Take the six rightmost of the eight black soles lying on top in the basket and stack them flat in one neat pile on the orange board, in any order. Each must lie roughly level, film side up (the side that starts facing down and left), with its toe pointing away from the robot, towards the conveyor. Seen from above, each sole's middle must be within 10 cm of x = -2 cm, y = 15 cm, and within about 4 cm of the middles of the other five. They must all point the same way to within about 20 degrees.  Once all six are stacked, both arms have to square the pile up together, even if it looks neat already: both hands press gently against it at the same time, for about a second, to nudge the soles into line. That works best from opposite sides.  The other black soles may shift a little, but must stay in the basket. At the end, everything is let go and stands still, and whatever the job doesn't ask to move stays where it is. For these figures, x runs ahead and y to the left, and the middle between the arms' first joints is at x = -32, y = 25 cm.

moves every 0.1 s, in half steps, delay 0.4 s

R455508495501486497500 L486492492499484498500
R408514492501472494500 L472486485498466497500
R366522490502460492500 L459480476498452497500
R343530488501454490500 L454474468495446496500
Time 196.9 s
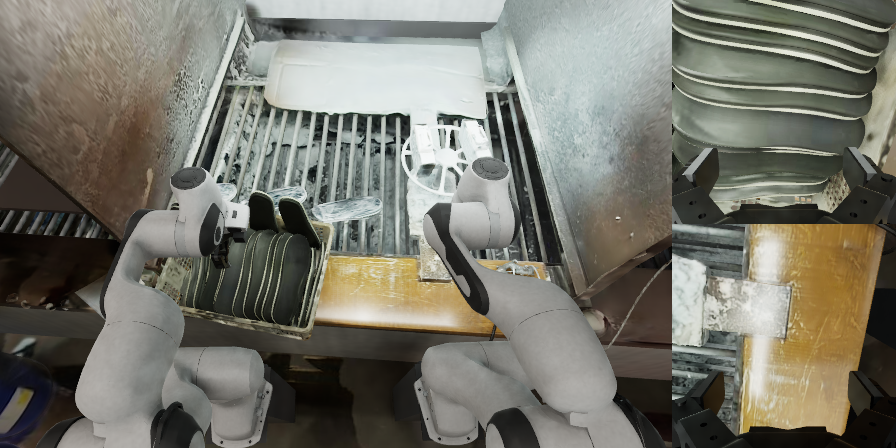C561 R573736367502600501506501400085e576651247 L421737362498600498501498400085e423652244

R341536484501454490500 L454472465496444493500
R344540485501456490500 L457470466495442492500
R346542488499458491500 L460472466495442492500
R345540491499458491500 L461472468495440492500
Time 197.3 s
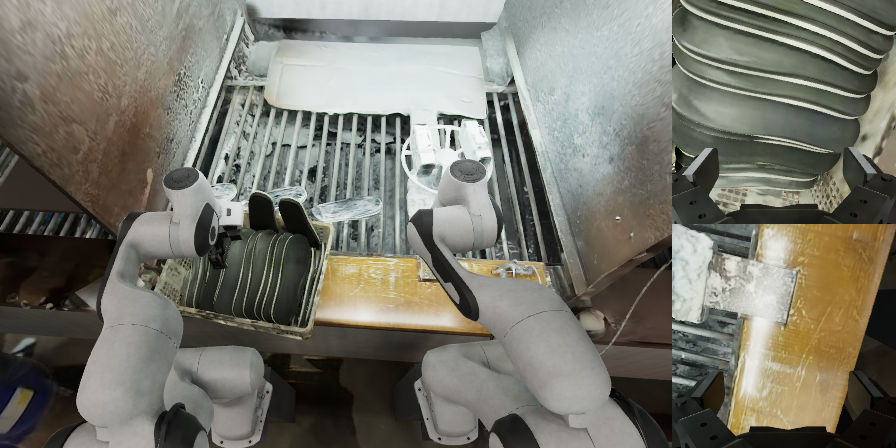C561 R561736366505600502519501402085e577651248 L417735360498600498516498401085e425652243

R343536495499458491500 L462472470495440492500
R340534497496458490500 L462472470494440490500
R337534496496458490500 L462472470495442489500
R338536498496456490500 L462472470495442489500
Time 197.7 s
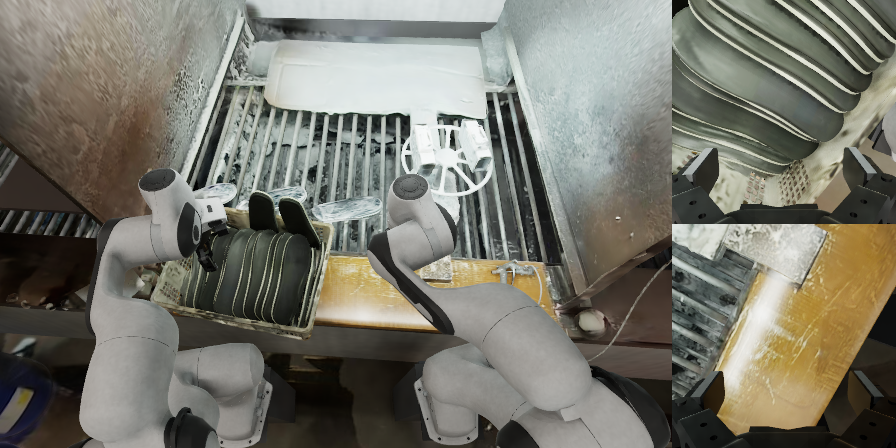C561 R538740363510599506543501410085e578649252 L409732356500600497543497410085e429654240

R340536501497456488500 L462472470496442490500
R340536501499456487500 L465472470495442492500
R338538502499456487500 L465472470495442492500
R334538503499456487500 L465472470495440489500
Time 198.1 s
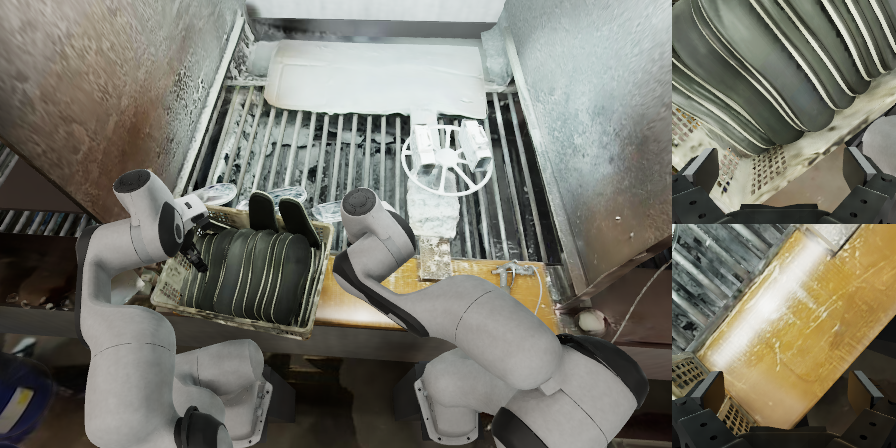C561 R515743360513599510563500422085e574646261 L402728352504600496567495426085e433655239

R333540501498458489500 L463470471495440489500
R331540502498458489500 L463470471495440489500
R333542501495458489500 L463470471495442489500
R335544500497458488500 L464472473495442489500
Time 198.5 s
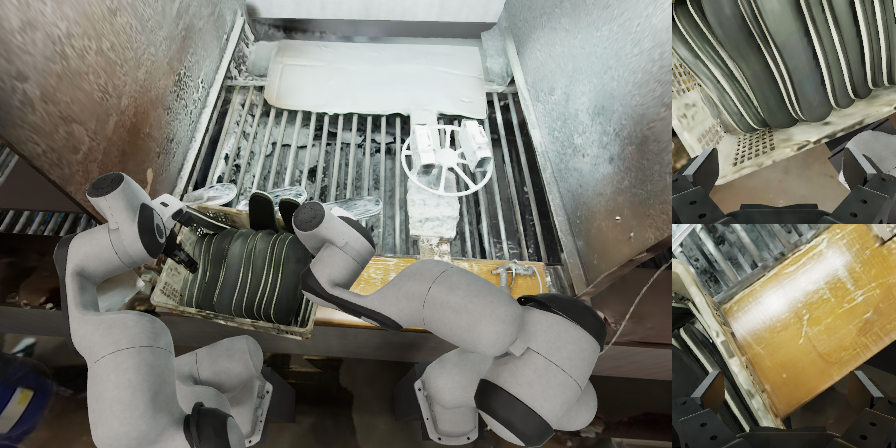C561 R493747359516598515580496440085e567644275 L395725348507600496585492448085e438656240

R354552500496466486500 L478478481496458490500
R370558499496472486500 L492486491497474492500
R401574504495480489500 L503492498497488492500
R426586506496488490500 L509496499497494492500
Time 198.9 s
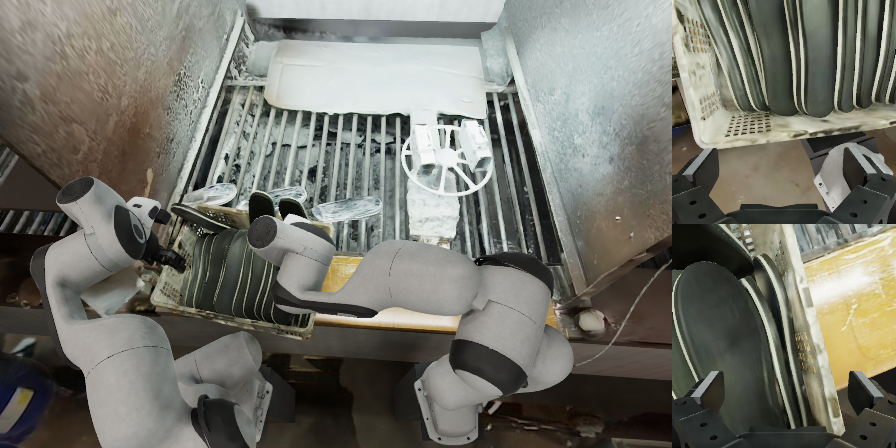C561 R469750358516596521592493461085e558645291 L388721344510599498596490475085e442656241

R456568509497496492500 L509496499497496492500
R475544509498500494500 L509496499498496494500
R486520509 L506496501497496495500
R493506507
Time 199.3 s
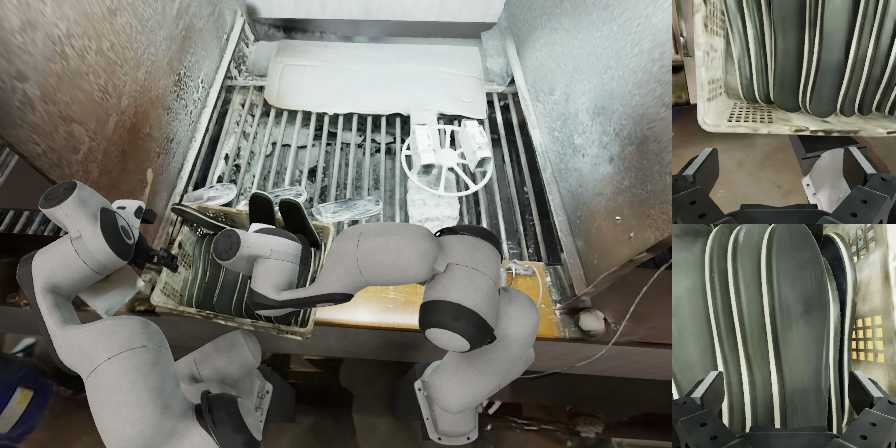C561 R452757356516596523597490477085e547651306 L385720342511599499599489487085e444656242

R496502505
R498504504
R499506503
R499508503
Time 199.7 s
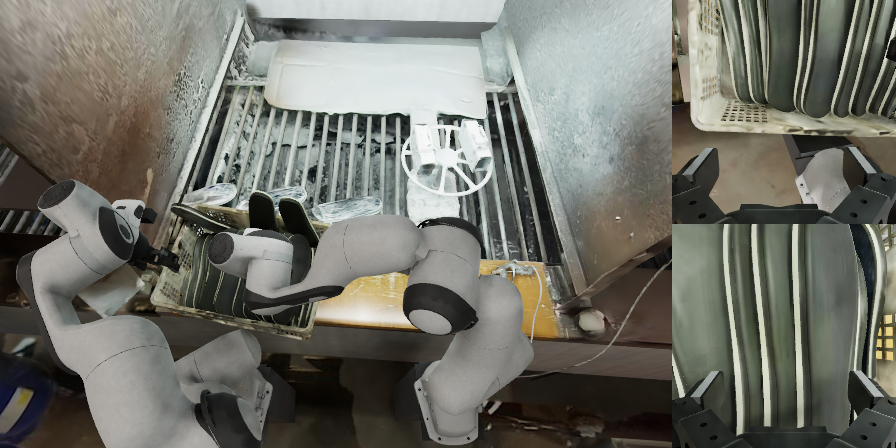C561 R448764357517596522597488478085e543655313 L386719342513599498598486489085e444656243

R499506503
R499504503
hold
hold
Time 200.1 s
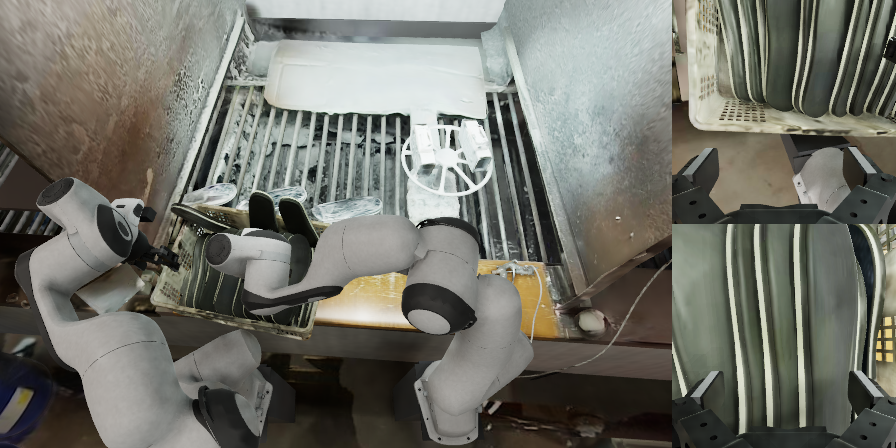C561 R447764357518596523597487478085e542655313 L386719342514599497598485490085e443655244

hold
hold
hold
hold
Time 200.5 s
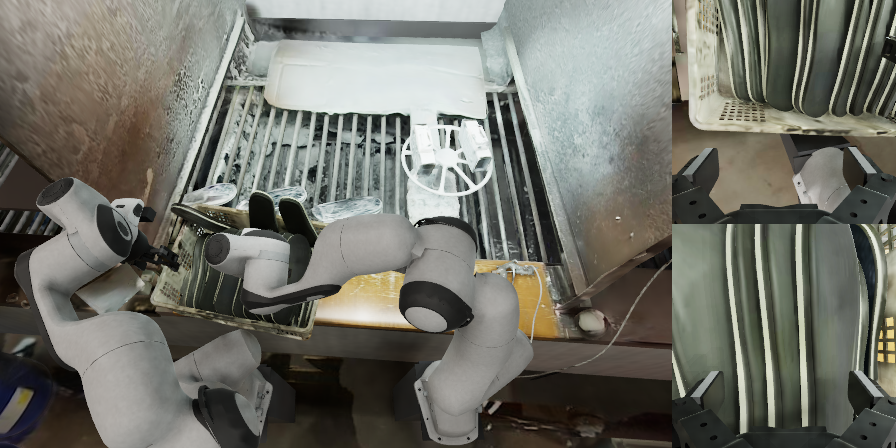C561 R447765358519596522596486477085e541656314 L386719342514599497598485490085e443655244

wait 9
R502510499
R503522501
R503530501
R504538500
R503538498
R501536497
R499530498
R499528498
R496522498
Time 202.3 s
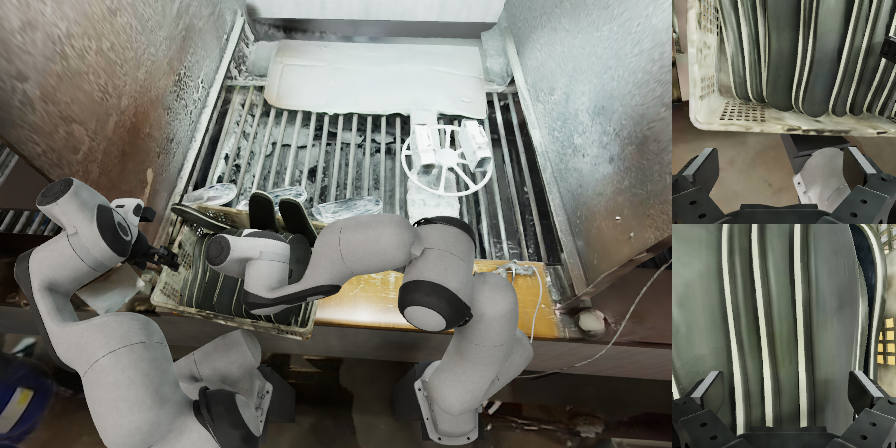C561 R448766358520595523596485477085e541656314 L386719342514599498598486490085e443655243

R494520499
R493518500499498506500
R493518500
R493518500
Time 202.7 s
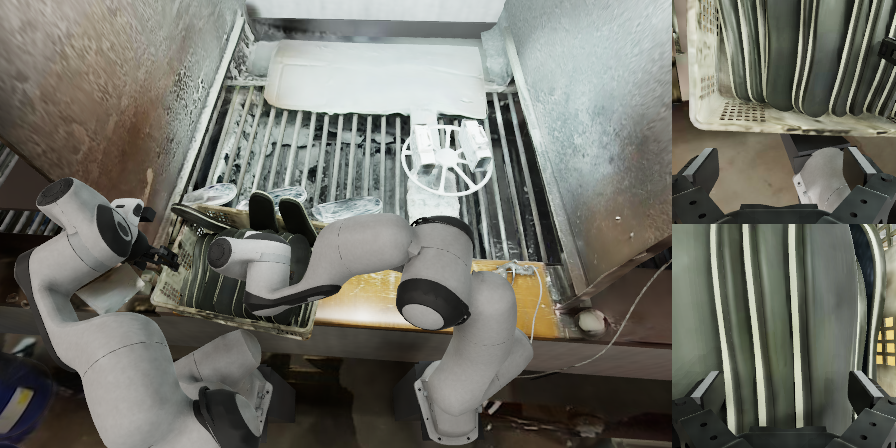C561 R449769358521595523596484477085e540657315 L386719342514599498598485490085e443655243

R494516499
R497512499
R497506499
hold
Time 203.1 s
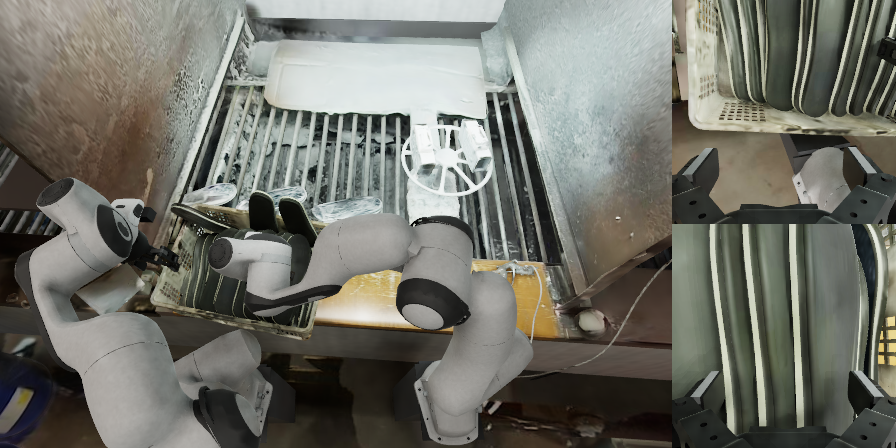C561 R449770357520595523596485477085e540657315 L386719342514599497598485490085e443655243

hold
hold
hold
R508504497498502497500
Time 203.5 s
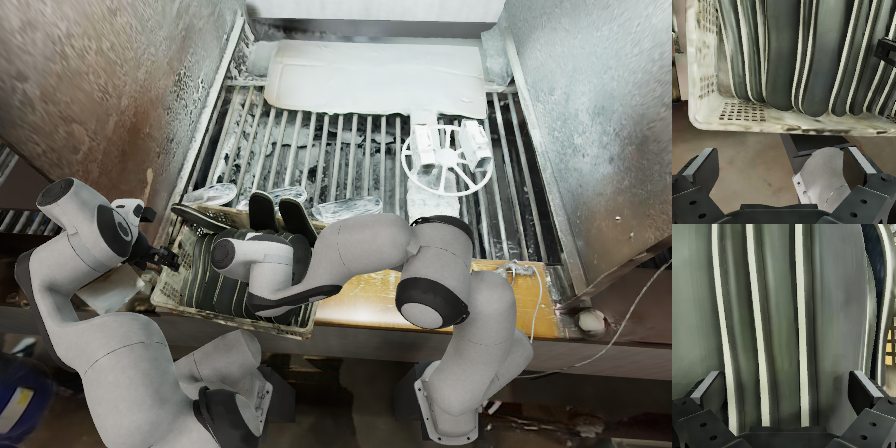C561 R449771357519596522597486478085e540657315 L386719342514599497598485490085e443655243

R516506495494502494500
R522504493492504491500
R531502492490504488500
R537496491488506484500
R542492488484506482500
R544490487483504480500
R542486488482504478500
R544492491478502476500
R545498493476500473500
R542508495474498474500
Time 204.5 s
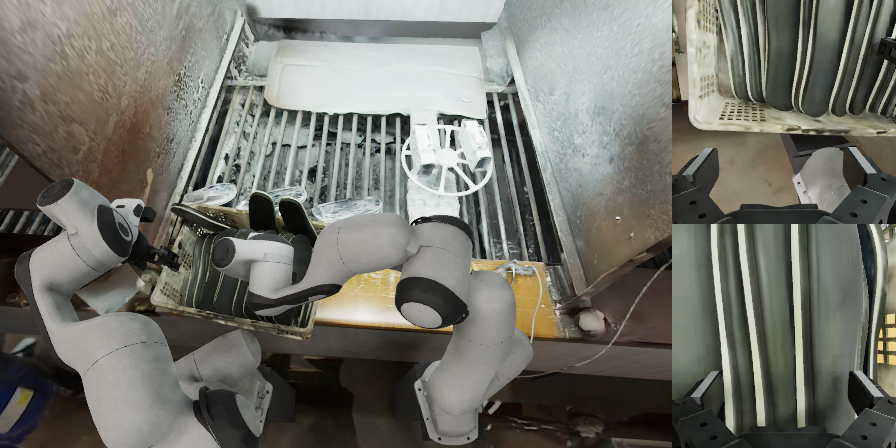C561 R451772357522595520596483476085e540657316 L386719342514599497598485490085e443655243

R541516498472496475500
R538516497473498479500
R534512498472498482500
R523504495477500486489
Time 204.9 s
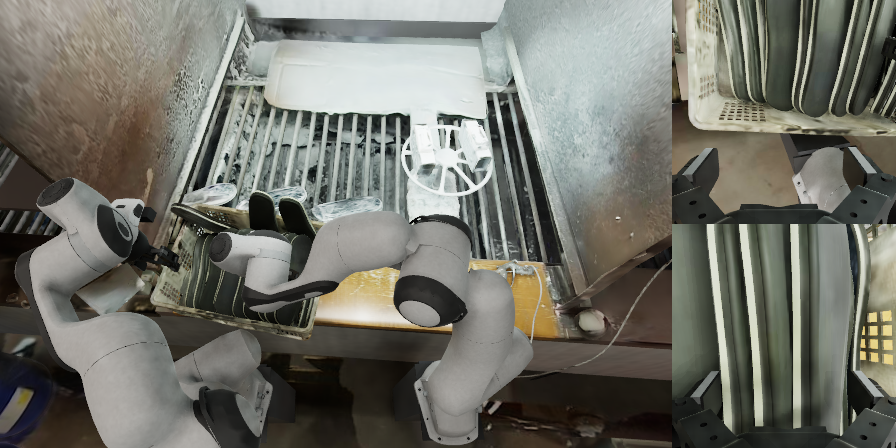C561 R454771357528595515594476477085e540658317 L386719342514599497598485490085e443655243

R511496495482500490489
R496490498486500492460
R487486499487500491460
R491484496487498491460
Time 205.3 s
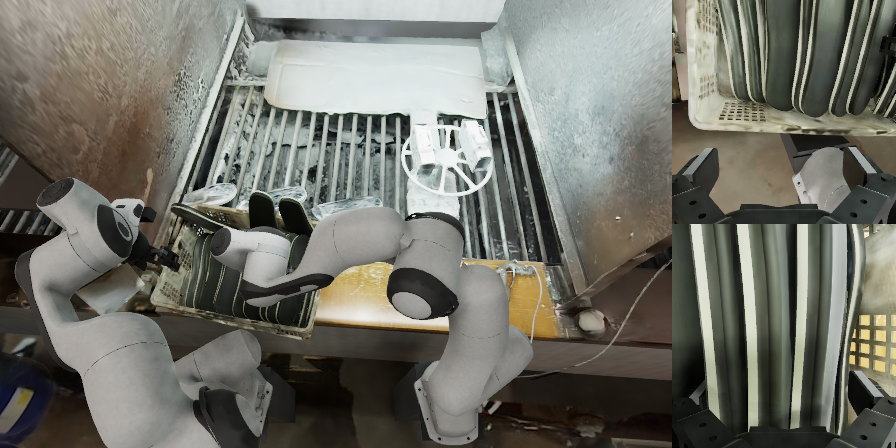C561 R457776357535593508592468480084e538661320 L386719342514599497598485490085e443655243

R491490496488498496460
R489492497489498497460
R489492497490500499460
R489492497490500499460
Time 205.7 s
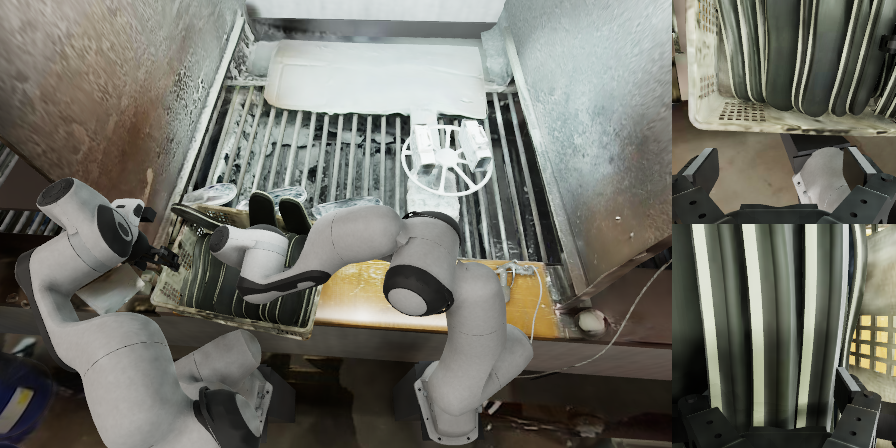C561 R457776357537593506592465480062e536663322 L386719342514599497598485490085e443655243

R489492497490500499490
R489494497490500499490
R490494499493500500490
R492496498
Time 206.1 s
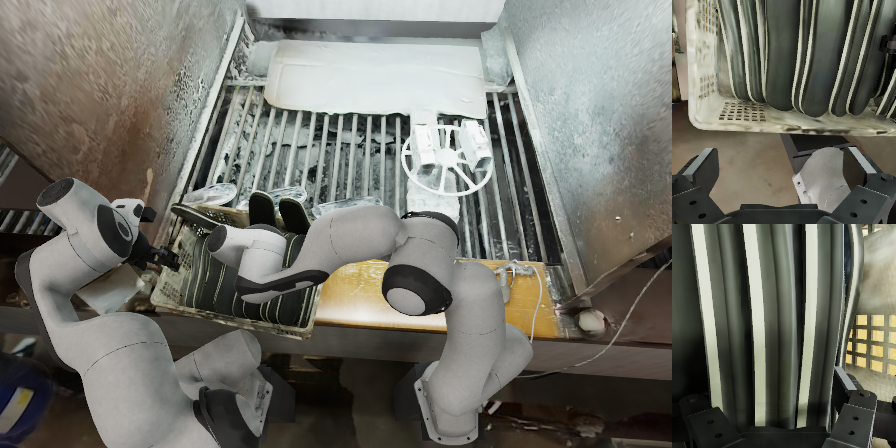C561 R457776357538592506591464481060e536663322 L386719342514599497598485490085e443655243

R492496498
R492496498
R492496498
R492498498
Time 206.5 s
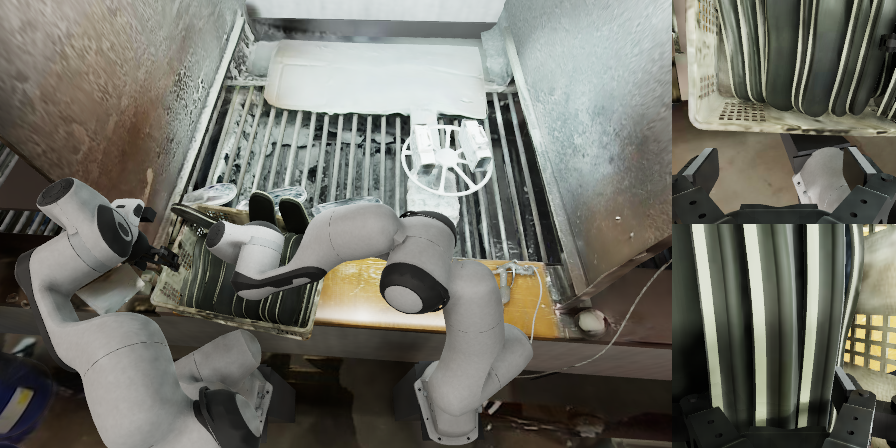C561 R457775357539592503591462482059e535664323 L386719342514599497598485490085e443655243

R492498498
R488468496500500504490
R483438496500500507490
R490408492501502513490
R501380490505502518490
R535358485507504526490
R565350480510504531490
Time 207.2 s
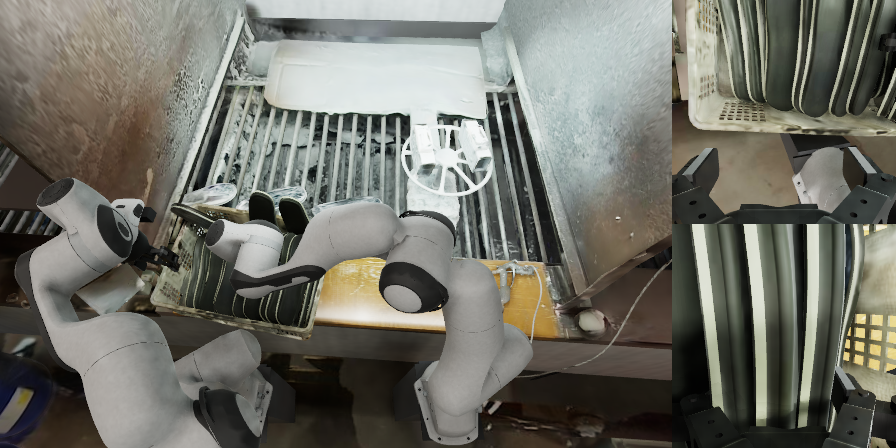C561 R457775357539592501590461482059e535664323 L386719342514599497598485490085e443655243

R599354473513504539490
R626364468517506541490
R648390476519506542490
R660416484524506542490
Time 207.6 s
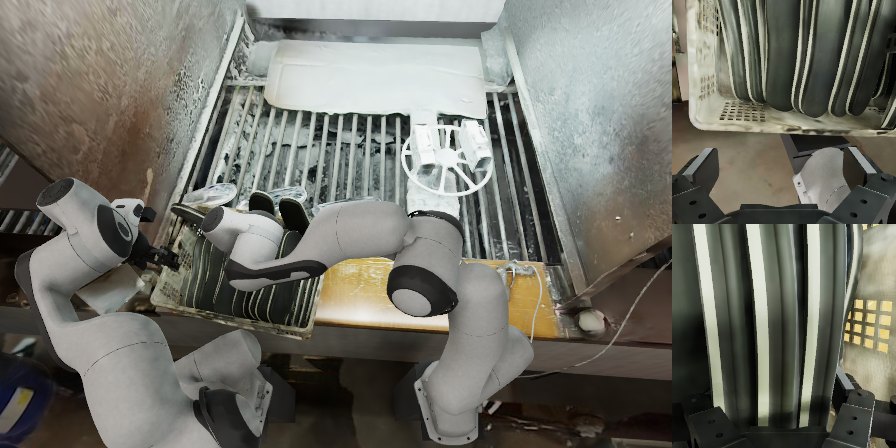C561 R452763356529596497594471481058e540660319 L386719342514599498598486490085e443655243

R666454504525504543490
R666482520526504545490
R662506532525502548490
R657518536524502549490
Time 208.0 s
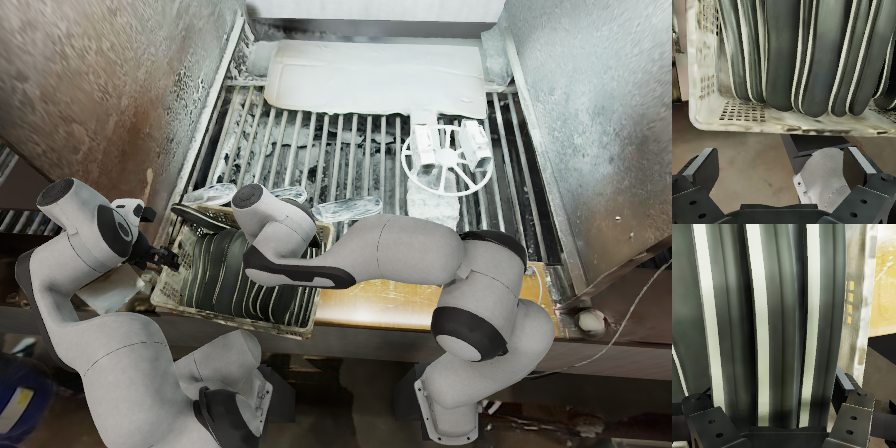C561 R459744352505600494598494480058e555647298 L386719342514599498598486490085e443655243

R649524534522500550490
R642524531522500550490
R632528526520500551490
R620530519520500551490
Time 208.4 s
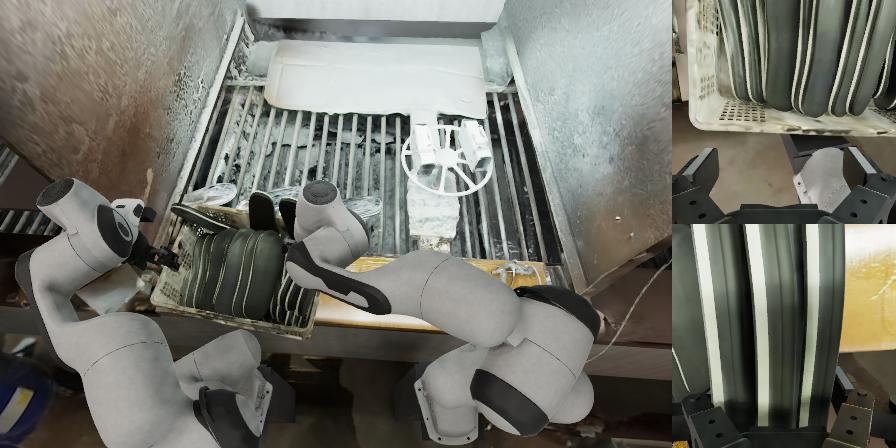C561 R477740356481598499596519480058e568643275 L386719342514599498598486490085e443655243

R604544508520502551490 L524530520506504494500
R587556499518504550490 L551560539510506489500
R570572487518506550490 L576588556514508484500
R555586479516506549490 L590602564514508482500
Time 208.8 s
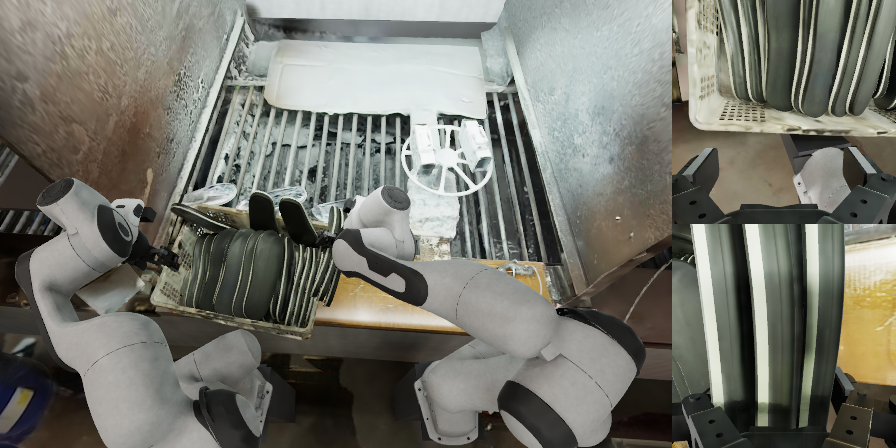C561 R494745363456590503588544484058e579644269 L386719342514599498598486490085e443655243

R544596477516508549490 L595604568513508480500
R539606480514508548490 L595604568512508478500
R536612482512508549490e437492613 L590602568511508479500
R533612484511506552490e396500643 L587600566511508479500
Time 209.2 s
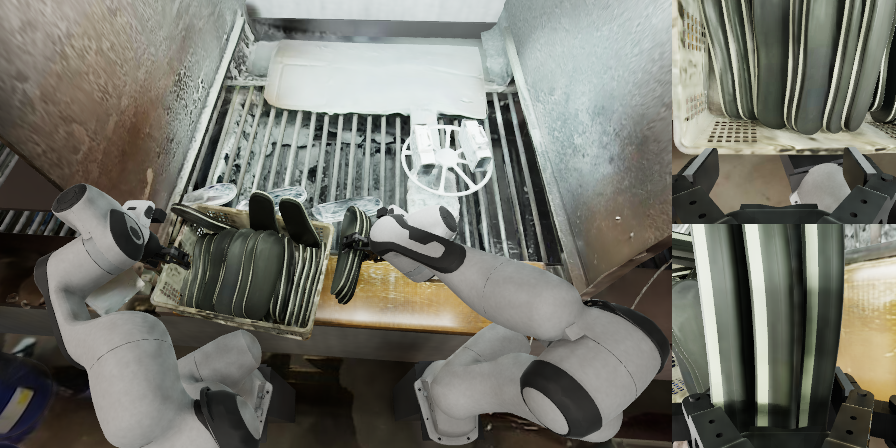C561 R505754366433574510572568487058e587644274 L391727347518598502598483486085e442655243

R530612488512508545490 L577600558508508483500
R527610490510508539490 L569598549507506484500
R520608490508508531490 L555596534504504488500
R512604493503506524490 L544594522501504490500
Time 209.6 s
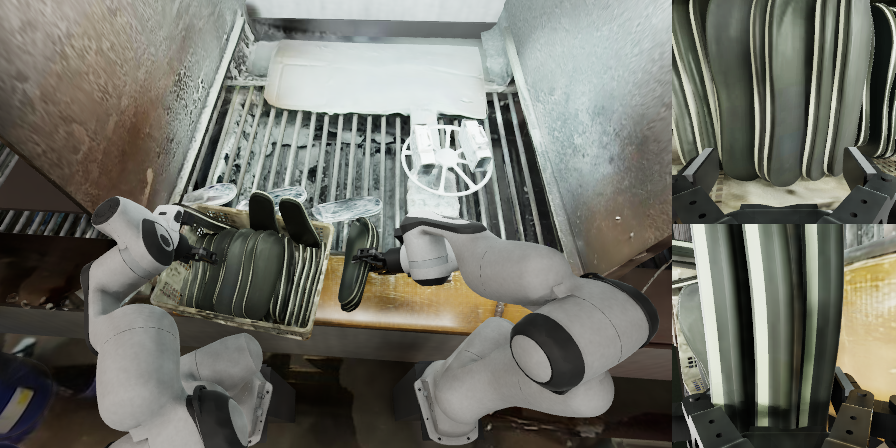C561 R510768364417554516553584489058e584644288 L404742356526596509595476481085e438653245

R505574492501504516490 L530566514498502494500
R499544491497502511490 L522538512
R494510487497500511490 L517514513
R490484488499502513490 L516502514
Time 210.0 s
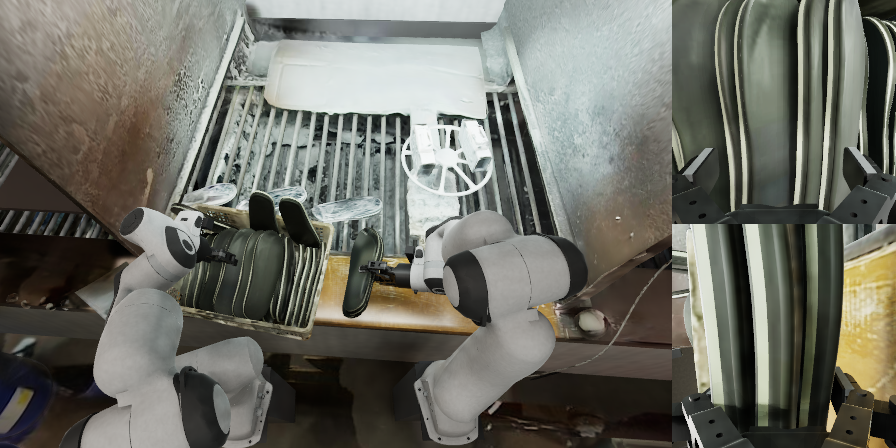C561 R514784364410537522536593493058e566648310 L413757362532594512593472477085e432649252

R491474486497504511490 L516500514
R492474484497504511490 L516500514
R495476484496504509490 L512500511
R498478485498504508490 L508500509
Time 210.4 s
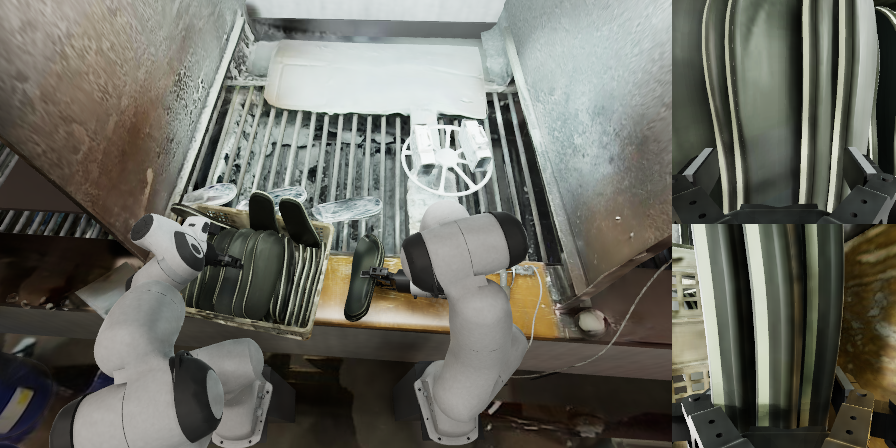C561 R515794365409535522535594494058e553656324 L414763362532594511593471477085e429647257

R500482486499504506490 L503500508
R501484490 L499498506
R498488494 L498498504
R499494498
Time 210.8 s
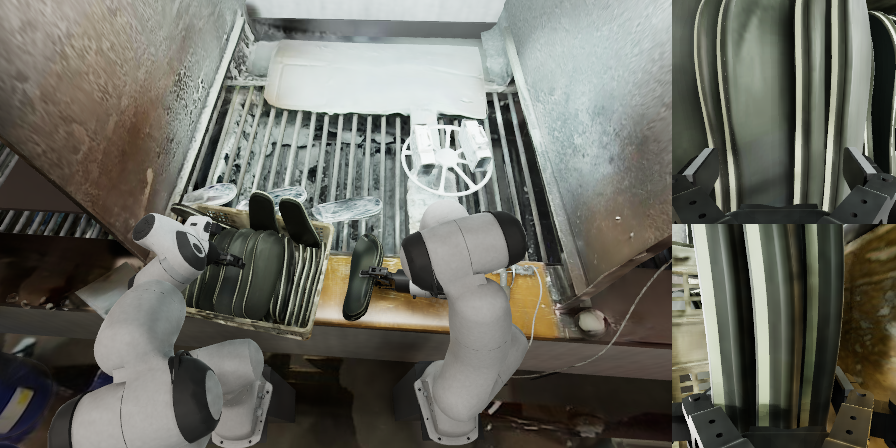C561 R514793364408533522532595494057e553657325 L416763363533594512593470477085e429647257

hold
R501504502
R501506502
R503508501
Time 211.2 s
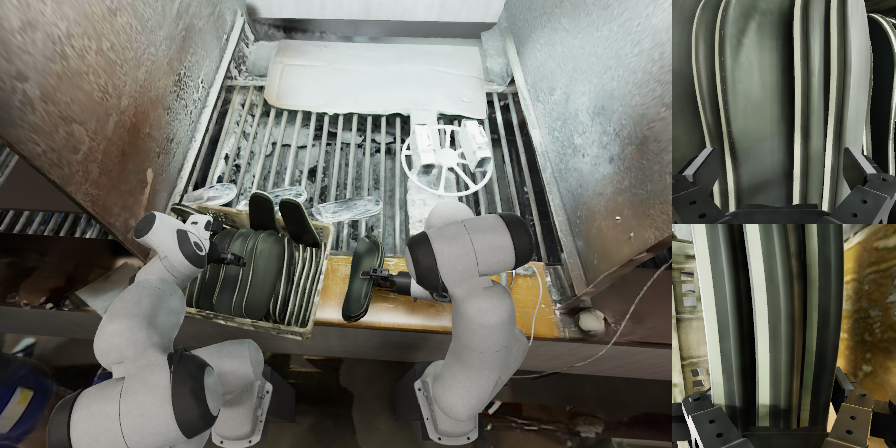C561 R514791363408530523530595493057e555655323 L416763364534594511592470477085e428646258

R503506501
R503506501
R503506501
R503506501
R501516502 L501510497
R501526502 L503522498
R501534502 L503530498
R498542501 L503536498
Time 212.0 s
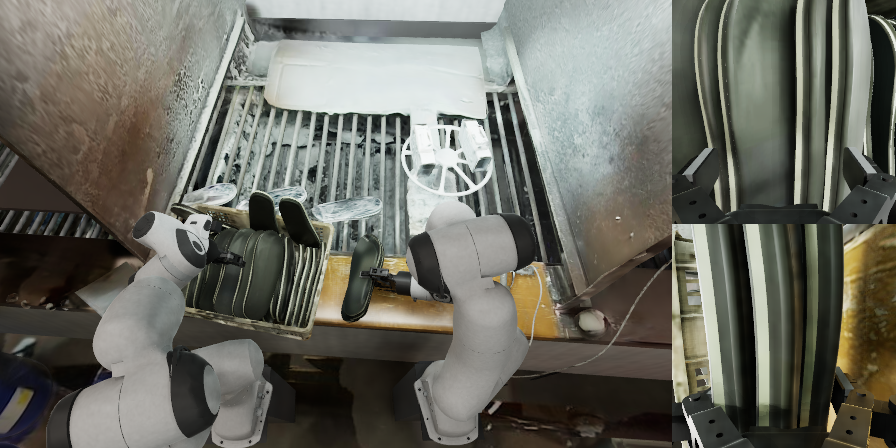C561 R514790363408530524529595493057e555655323 L416763364534593511592469477085e428646259

R497534502500496500514 L502534496
R495524503501496502513 L502532496
R494514506502498503513 L502524496
R496510505502498503507 L502518496
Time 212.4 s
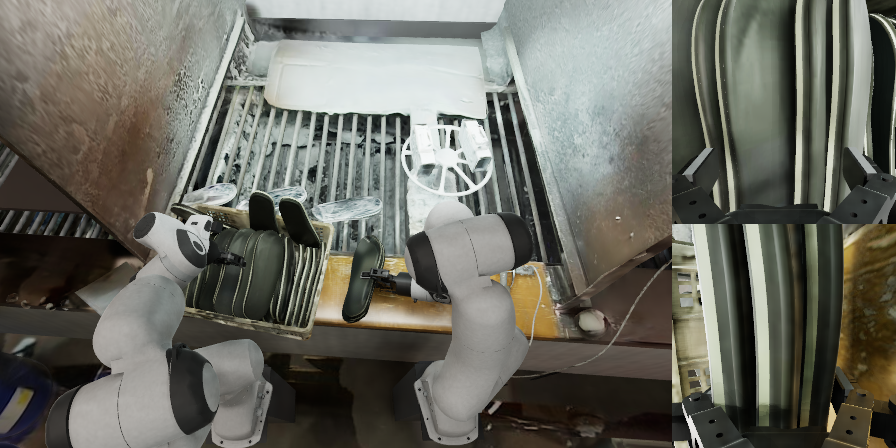C561 R515792362408532524531595492057e554656324 L416765364534593511592469476085e427646260

R498512504498498489515 L508514495
R498512504494498475515 L513510494
R512516500491498463515 L516508492
R526514496488498455506 L516506492
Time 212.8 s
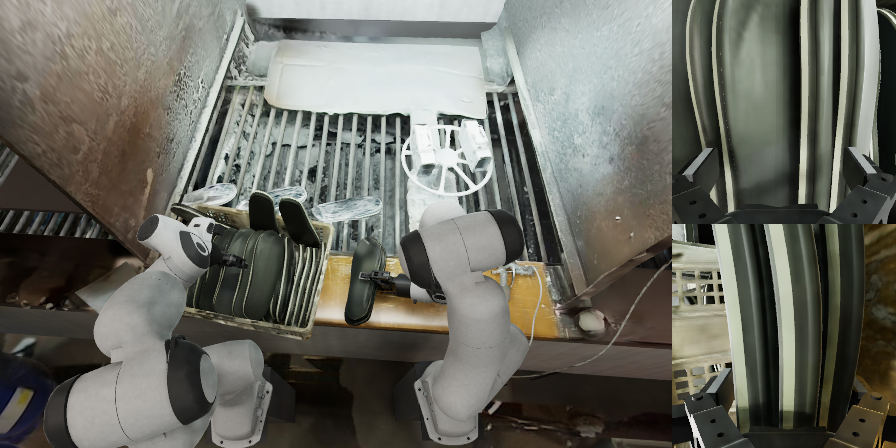C561 R515795362409533524532595492070e552658326 L417768364535593510592468477085e426645262

R554514488487502456500 L521504492
R573508480487502461500 L524504490
R588494475489500467500 L528502487
R594482474490498473500 L529502486e522508472
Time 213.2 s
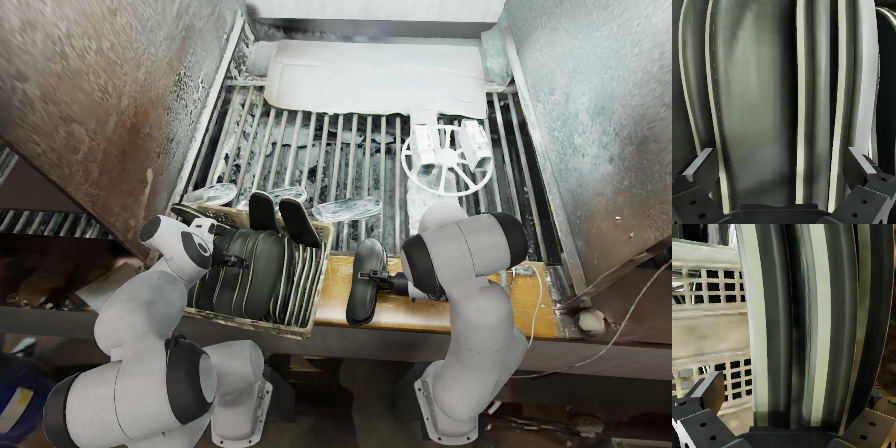C561 R515796363412541522540591491085e553655322 L418769364535593510592468476085e426645263

R580442488492490479500 L525502487e523508476
R559406503492484484500 L518502487
R543376520495480484500 L508504486
R535356533498480485500 L503504486
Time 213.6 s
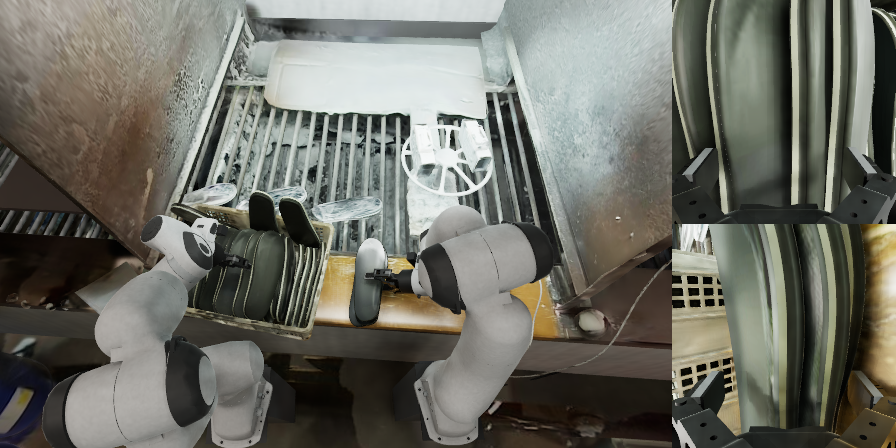C561 R524798362421558520557582488085e560650314 L419768364535593511592468475085e426645262

R524388527501488490500 L503504486
R515430516503498493500e568500412 L503504486
R510472501501502494500e528502454 L503504486
R510506486499500491500 L501506487
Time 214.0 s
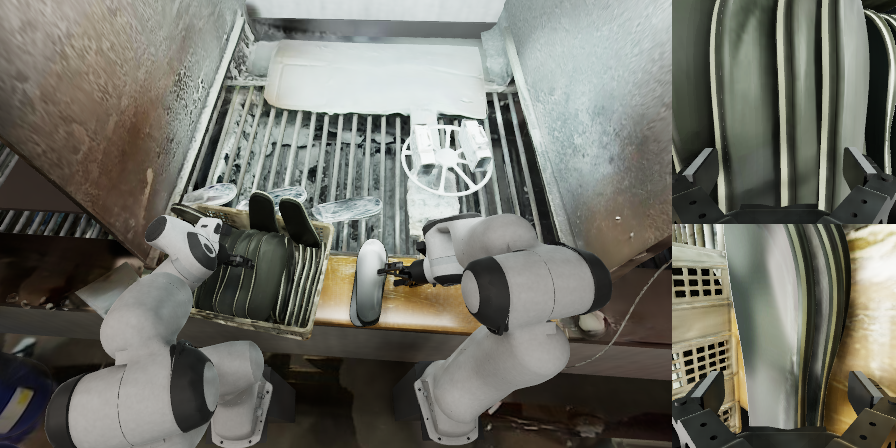C561 R532787363425566508565575491085e576645301 L422768364535593511591468475085e427645261

R511518484496500490500 L501506490
R511518488496500490500 L502506492
R510512494497500492500 L502506496
R506506498 L503504498
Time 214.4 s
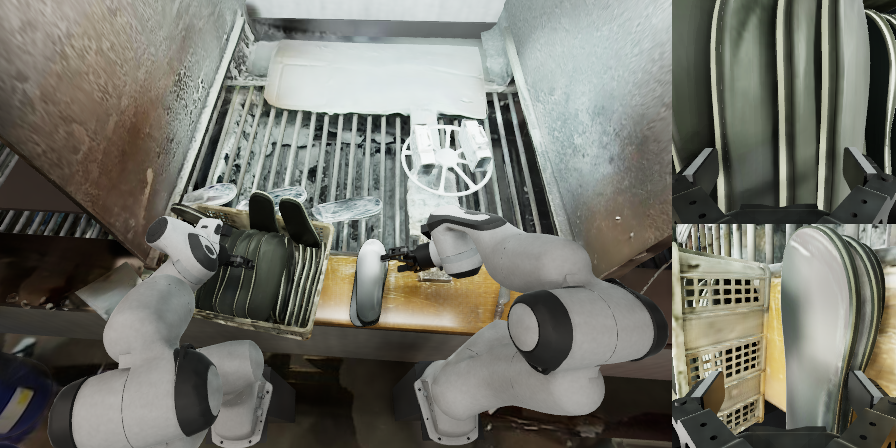C561 R533774367424565507565576495085e588644287 L422768363534593512592469476085e428646260

R503502501 L502504499
R501500502
hold
hold
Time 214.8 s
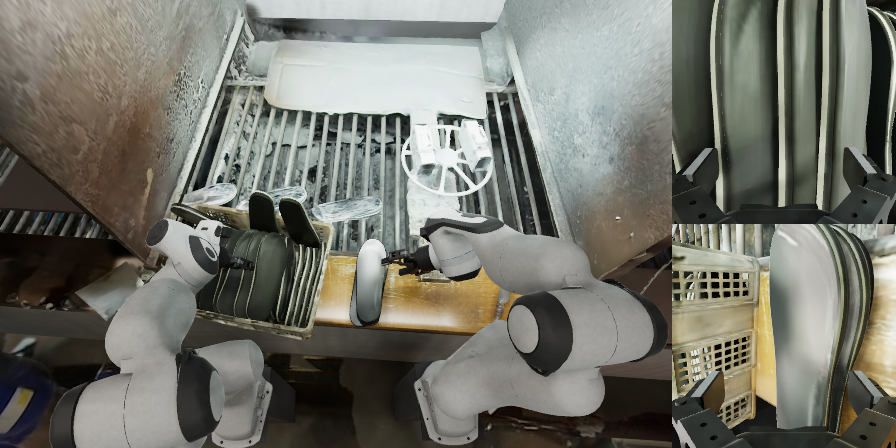C561 R535776365427568506568573494085e588644287 L422768362534593512592470477085e429646259

L486502504
L472500508
L474502507500502496500
L478504507499504491500
L488502507500506488500
L498500508500508486500
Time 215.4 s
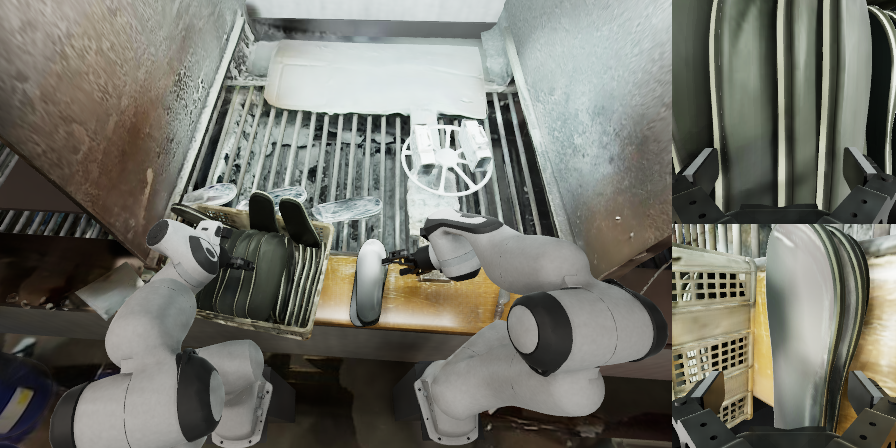C561 R535776365427569506568573494085e588644287 L422768362534593512593470477085e429646259

L501494513501508487500
L500490514502506492500
L501488516502506492500
L501488516501506494500
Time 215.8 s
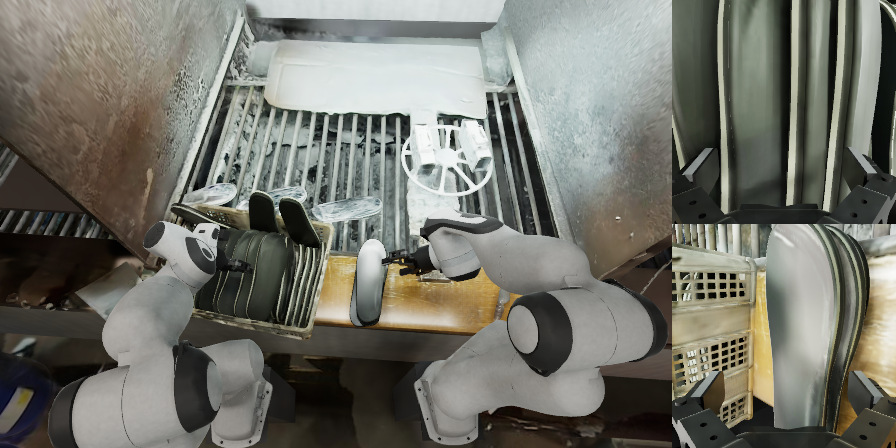C561 R535776365427569506568573494085e588644287 L420771361536593510592467479085e428645261

L501488516501506494500
L501488516501506494500
L498488515501506494500
L498490515502504496500
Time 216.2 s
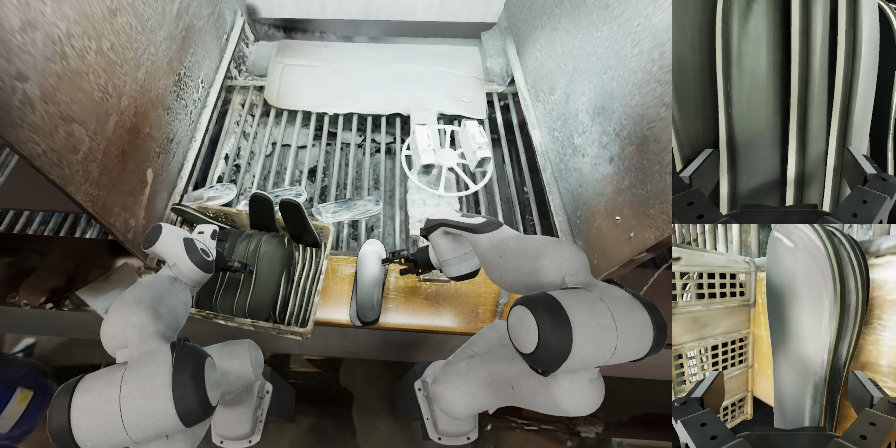C561 R535776365427569506568573494085e588644287 L420771360538592510591465478085e428645262

L498492515
L496496512
L496498505
L496500500
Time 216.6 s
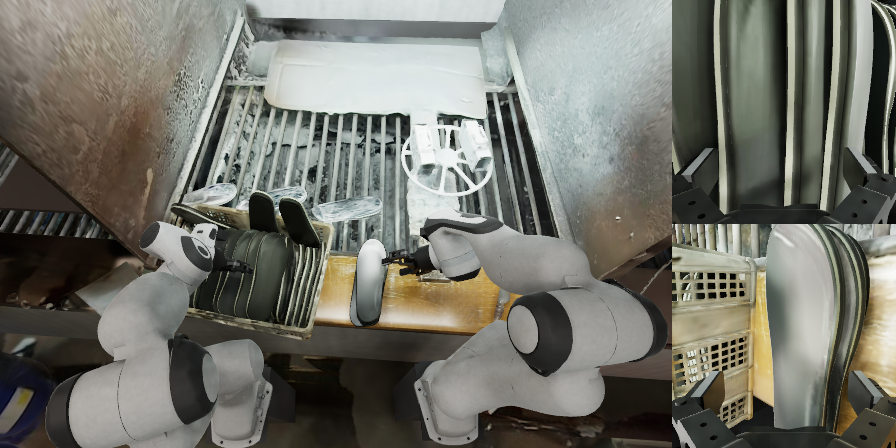C561 R535776365427569506568573494085e588644287 L421770361540591509590462477085e427645263

L496500498
L498500497
L498500497
L497500495
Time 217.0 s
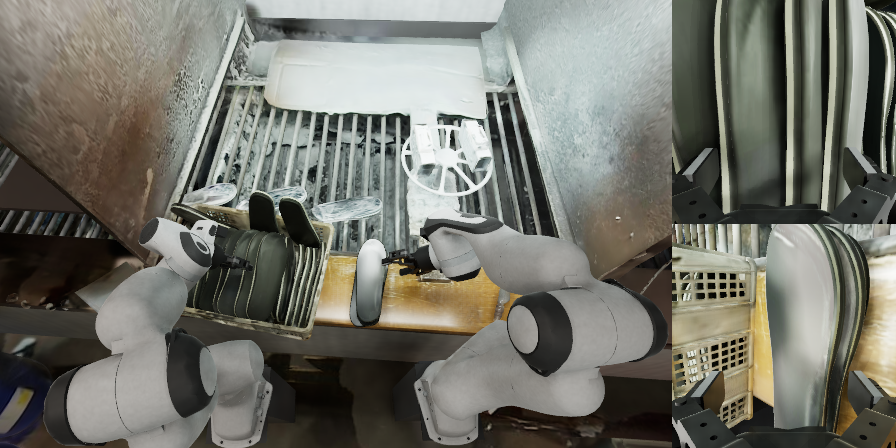C561 R535776365427569506568573494085e588644287 L421770363541591509589462475085e426644265

L497500495
L497500495
L497500495
L497500495
L498500497
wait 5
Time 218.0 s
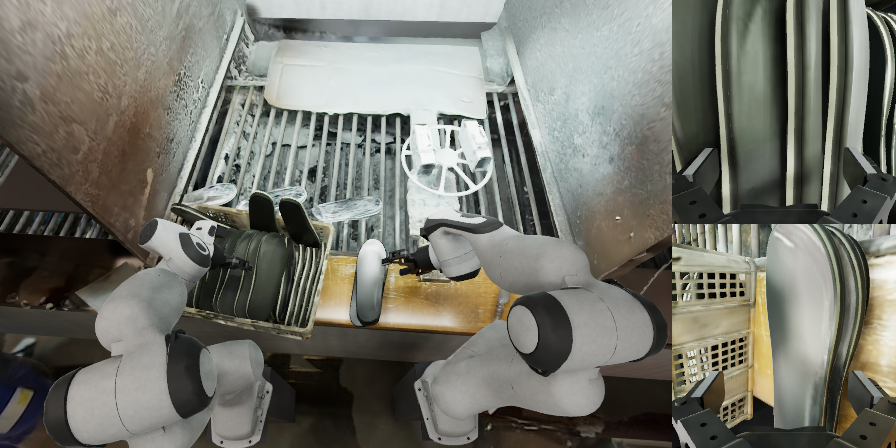C561 R535776365427569506568573494085e588644287 L420770363541591510589462476085e426644264

hold
hold
L504504500
L506508498
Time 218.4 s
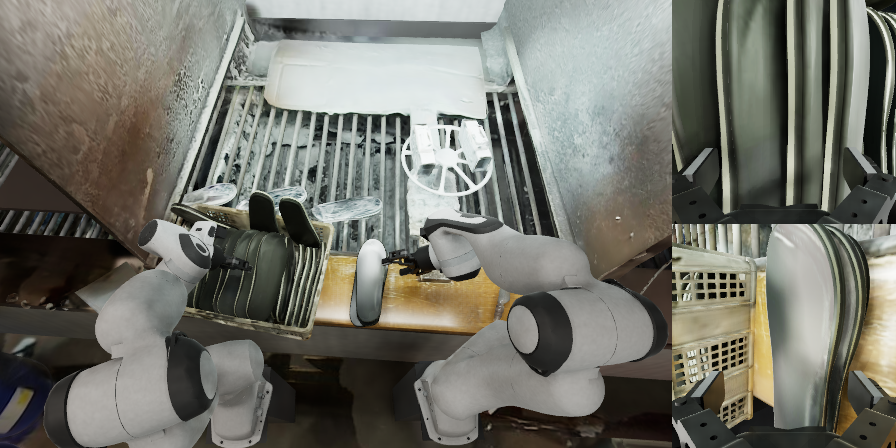C561 R535776365427569506568573494085e588644287 L420770362541591510589462476085e426645264

L511508498
L515508498498502497500
L517506497
L520506494498504494500
L518506495498504494500
L518506495498504494500
L518506495497504495500
L516506495497504495500
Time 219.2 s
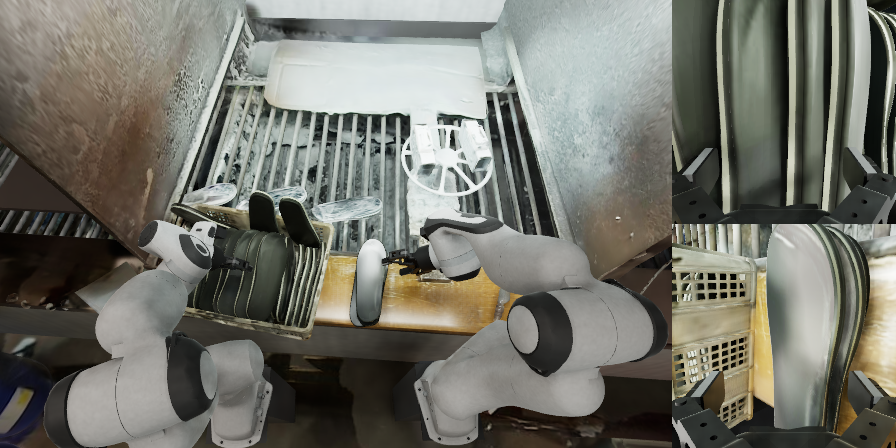C561 R535776366427569506568573494085e588644287 L420770362541591510590462476085e426645264

L516506495497504495500
L516506495497504495500
L514504496497504495500
L514504496497502495500
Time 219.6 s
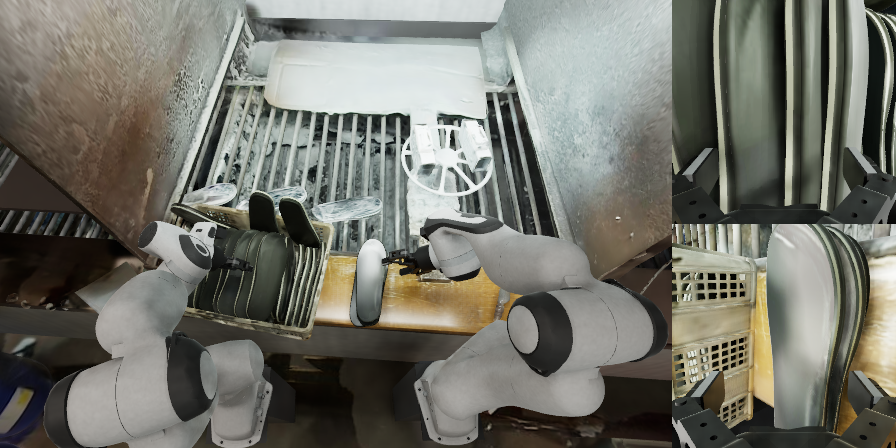C561 R535776366427569506568573494085e588644287 L421770362542590511589462476085e426645264

L512504497
L508502497
hold
hold
hold
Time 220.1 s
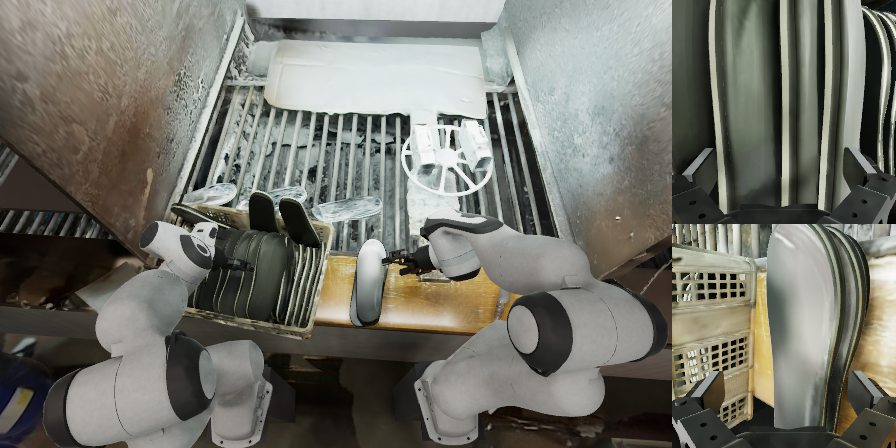C561 R535776366427569506568573494085e588644287 L422770362543590510589461475085e426645264

hold
hold
L497498502
L498498504
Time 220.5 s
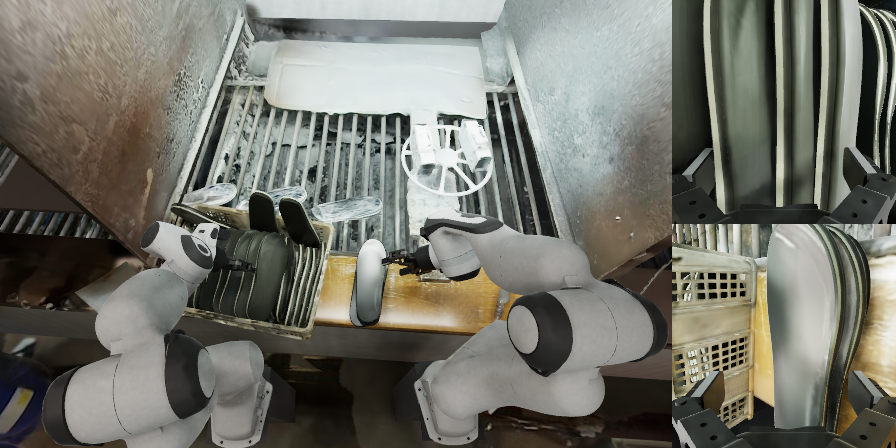C561 R535776365427568506568573494085e588644287 L423771361544589509588459475085e425644265

L496498505
L496498505
L496498505
L496498505
L496498505
L496498505
L498496504
L498498504
R538470504497508492500 L499496503
R577442510495516482500 L504496502
R609412516493526474500 L512492500
R624390521496534472500 L519486497
R626384513496538472500 L531480492498502504500
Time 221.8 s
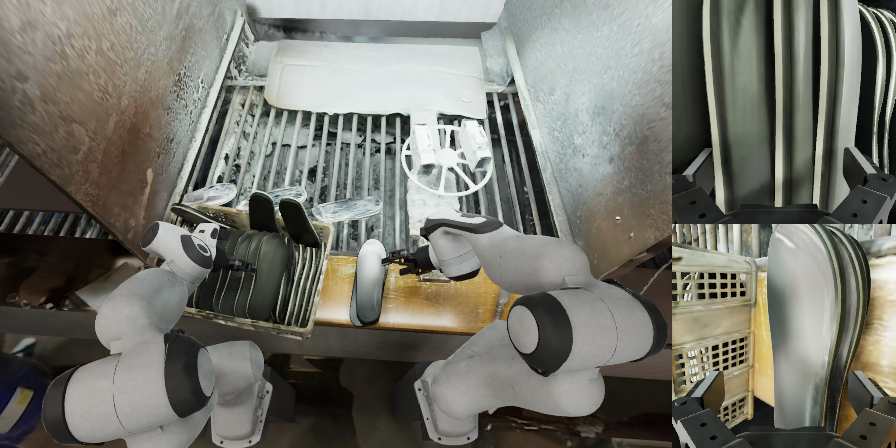C561 R535776365428569506569573494085e589644285 L423771361544589509588459475085e425644265

R624388502496538472500 L540474489494504506500
R622396499494536471500 L550478485491504515500
R621400501492536469500 L554484480490504525500
R616412505489538471500 L553498476488504538500
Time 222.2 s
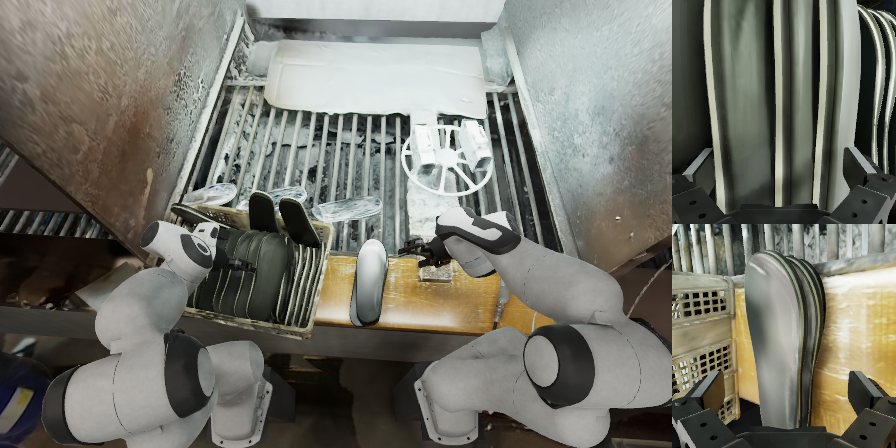C561 R550766369438578508577562486085e591646271 L423770362544589509588459475085e426644264

R610422506487542472500 L548510472487502546500
R601440503483546477500 L541520472492502548500
R594454500480550480500 L533528474501502547500
R589466498479552482500 L521528477507500541500e537518458
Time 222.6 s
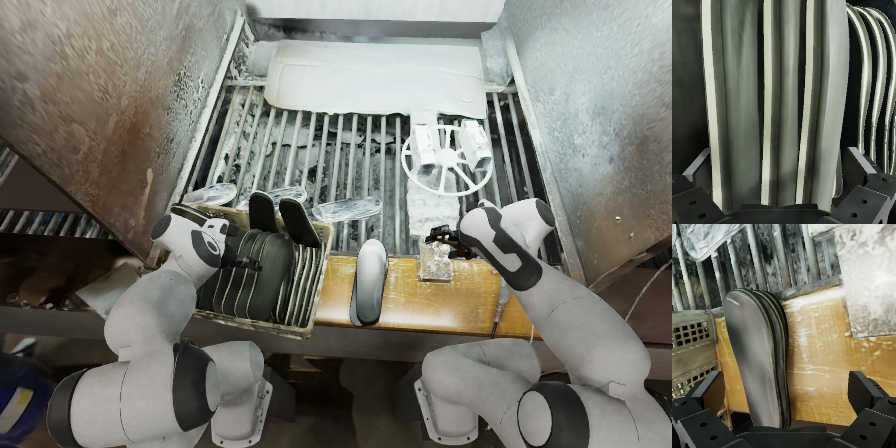C561 R569751370451586516582551472085e586650252 L429768362539592505589463475085e428645262

R586472498478554483500 L511526476510498534500e533520455
R584474499479554485500 L498520478509496525460
R584476499479556485500 L488514481506496517460
R585476501477556486500 L482512483506494513460
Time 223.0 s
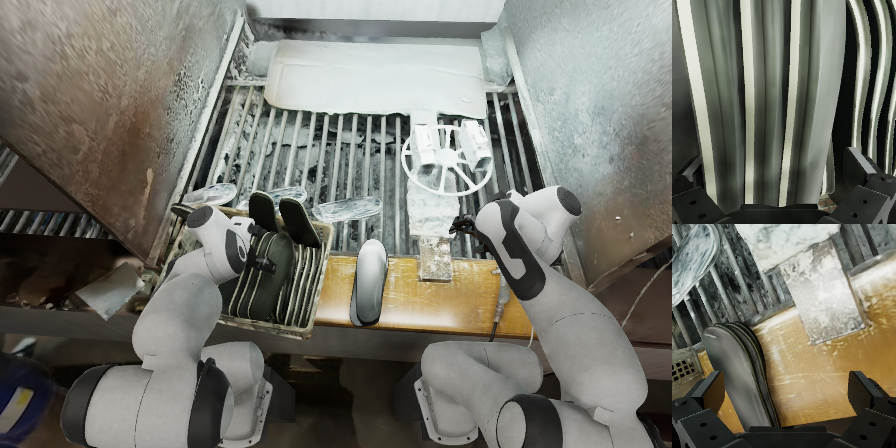C561 R584741371464592519578540452085e578651247 L437770360521598499594479473085e433646259

R587478502476556484500 L480512484505494511460
R588478504476556484500 L479516482505494511460
R588478504476556484500 L474518485505494511460
R588476504477556486500 L472492485504492510460
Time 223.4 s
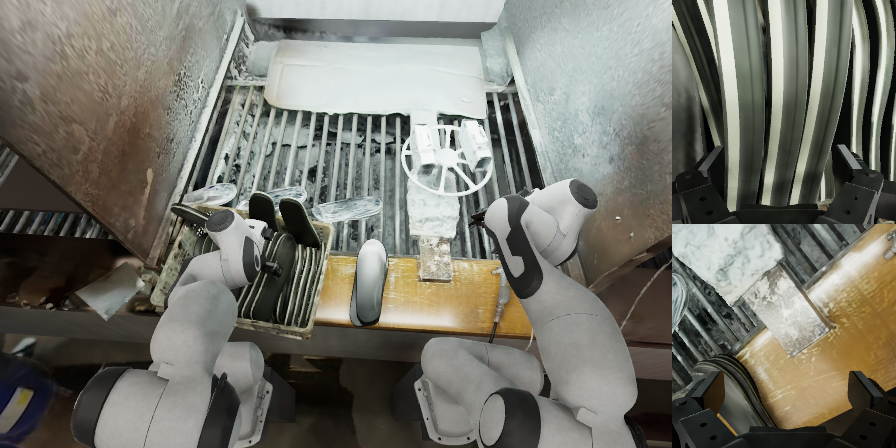C561 R596737371475595519565531431085e573651248 L440771359513599501595488472067e436648257

R588476504477556486500 L474466485504492510460
R589476506477556486500 L485438484505492511490
R587476507477556486500 L494414483506490510460e531558391
R587476507477556486500 L515392483509490511460e530570375
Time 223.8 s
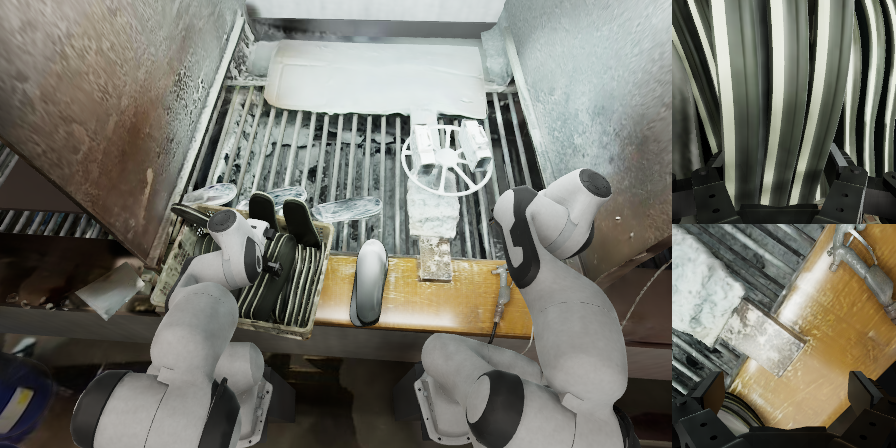C561 R608734370485598515546520414085e568649253 L442770359513599501595488471058e436648255

R587476507477556486500 L530380484514490510460
R563482510482542490500 L551384484515490516490
R540490510489526493500 L568392483517490520490
R520496509492516495500 L588412482517488527490
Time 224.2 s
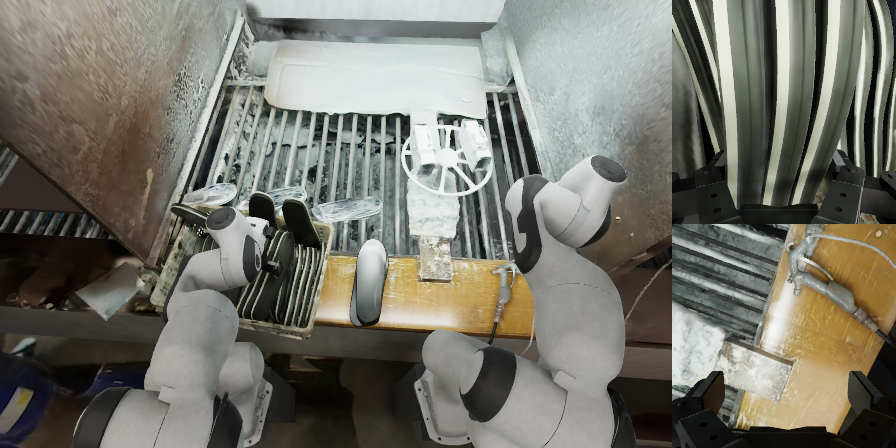C561 R620730369494599508523509403085e567647260 L443764357513599501595488472055e437651249

R509498506495510496500 L601428484516486533490
R508498505495508496500 L611448485513486539490
R507496503495506496500 L616462489511484543490
R507496503495504496500 L576474497510486534490
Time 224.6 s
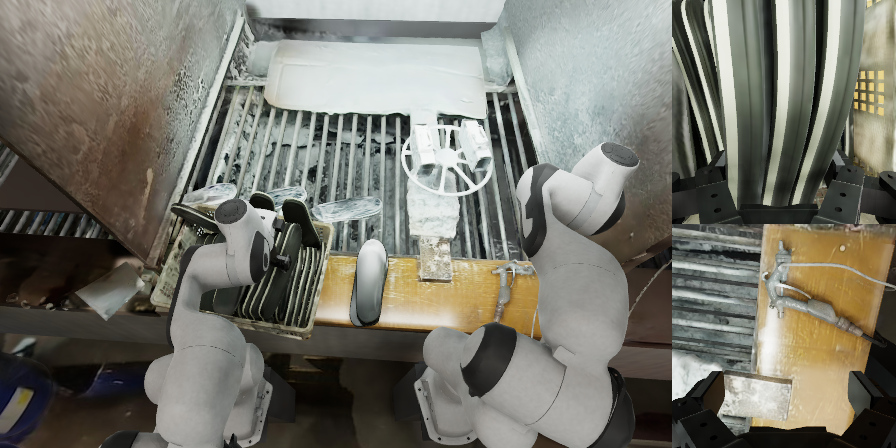C561 R628728370498600502506502400085e568645266 L452749355509599505596493473055e439658236

R505498504 L535480506508488524490
R504500502 L495484515507490515490
L476486518505490511490
L473488517505492508490
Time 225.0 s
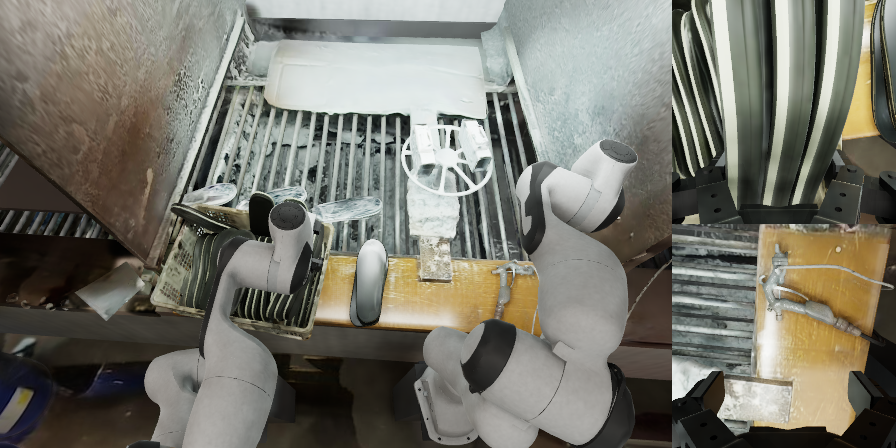C561 R629728370499600501503501400085e568644268 L471743351494599509597508476055e442663231

L478486514505492508490
L485486510505494508490
L492488505503496505490
L496492500
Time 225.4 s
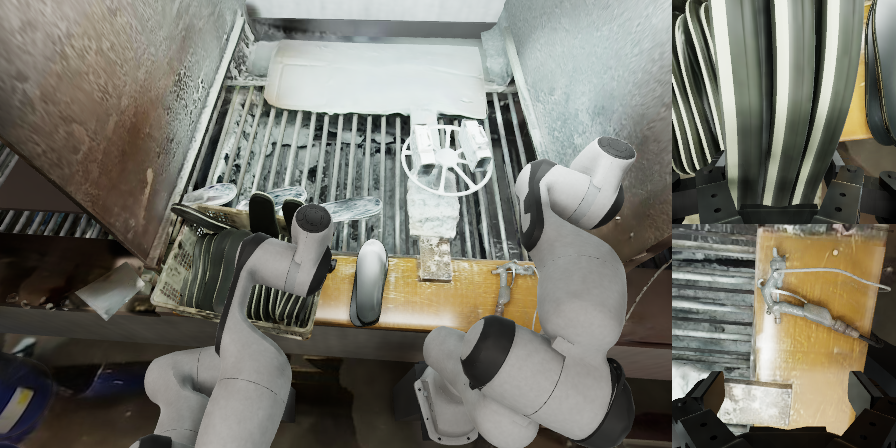C561 R630728370500600499502499400085e568644269 L475743351489599510597513478055e444663232

L499498498
hold
hold
hold
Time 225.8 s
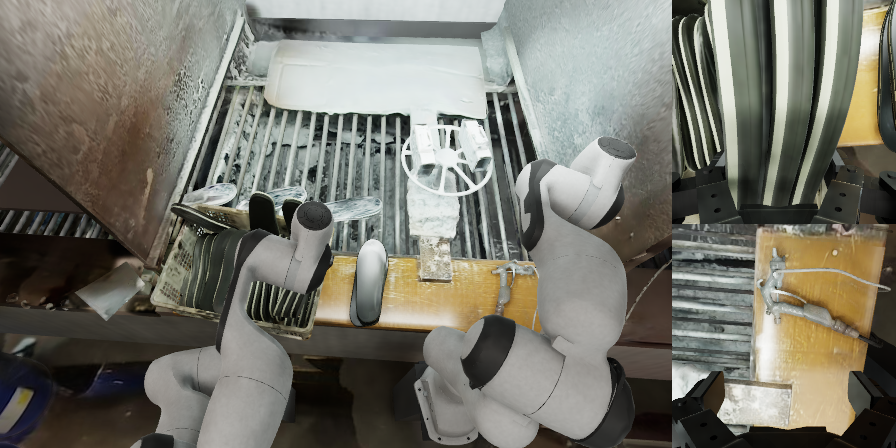C561 R630728370500600499502499400085e568644269 L473741353485598511597516481055e445663233

L501500497e498502497
L511496495498504501490e493494504
L529490489494506499490e484482515
L548482482490510499490e473468531
L568474476483512499490e460450553
L584466473477514498490e450432579
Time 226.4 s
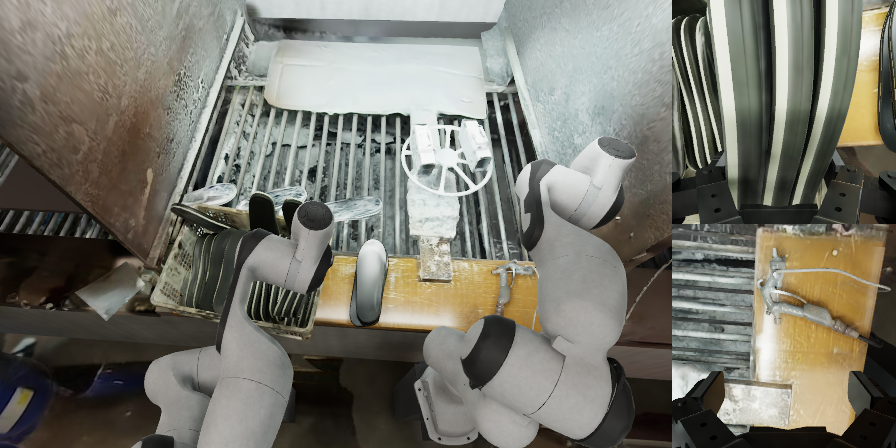C561 R630728370500600499502499400085e568644269 L473741353485598511597517481055e445663233

L594458474473516498490e444420606
L598452479468516499490e442412633
L599450485465516501490e447412659
L597452493463516505490e456416681
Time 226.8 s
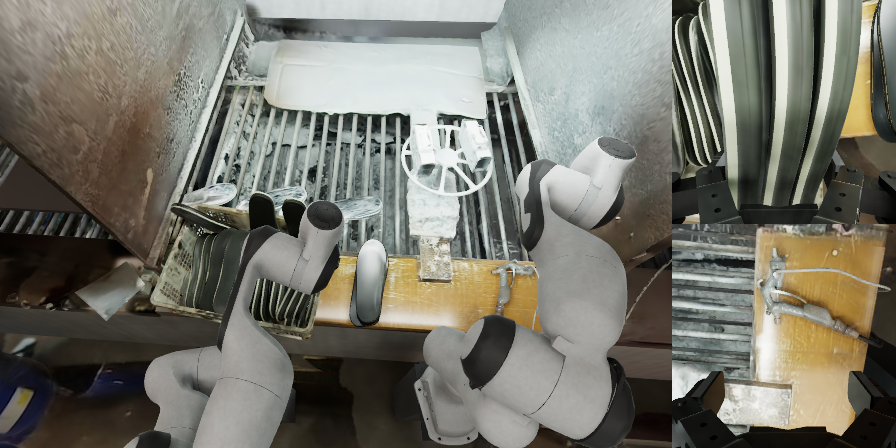C561 R630728370500600499502499400085e568644269 L478738350483598509596518477054e443661235

L595458504462514507490e470426703
L592466515463512512490e485442720
L589478529464508518490e505462733
L585494541467506523490e529484742
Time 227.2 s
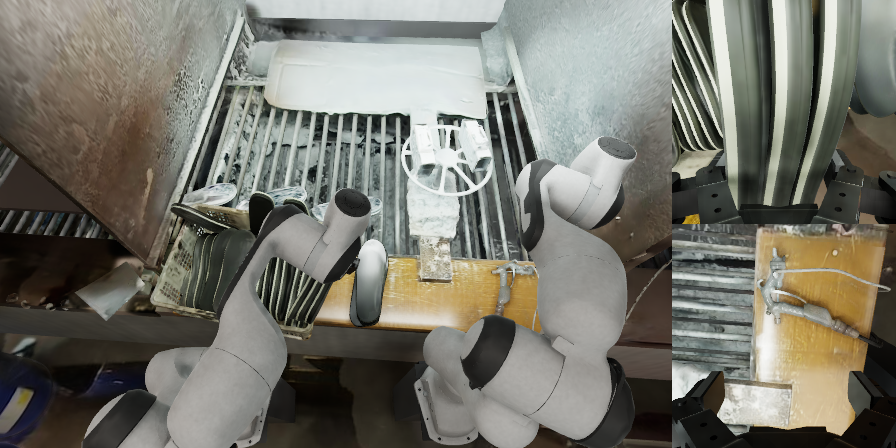C561 R630728370500600499502499400085e568644269 L490729346481598501593518468054e436652246

L585514553469502529490e554508743
L584536563475500535490e580536736
L583560568479498542490e607564723
L584580570485496547490e627590706
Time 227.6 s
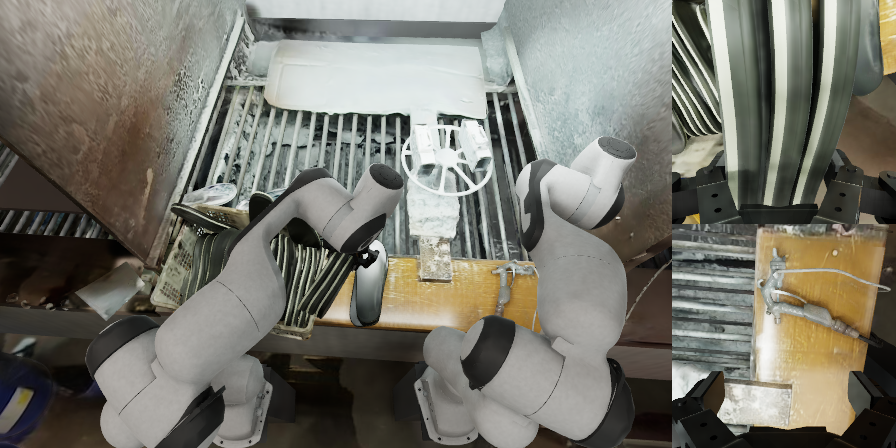C561 R630727370500600499502499400085e568644269 L499722347474596490590520460054e433645270

L583596564491494550490e643614682
L581610558497492556490e655636655
L575622547504492559490e662654625
L570628536510492560490e662668596
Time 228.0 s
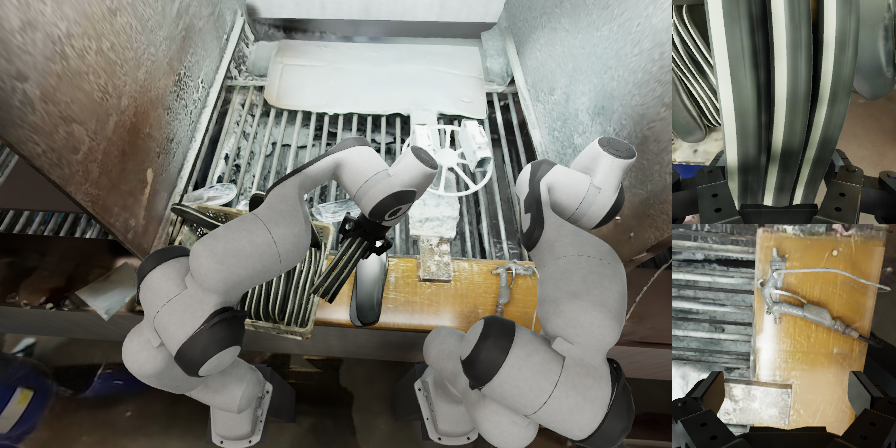C561 R630727370500600499502499400085e568644269 L506724357457589483585533459054e441647298

L564630526517492560490e658678566
L556628514521492560490e650684540
L550620501526494557490e637686515
L543612489530496555490e623682496
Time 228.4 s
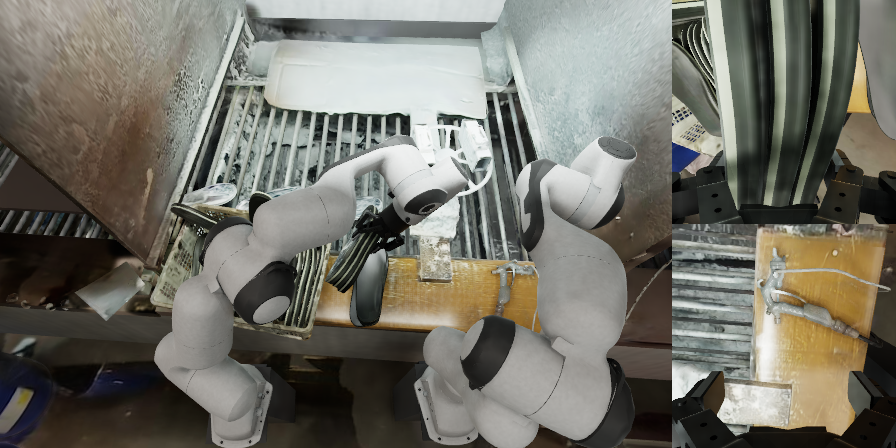C561 R630727370500600499502499400085e568644269 L513738367436574483575556464054e459662318

L538600481530498552490e609676481
L533588474530500547490e594668469
L529576470529502543490e578656463
L525564468526502538490e563640461
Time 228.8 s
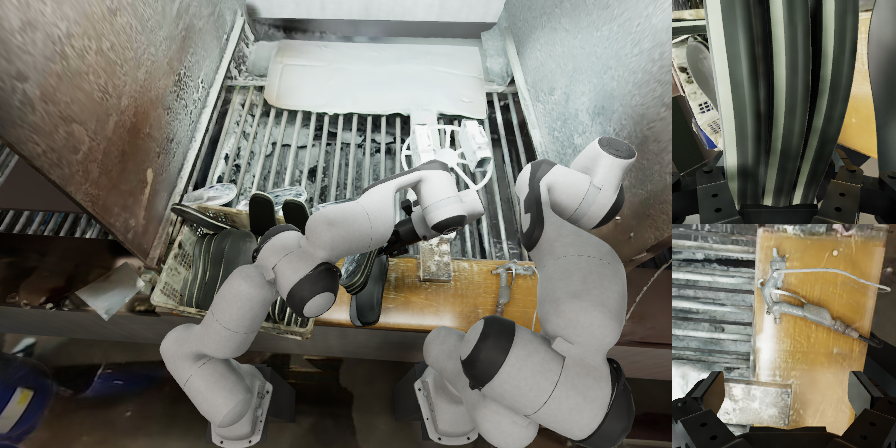C561 R630727370500600499502499400085e568644269 L518756371417554489556580477054e477684325

L519554467522502531490e549620462
L516542469518502524490e537598465
L513530473511502517490e527572471
L512518478505502511490e519550478
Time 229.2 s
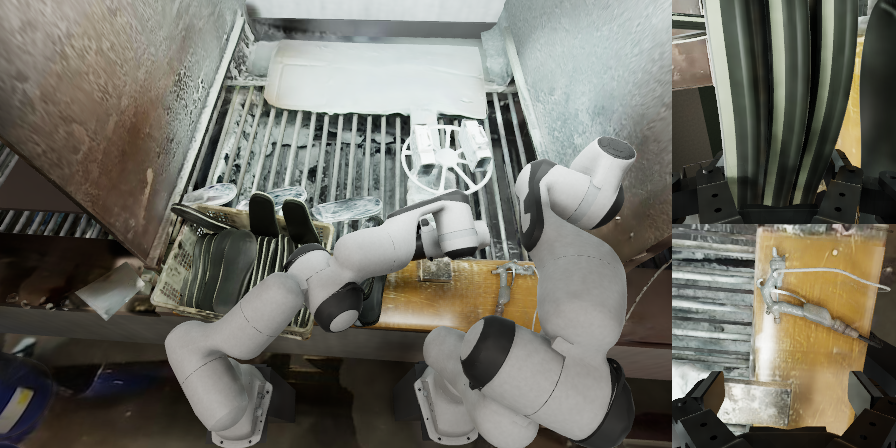C561 R629728370500600499502499400085e568644269 L520768370406535497535593492054e489703323

L510510482500502507490
L508506483
L507508481496502505490
L506510480496502505490
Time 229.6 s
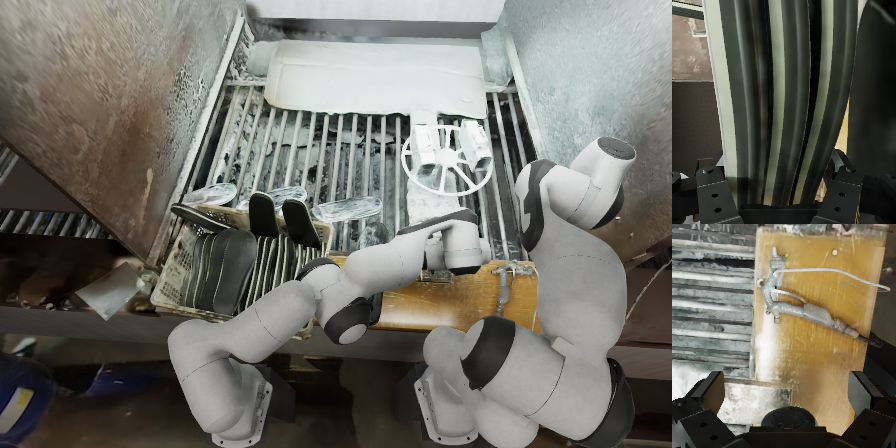C561 R629728370500600499502499400085e568644269 L521773368403525500525597502054e493714320

L507512481496502505490
L505510485496502505490
L503506493
hold
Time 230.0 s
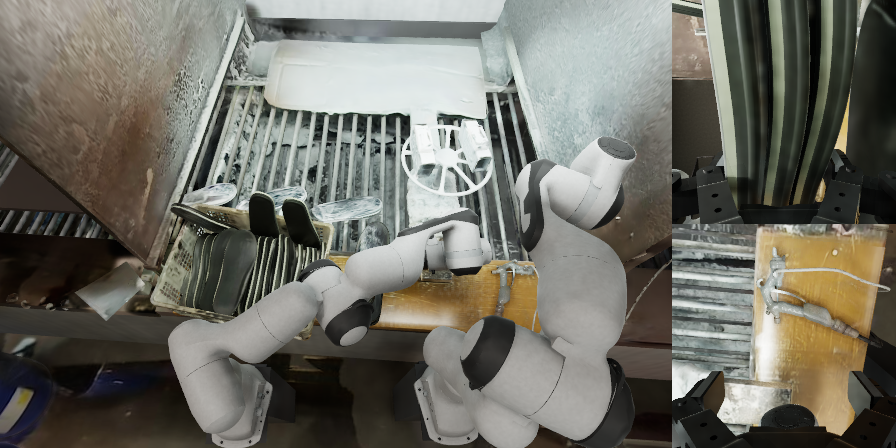C561 R629728370500600499502499400085e568644269 L522773368403525500525597504054e494716320

L499496506
L499494506
L498496504
hold
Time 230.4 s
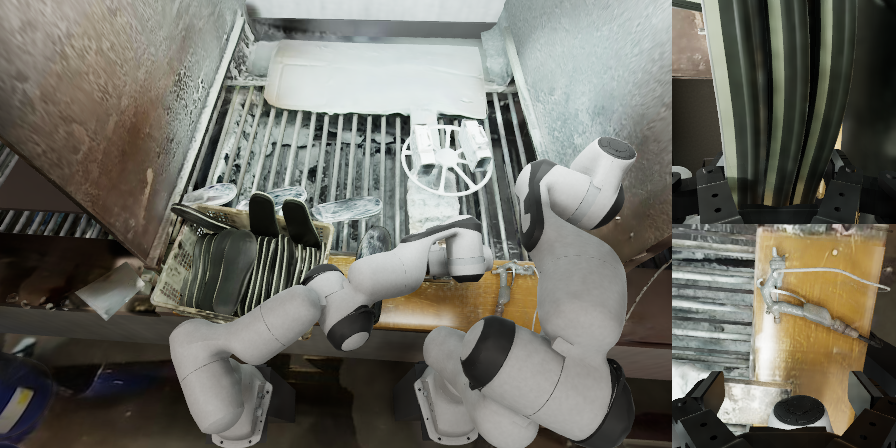C561 R629728370500600499502499400085e568644269 L523775365402522501522598503054e495719318

hold
hold
hold
hold
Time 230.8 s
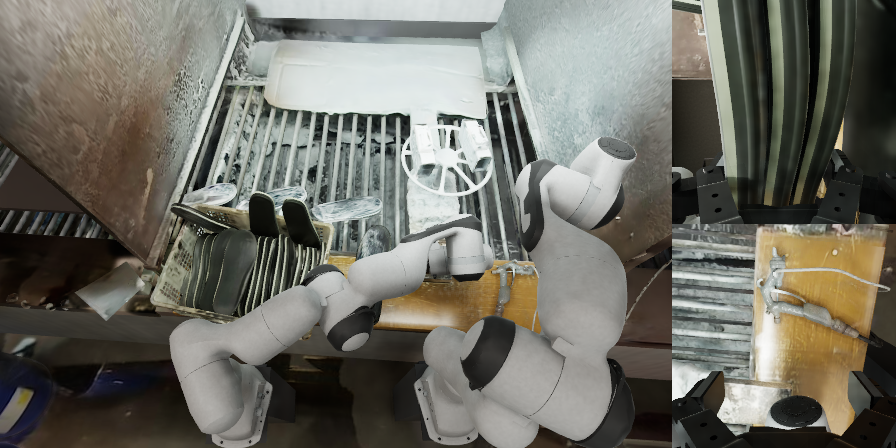C561 R629728370500600499502499400085e568644269 L523774366403522501522597502054e495719318

hold
L499516498
L499532498
L499546498
L502556499
L504546500501500497516
L508534502501500494516
L512520504503502493516
L516512507505502492510
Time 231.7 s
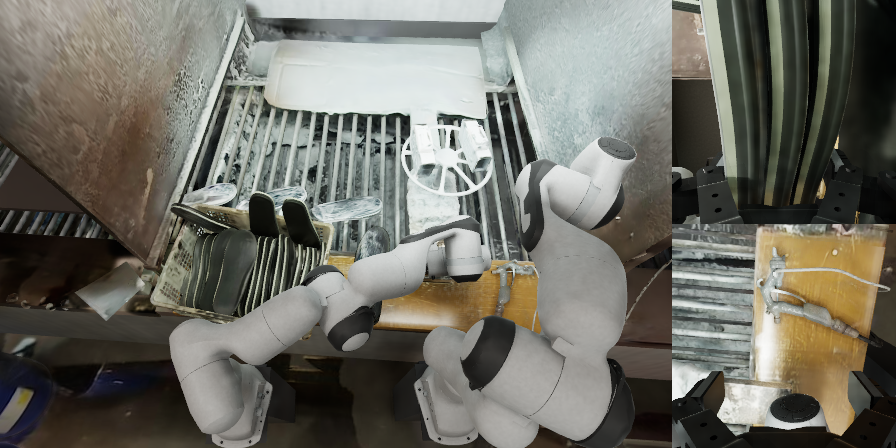C561 R629728370500600499502499400085e568644269 L522777365402521500521598501054e495721318

L521518508503502475511
L523522507504502457510
L538524504503502444512
L545524500502500435505
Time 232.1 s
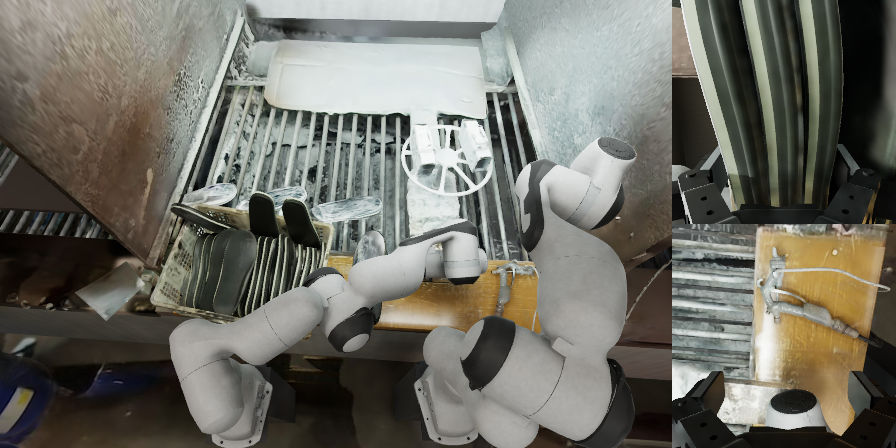C561 R629728370500600499502499400085e568644269 L521780365402519499519598501070e495723318

L552506493503500437500
L554488485503498441500
L541450479501498450500
L530422476502498454500
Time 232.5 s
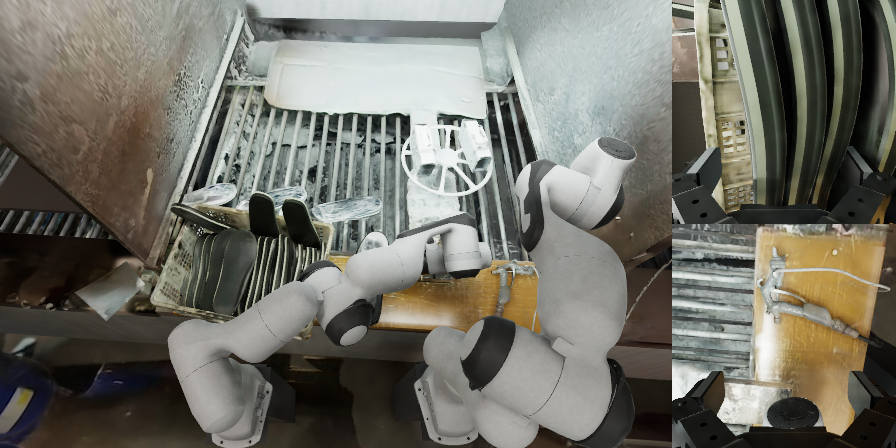C561 R629728370500600499502499400085e568644269 L525781367406535500535594501083e493715321

L512438478501498468500
L499466479502498480500
L492498479501496490500
L492524476500496493500
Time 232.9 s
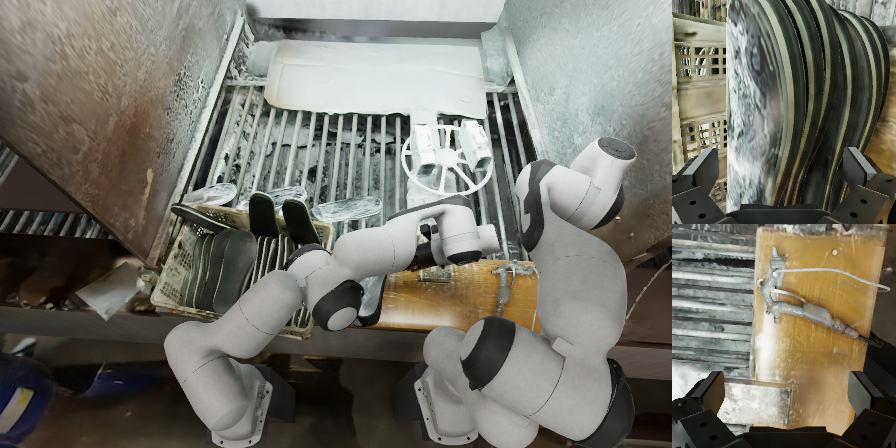C561 R629728370500600499502499400085e568644269 L534777368420559501559580500085e487699324

L495532477500496496500
L498528478501496494500
L497518483
L497506488
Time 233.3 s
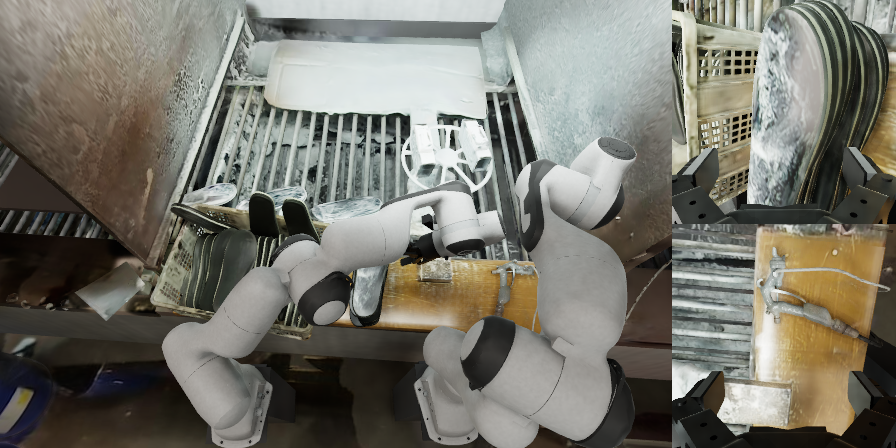C561 R629728370500600499502499400085e568644269 L535767368425566502566575500085e482689324

L497500495
L499496498
hold
hold
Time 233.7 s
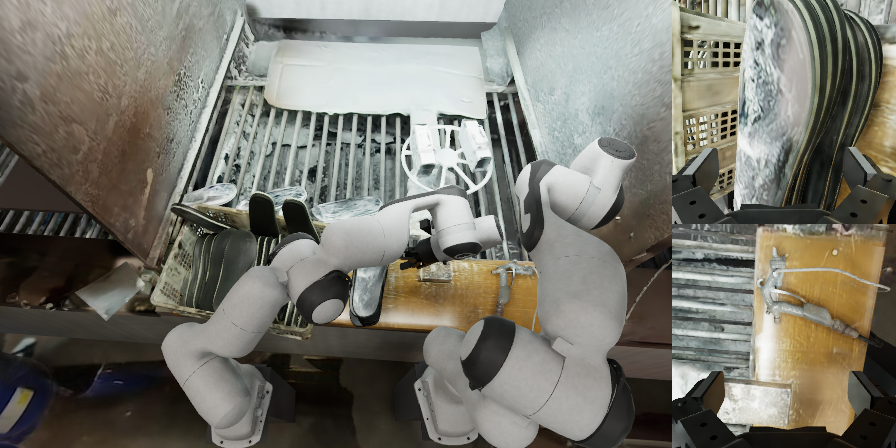C561 R629728370500600499502499400085e568644269 L535771366426568501568573502085e481688324

L503504501
L503504501
L503504501
L503504501
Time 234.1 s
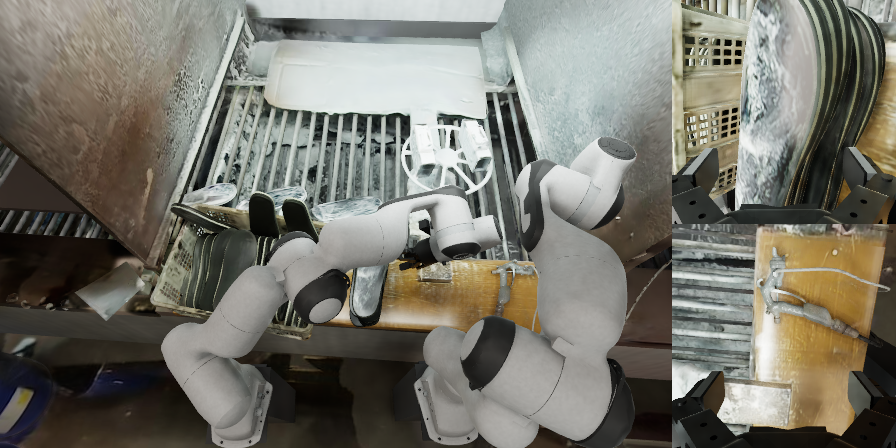C561 R629728370500600499502499400085e568644269 L535770365427568501568573502085e480686324

L503504501
L503504501
L503504501
L503504501
L503504501
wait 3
L504498502
L504498502
R487506499501502502500 L485476495493516493500
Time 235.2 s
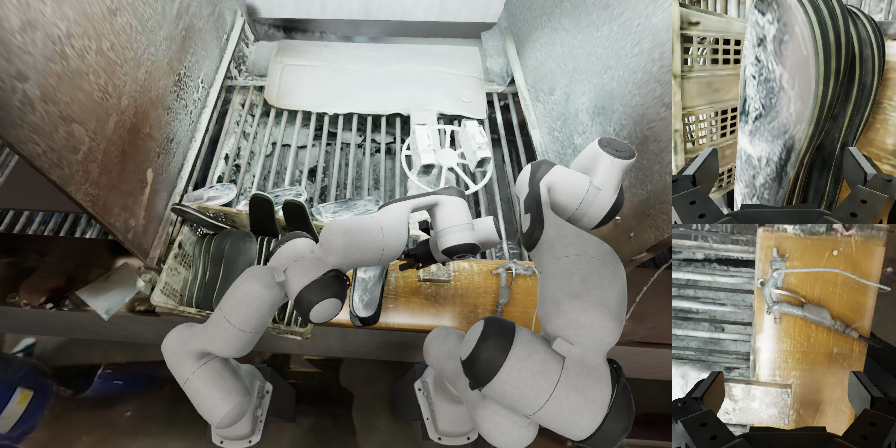C561 R630727370500600499502499400085e568644269 L535771365427568501568573502085e480686324

R475512494500504504500 L466456491486534485500
R445524487502508511500 L443436484480548480500
R417536484504512514500 L420416482480558480500
R385548478506518520500 L402418484481562481500
R363556473505522523500 L394430482481564481500
R350560469506524525500 L391456484482564483500
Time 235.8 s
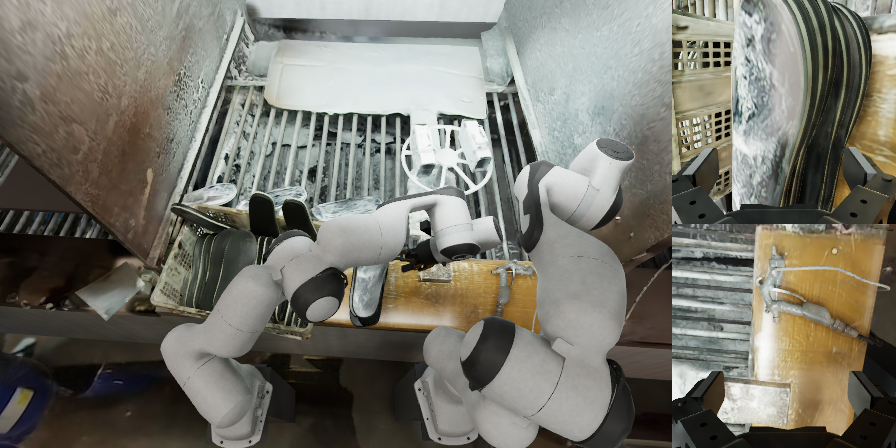C561 R628729370499600499503499400085e568644268 L536770365431572502572569494085e477682324

R347562467506524525500 L391476484480562484500
R348562466506524525500 L393494487480562484500
R348562466506524525500 L397504490479560482500
R352564468505524523500 L399508490481560481500
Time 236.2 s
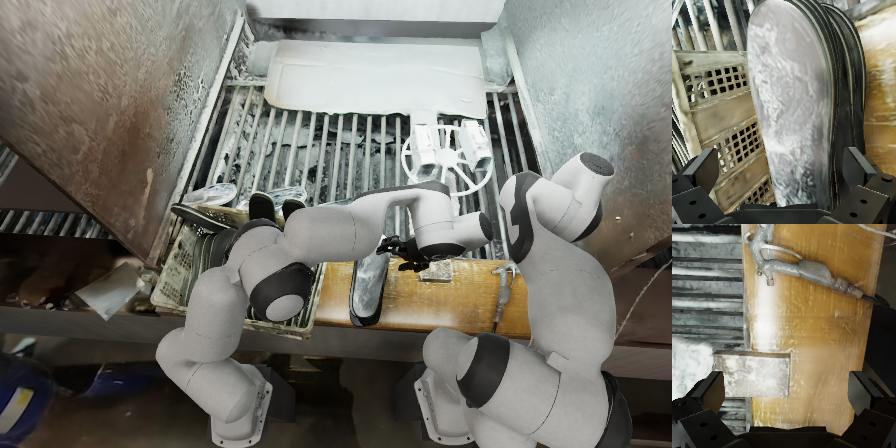C561 R613736367489599500496500400085e566646262 L531759364444582511575557466085e463664319

R354566471504522521500 L400508492481560481500
R360574480505520518500 L400506492482560483500
R365582488503516517500 L402506491482560483500
R370592497504514514500 L403506493484560482500
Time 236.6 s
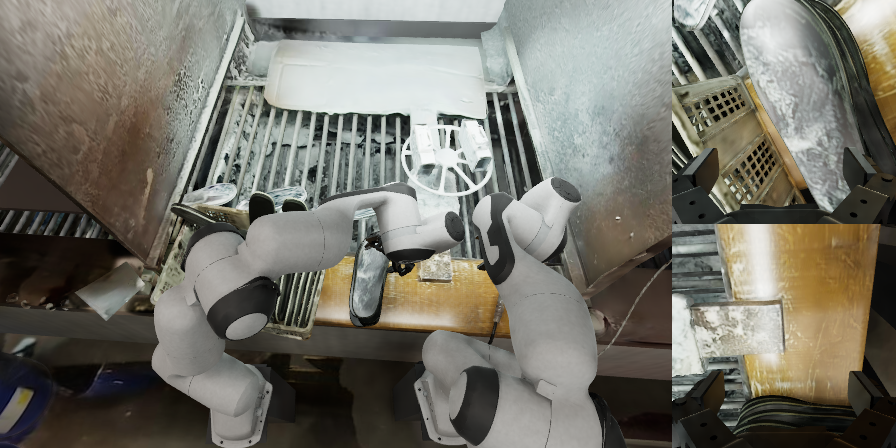C561 R591746362476597503487500401085e563649253 L522757364459590516567542439085e449652308

R375598503502510511500 L404508494484560482500
R379604507499508510500 L409516494484560482500
R383608513496508509500 L413526493483560480500
R394610512495506508500 L425550490483560480500
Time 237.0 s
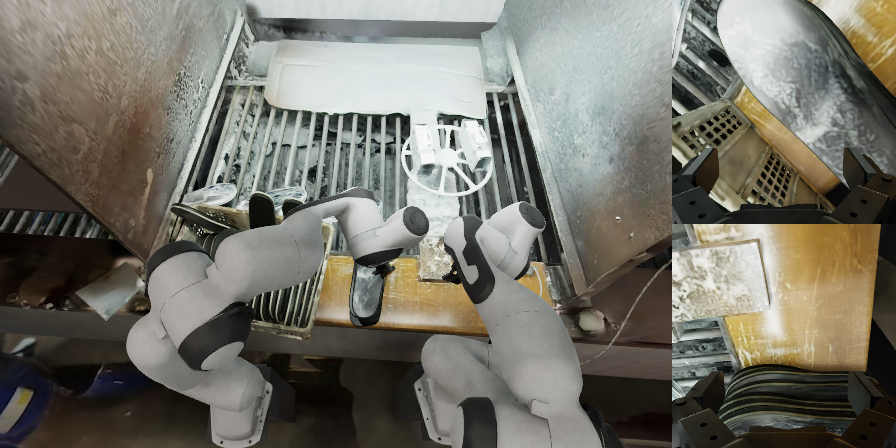C561 R570758359467594508480501402085e565652248 L515758365475596515550526417085e440646296

R405612510494502506500 L438570487482560478500
R423612506493500504500 L452596483484554482500
R437610504492500503500 L464612480485548484500
R456580513493500500500 L475622483488536489500
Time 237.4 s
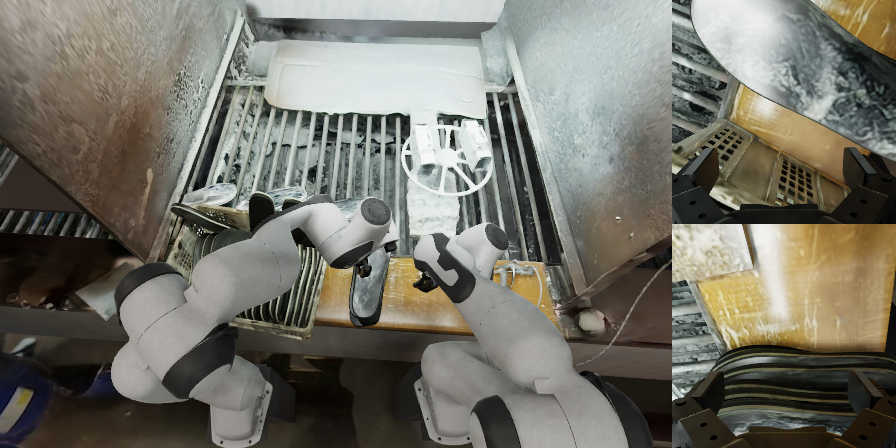C561 R552771359462592513476503403085e571648255 L506759366490599510526512404085e435644287

R470552519 L482626483489526493500
R478528526 L486622485493518497500
R480512524 L487618487494512499500
R470508524 L495588489497508499500
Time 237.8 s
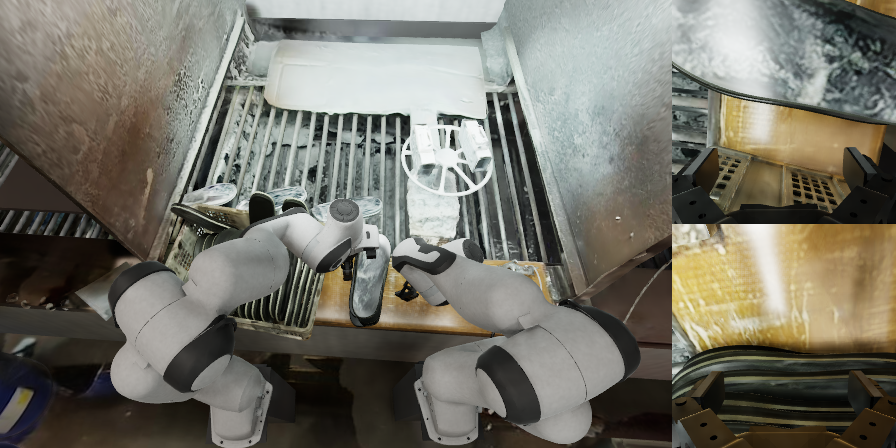C561 R542786357461591512475502403085e573643275 L502770366502600504502503400085e434644290

R460508523 L503558489499508503500
R455508519 L508532490501506502500
R455508514 L514516491502504503500
R460508511 L513510494
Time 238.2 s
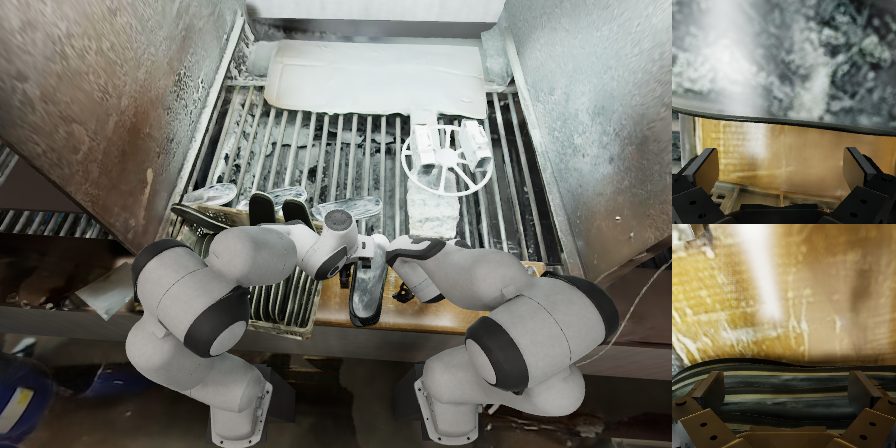C561 R541790358462592510475500403085e571643285 L502786365506600499496500400085e438646301

R464506511 L515510493
R470506512 L516510495
R473506510 L516512495
R478506509 L513512494
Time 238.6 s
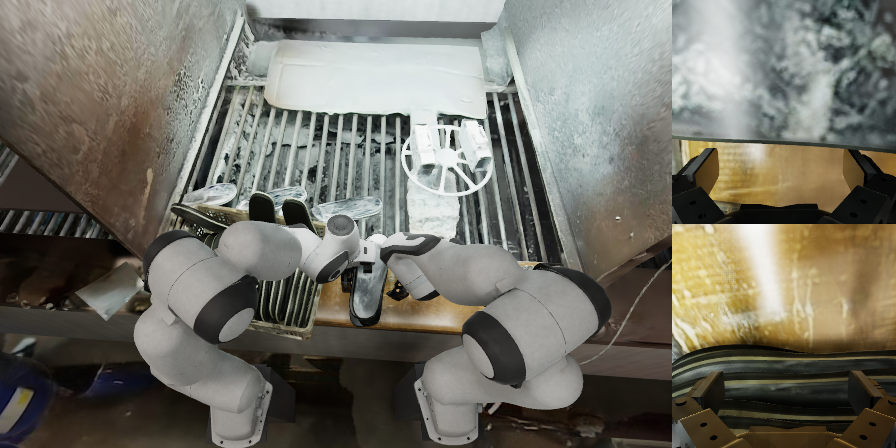C561 R537790360461591511475501403085e570643288 L504790364506600499493499400085e440648305

R481504507 L508514495
R484504508 L508514495
R484504508 L508514495
R484504508 L508514495
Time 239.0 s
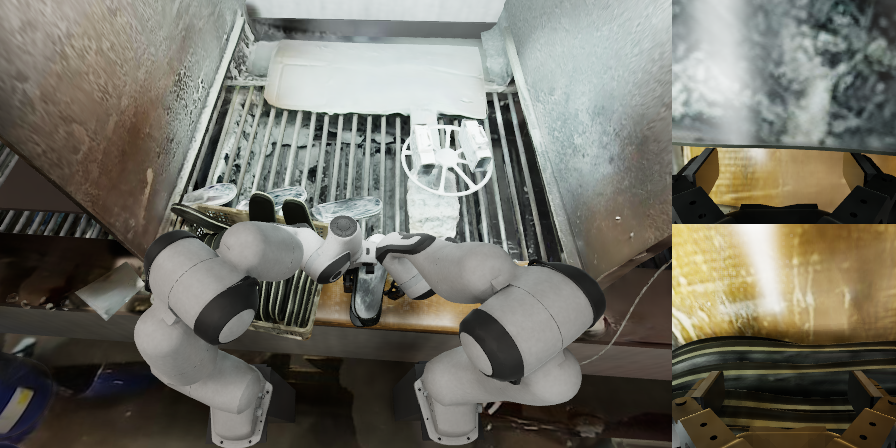C561 R534791360461591511476501403085e569643289 L505790363506600499493500400085e440648305

R485504507 L508514495
R487504506 L507514496
R489502505 L507514496
R490500504 L504514495
R494500502 L503514493
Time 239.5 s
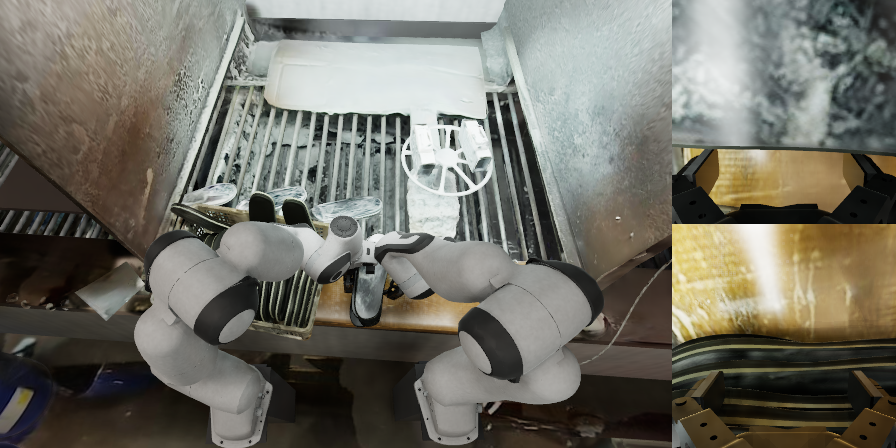C561 R534791360461592511475501403085e568643290 L505790363506600499493500400085e440648305

R496498500 L501514494
L501514494
L501514494
L501514494
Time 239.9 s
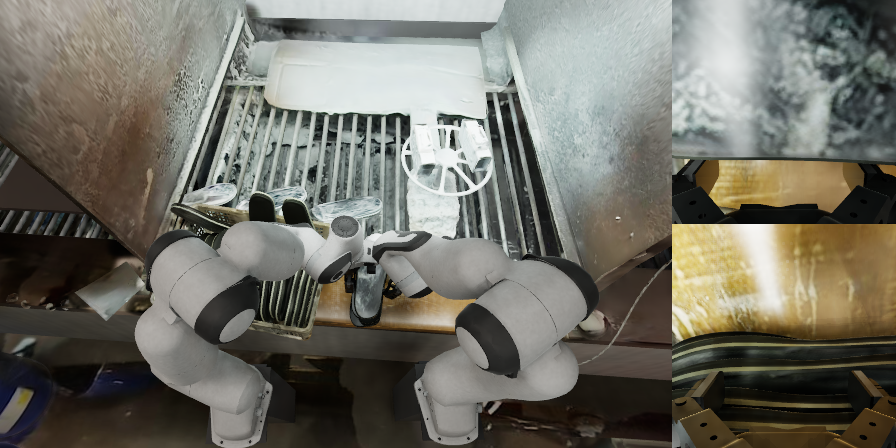C561 R532791361461592510475500403085e568643292 L506790364506600500494500400085e440648306

L501514494
R517498497 L480514498
R536498494 L459514502
R550496492 L454512503
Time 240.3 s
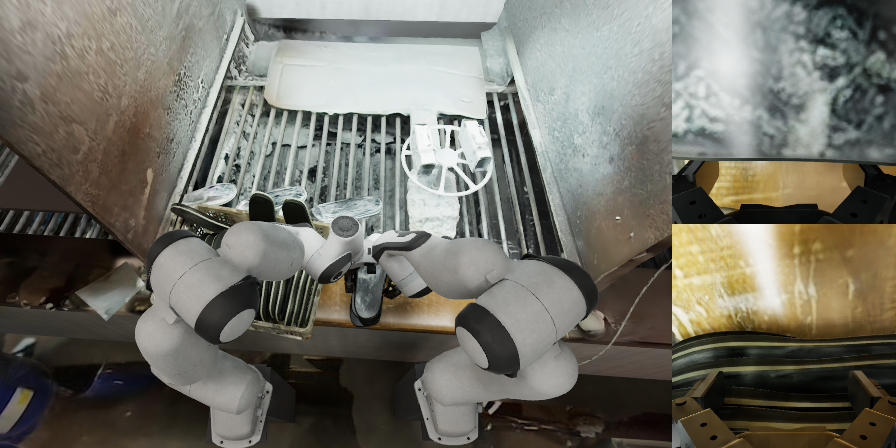C561 R532791361461592510475500403085e568643292 L506790364506600500494500400085e440648306

R562494489 L450510503
R564470486 L455486500
R560446483 L457462496
R550402482 L461418491
R545368481 L464378487
R543346478 L463350486
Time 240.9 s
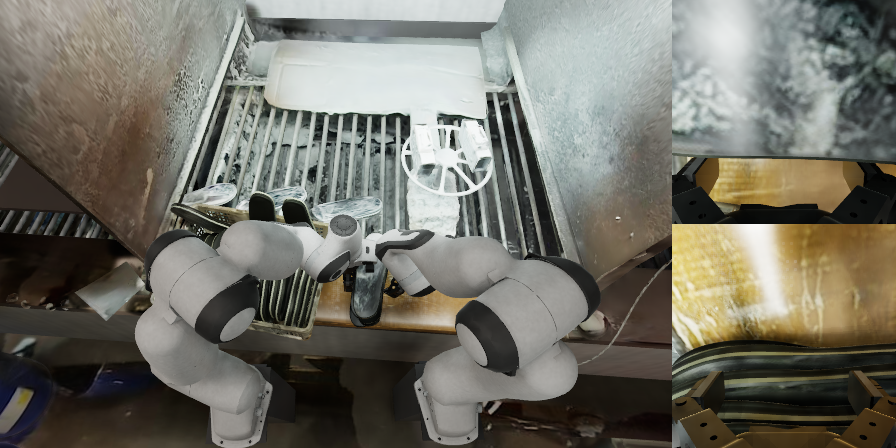C561 R536792362462592511474500404085e568643291 L504790365506600500494500400085e440648305

R547338473 L464336485
R544366468 L461360482
R541396467e477560344 L459390481
R530442469e478544398 L461438480497504502500
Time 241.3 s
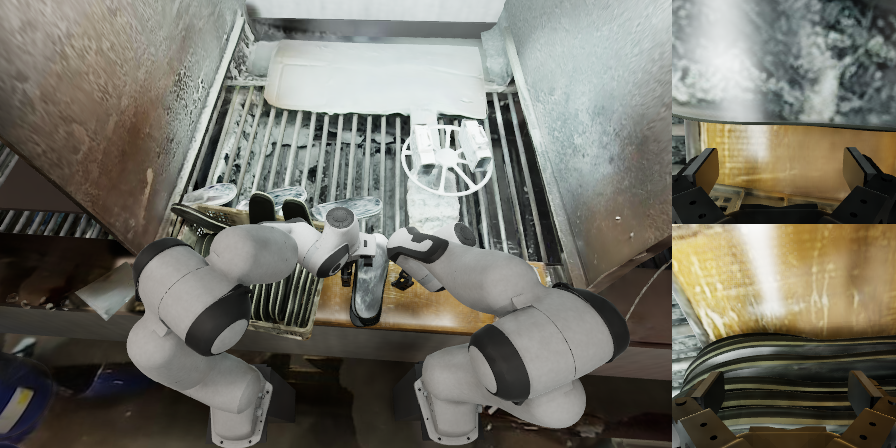C561 R540780365461592509476499403085e572643277 L503780366506600500495500400085e437646299

R525476472 L468474480494504502500
R522496474 L473498479494504502500
R520506476495500496500 L476506480494504502500
R520508476495500496500 L477508482494504502500
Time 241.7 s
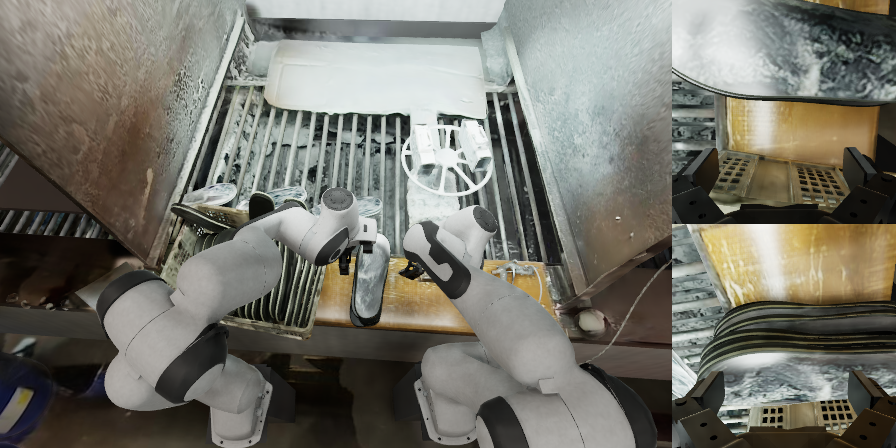C561 R543759365459591511475501403085e572649253 L501759367505600502495502400085e431643284

R519506481 L477508482494504502500
R512504485 L479506482494504502500
R508502490 L484504486
R501500494 L489500490
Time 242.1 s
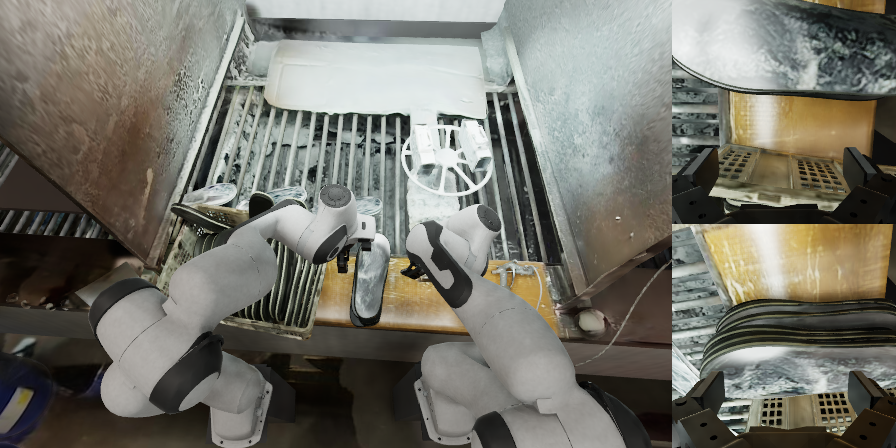C561 R544757364460591511475501403085e571651248 L500757367505600502494502400085e430643281

L494496494
L498496497
hold
hold
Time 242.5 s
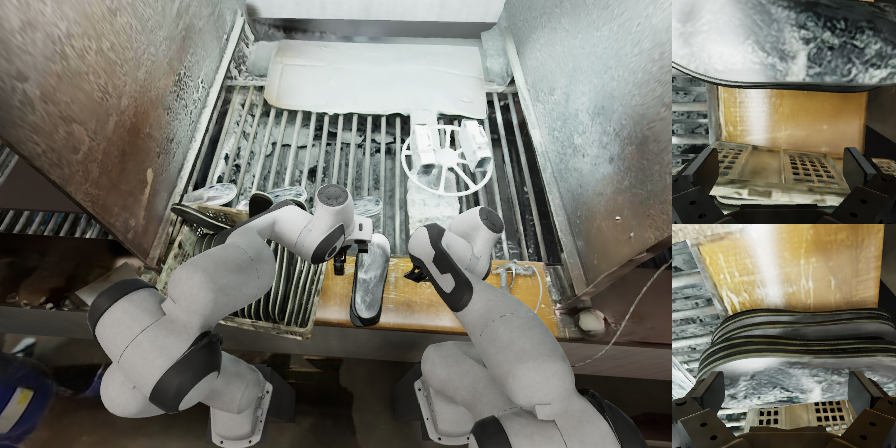C561 R547758362461591510475500403085e570652246 L498758365505600499493499400085e429643281

hold
hold
hold
hold
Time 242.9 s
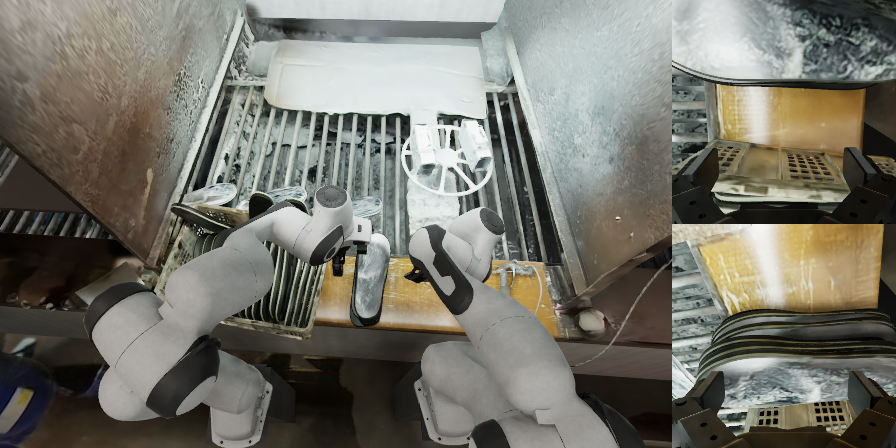C561 R547757361461591511475500403085e570652245 L498757364505600499492499400085e429643280

hold
hold
hold
hold
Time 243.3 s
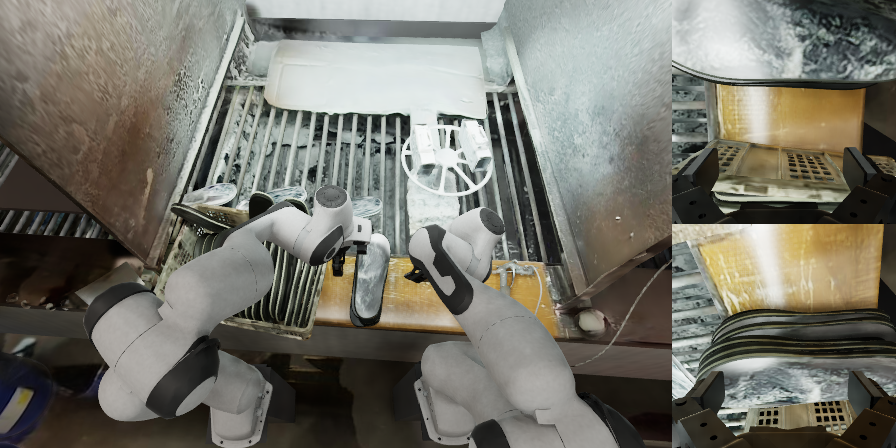C561 R547757361461591511475500403085e570652245 L498757364505600499492499400085e429643280

hold
hold
hold
hold
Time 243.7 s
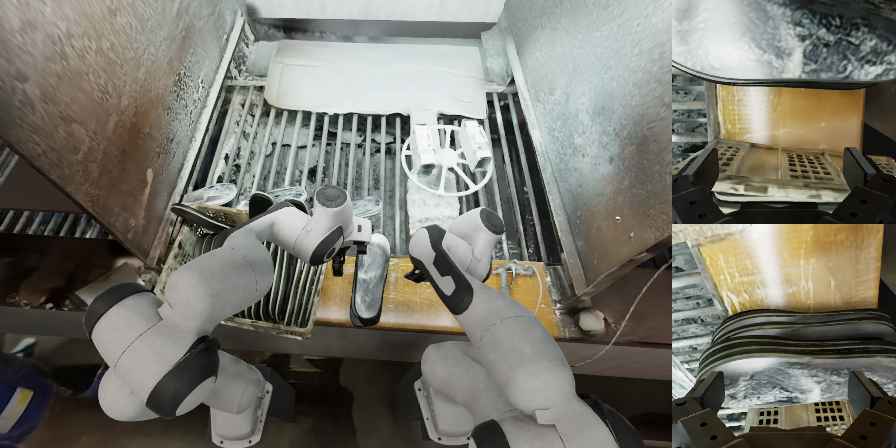C561 R547757361461591511475500403085e570652245 L498757364505600499492499400085e429643280

hold
hold
hold
hold
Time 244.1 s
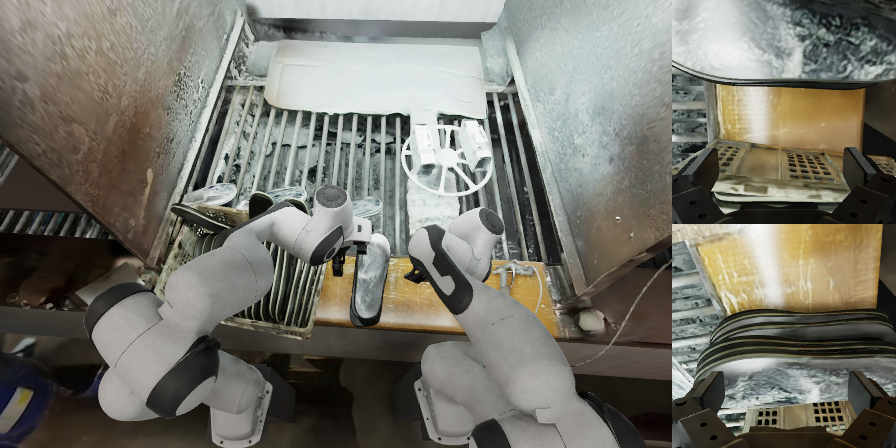C561 R546758361461592510475500403085e570652246 L498757364505600499492499400085e429643280

done
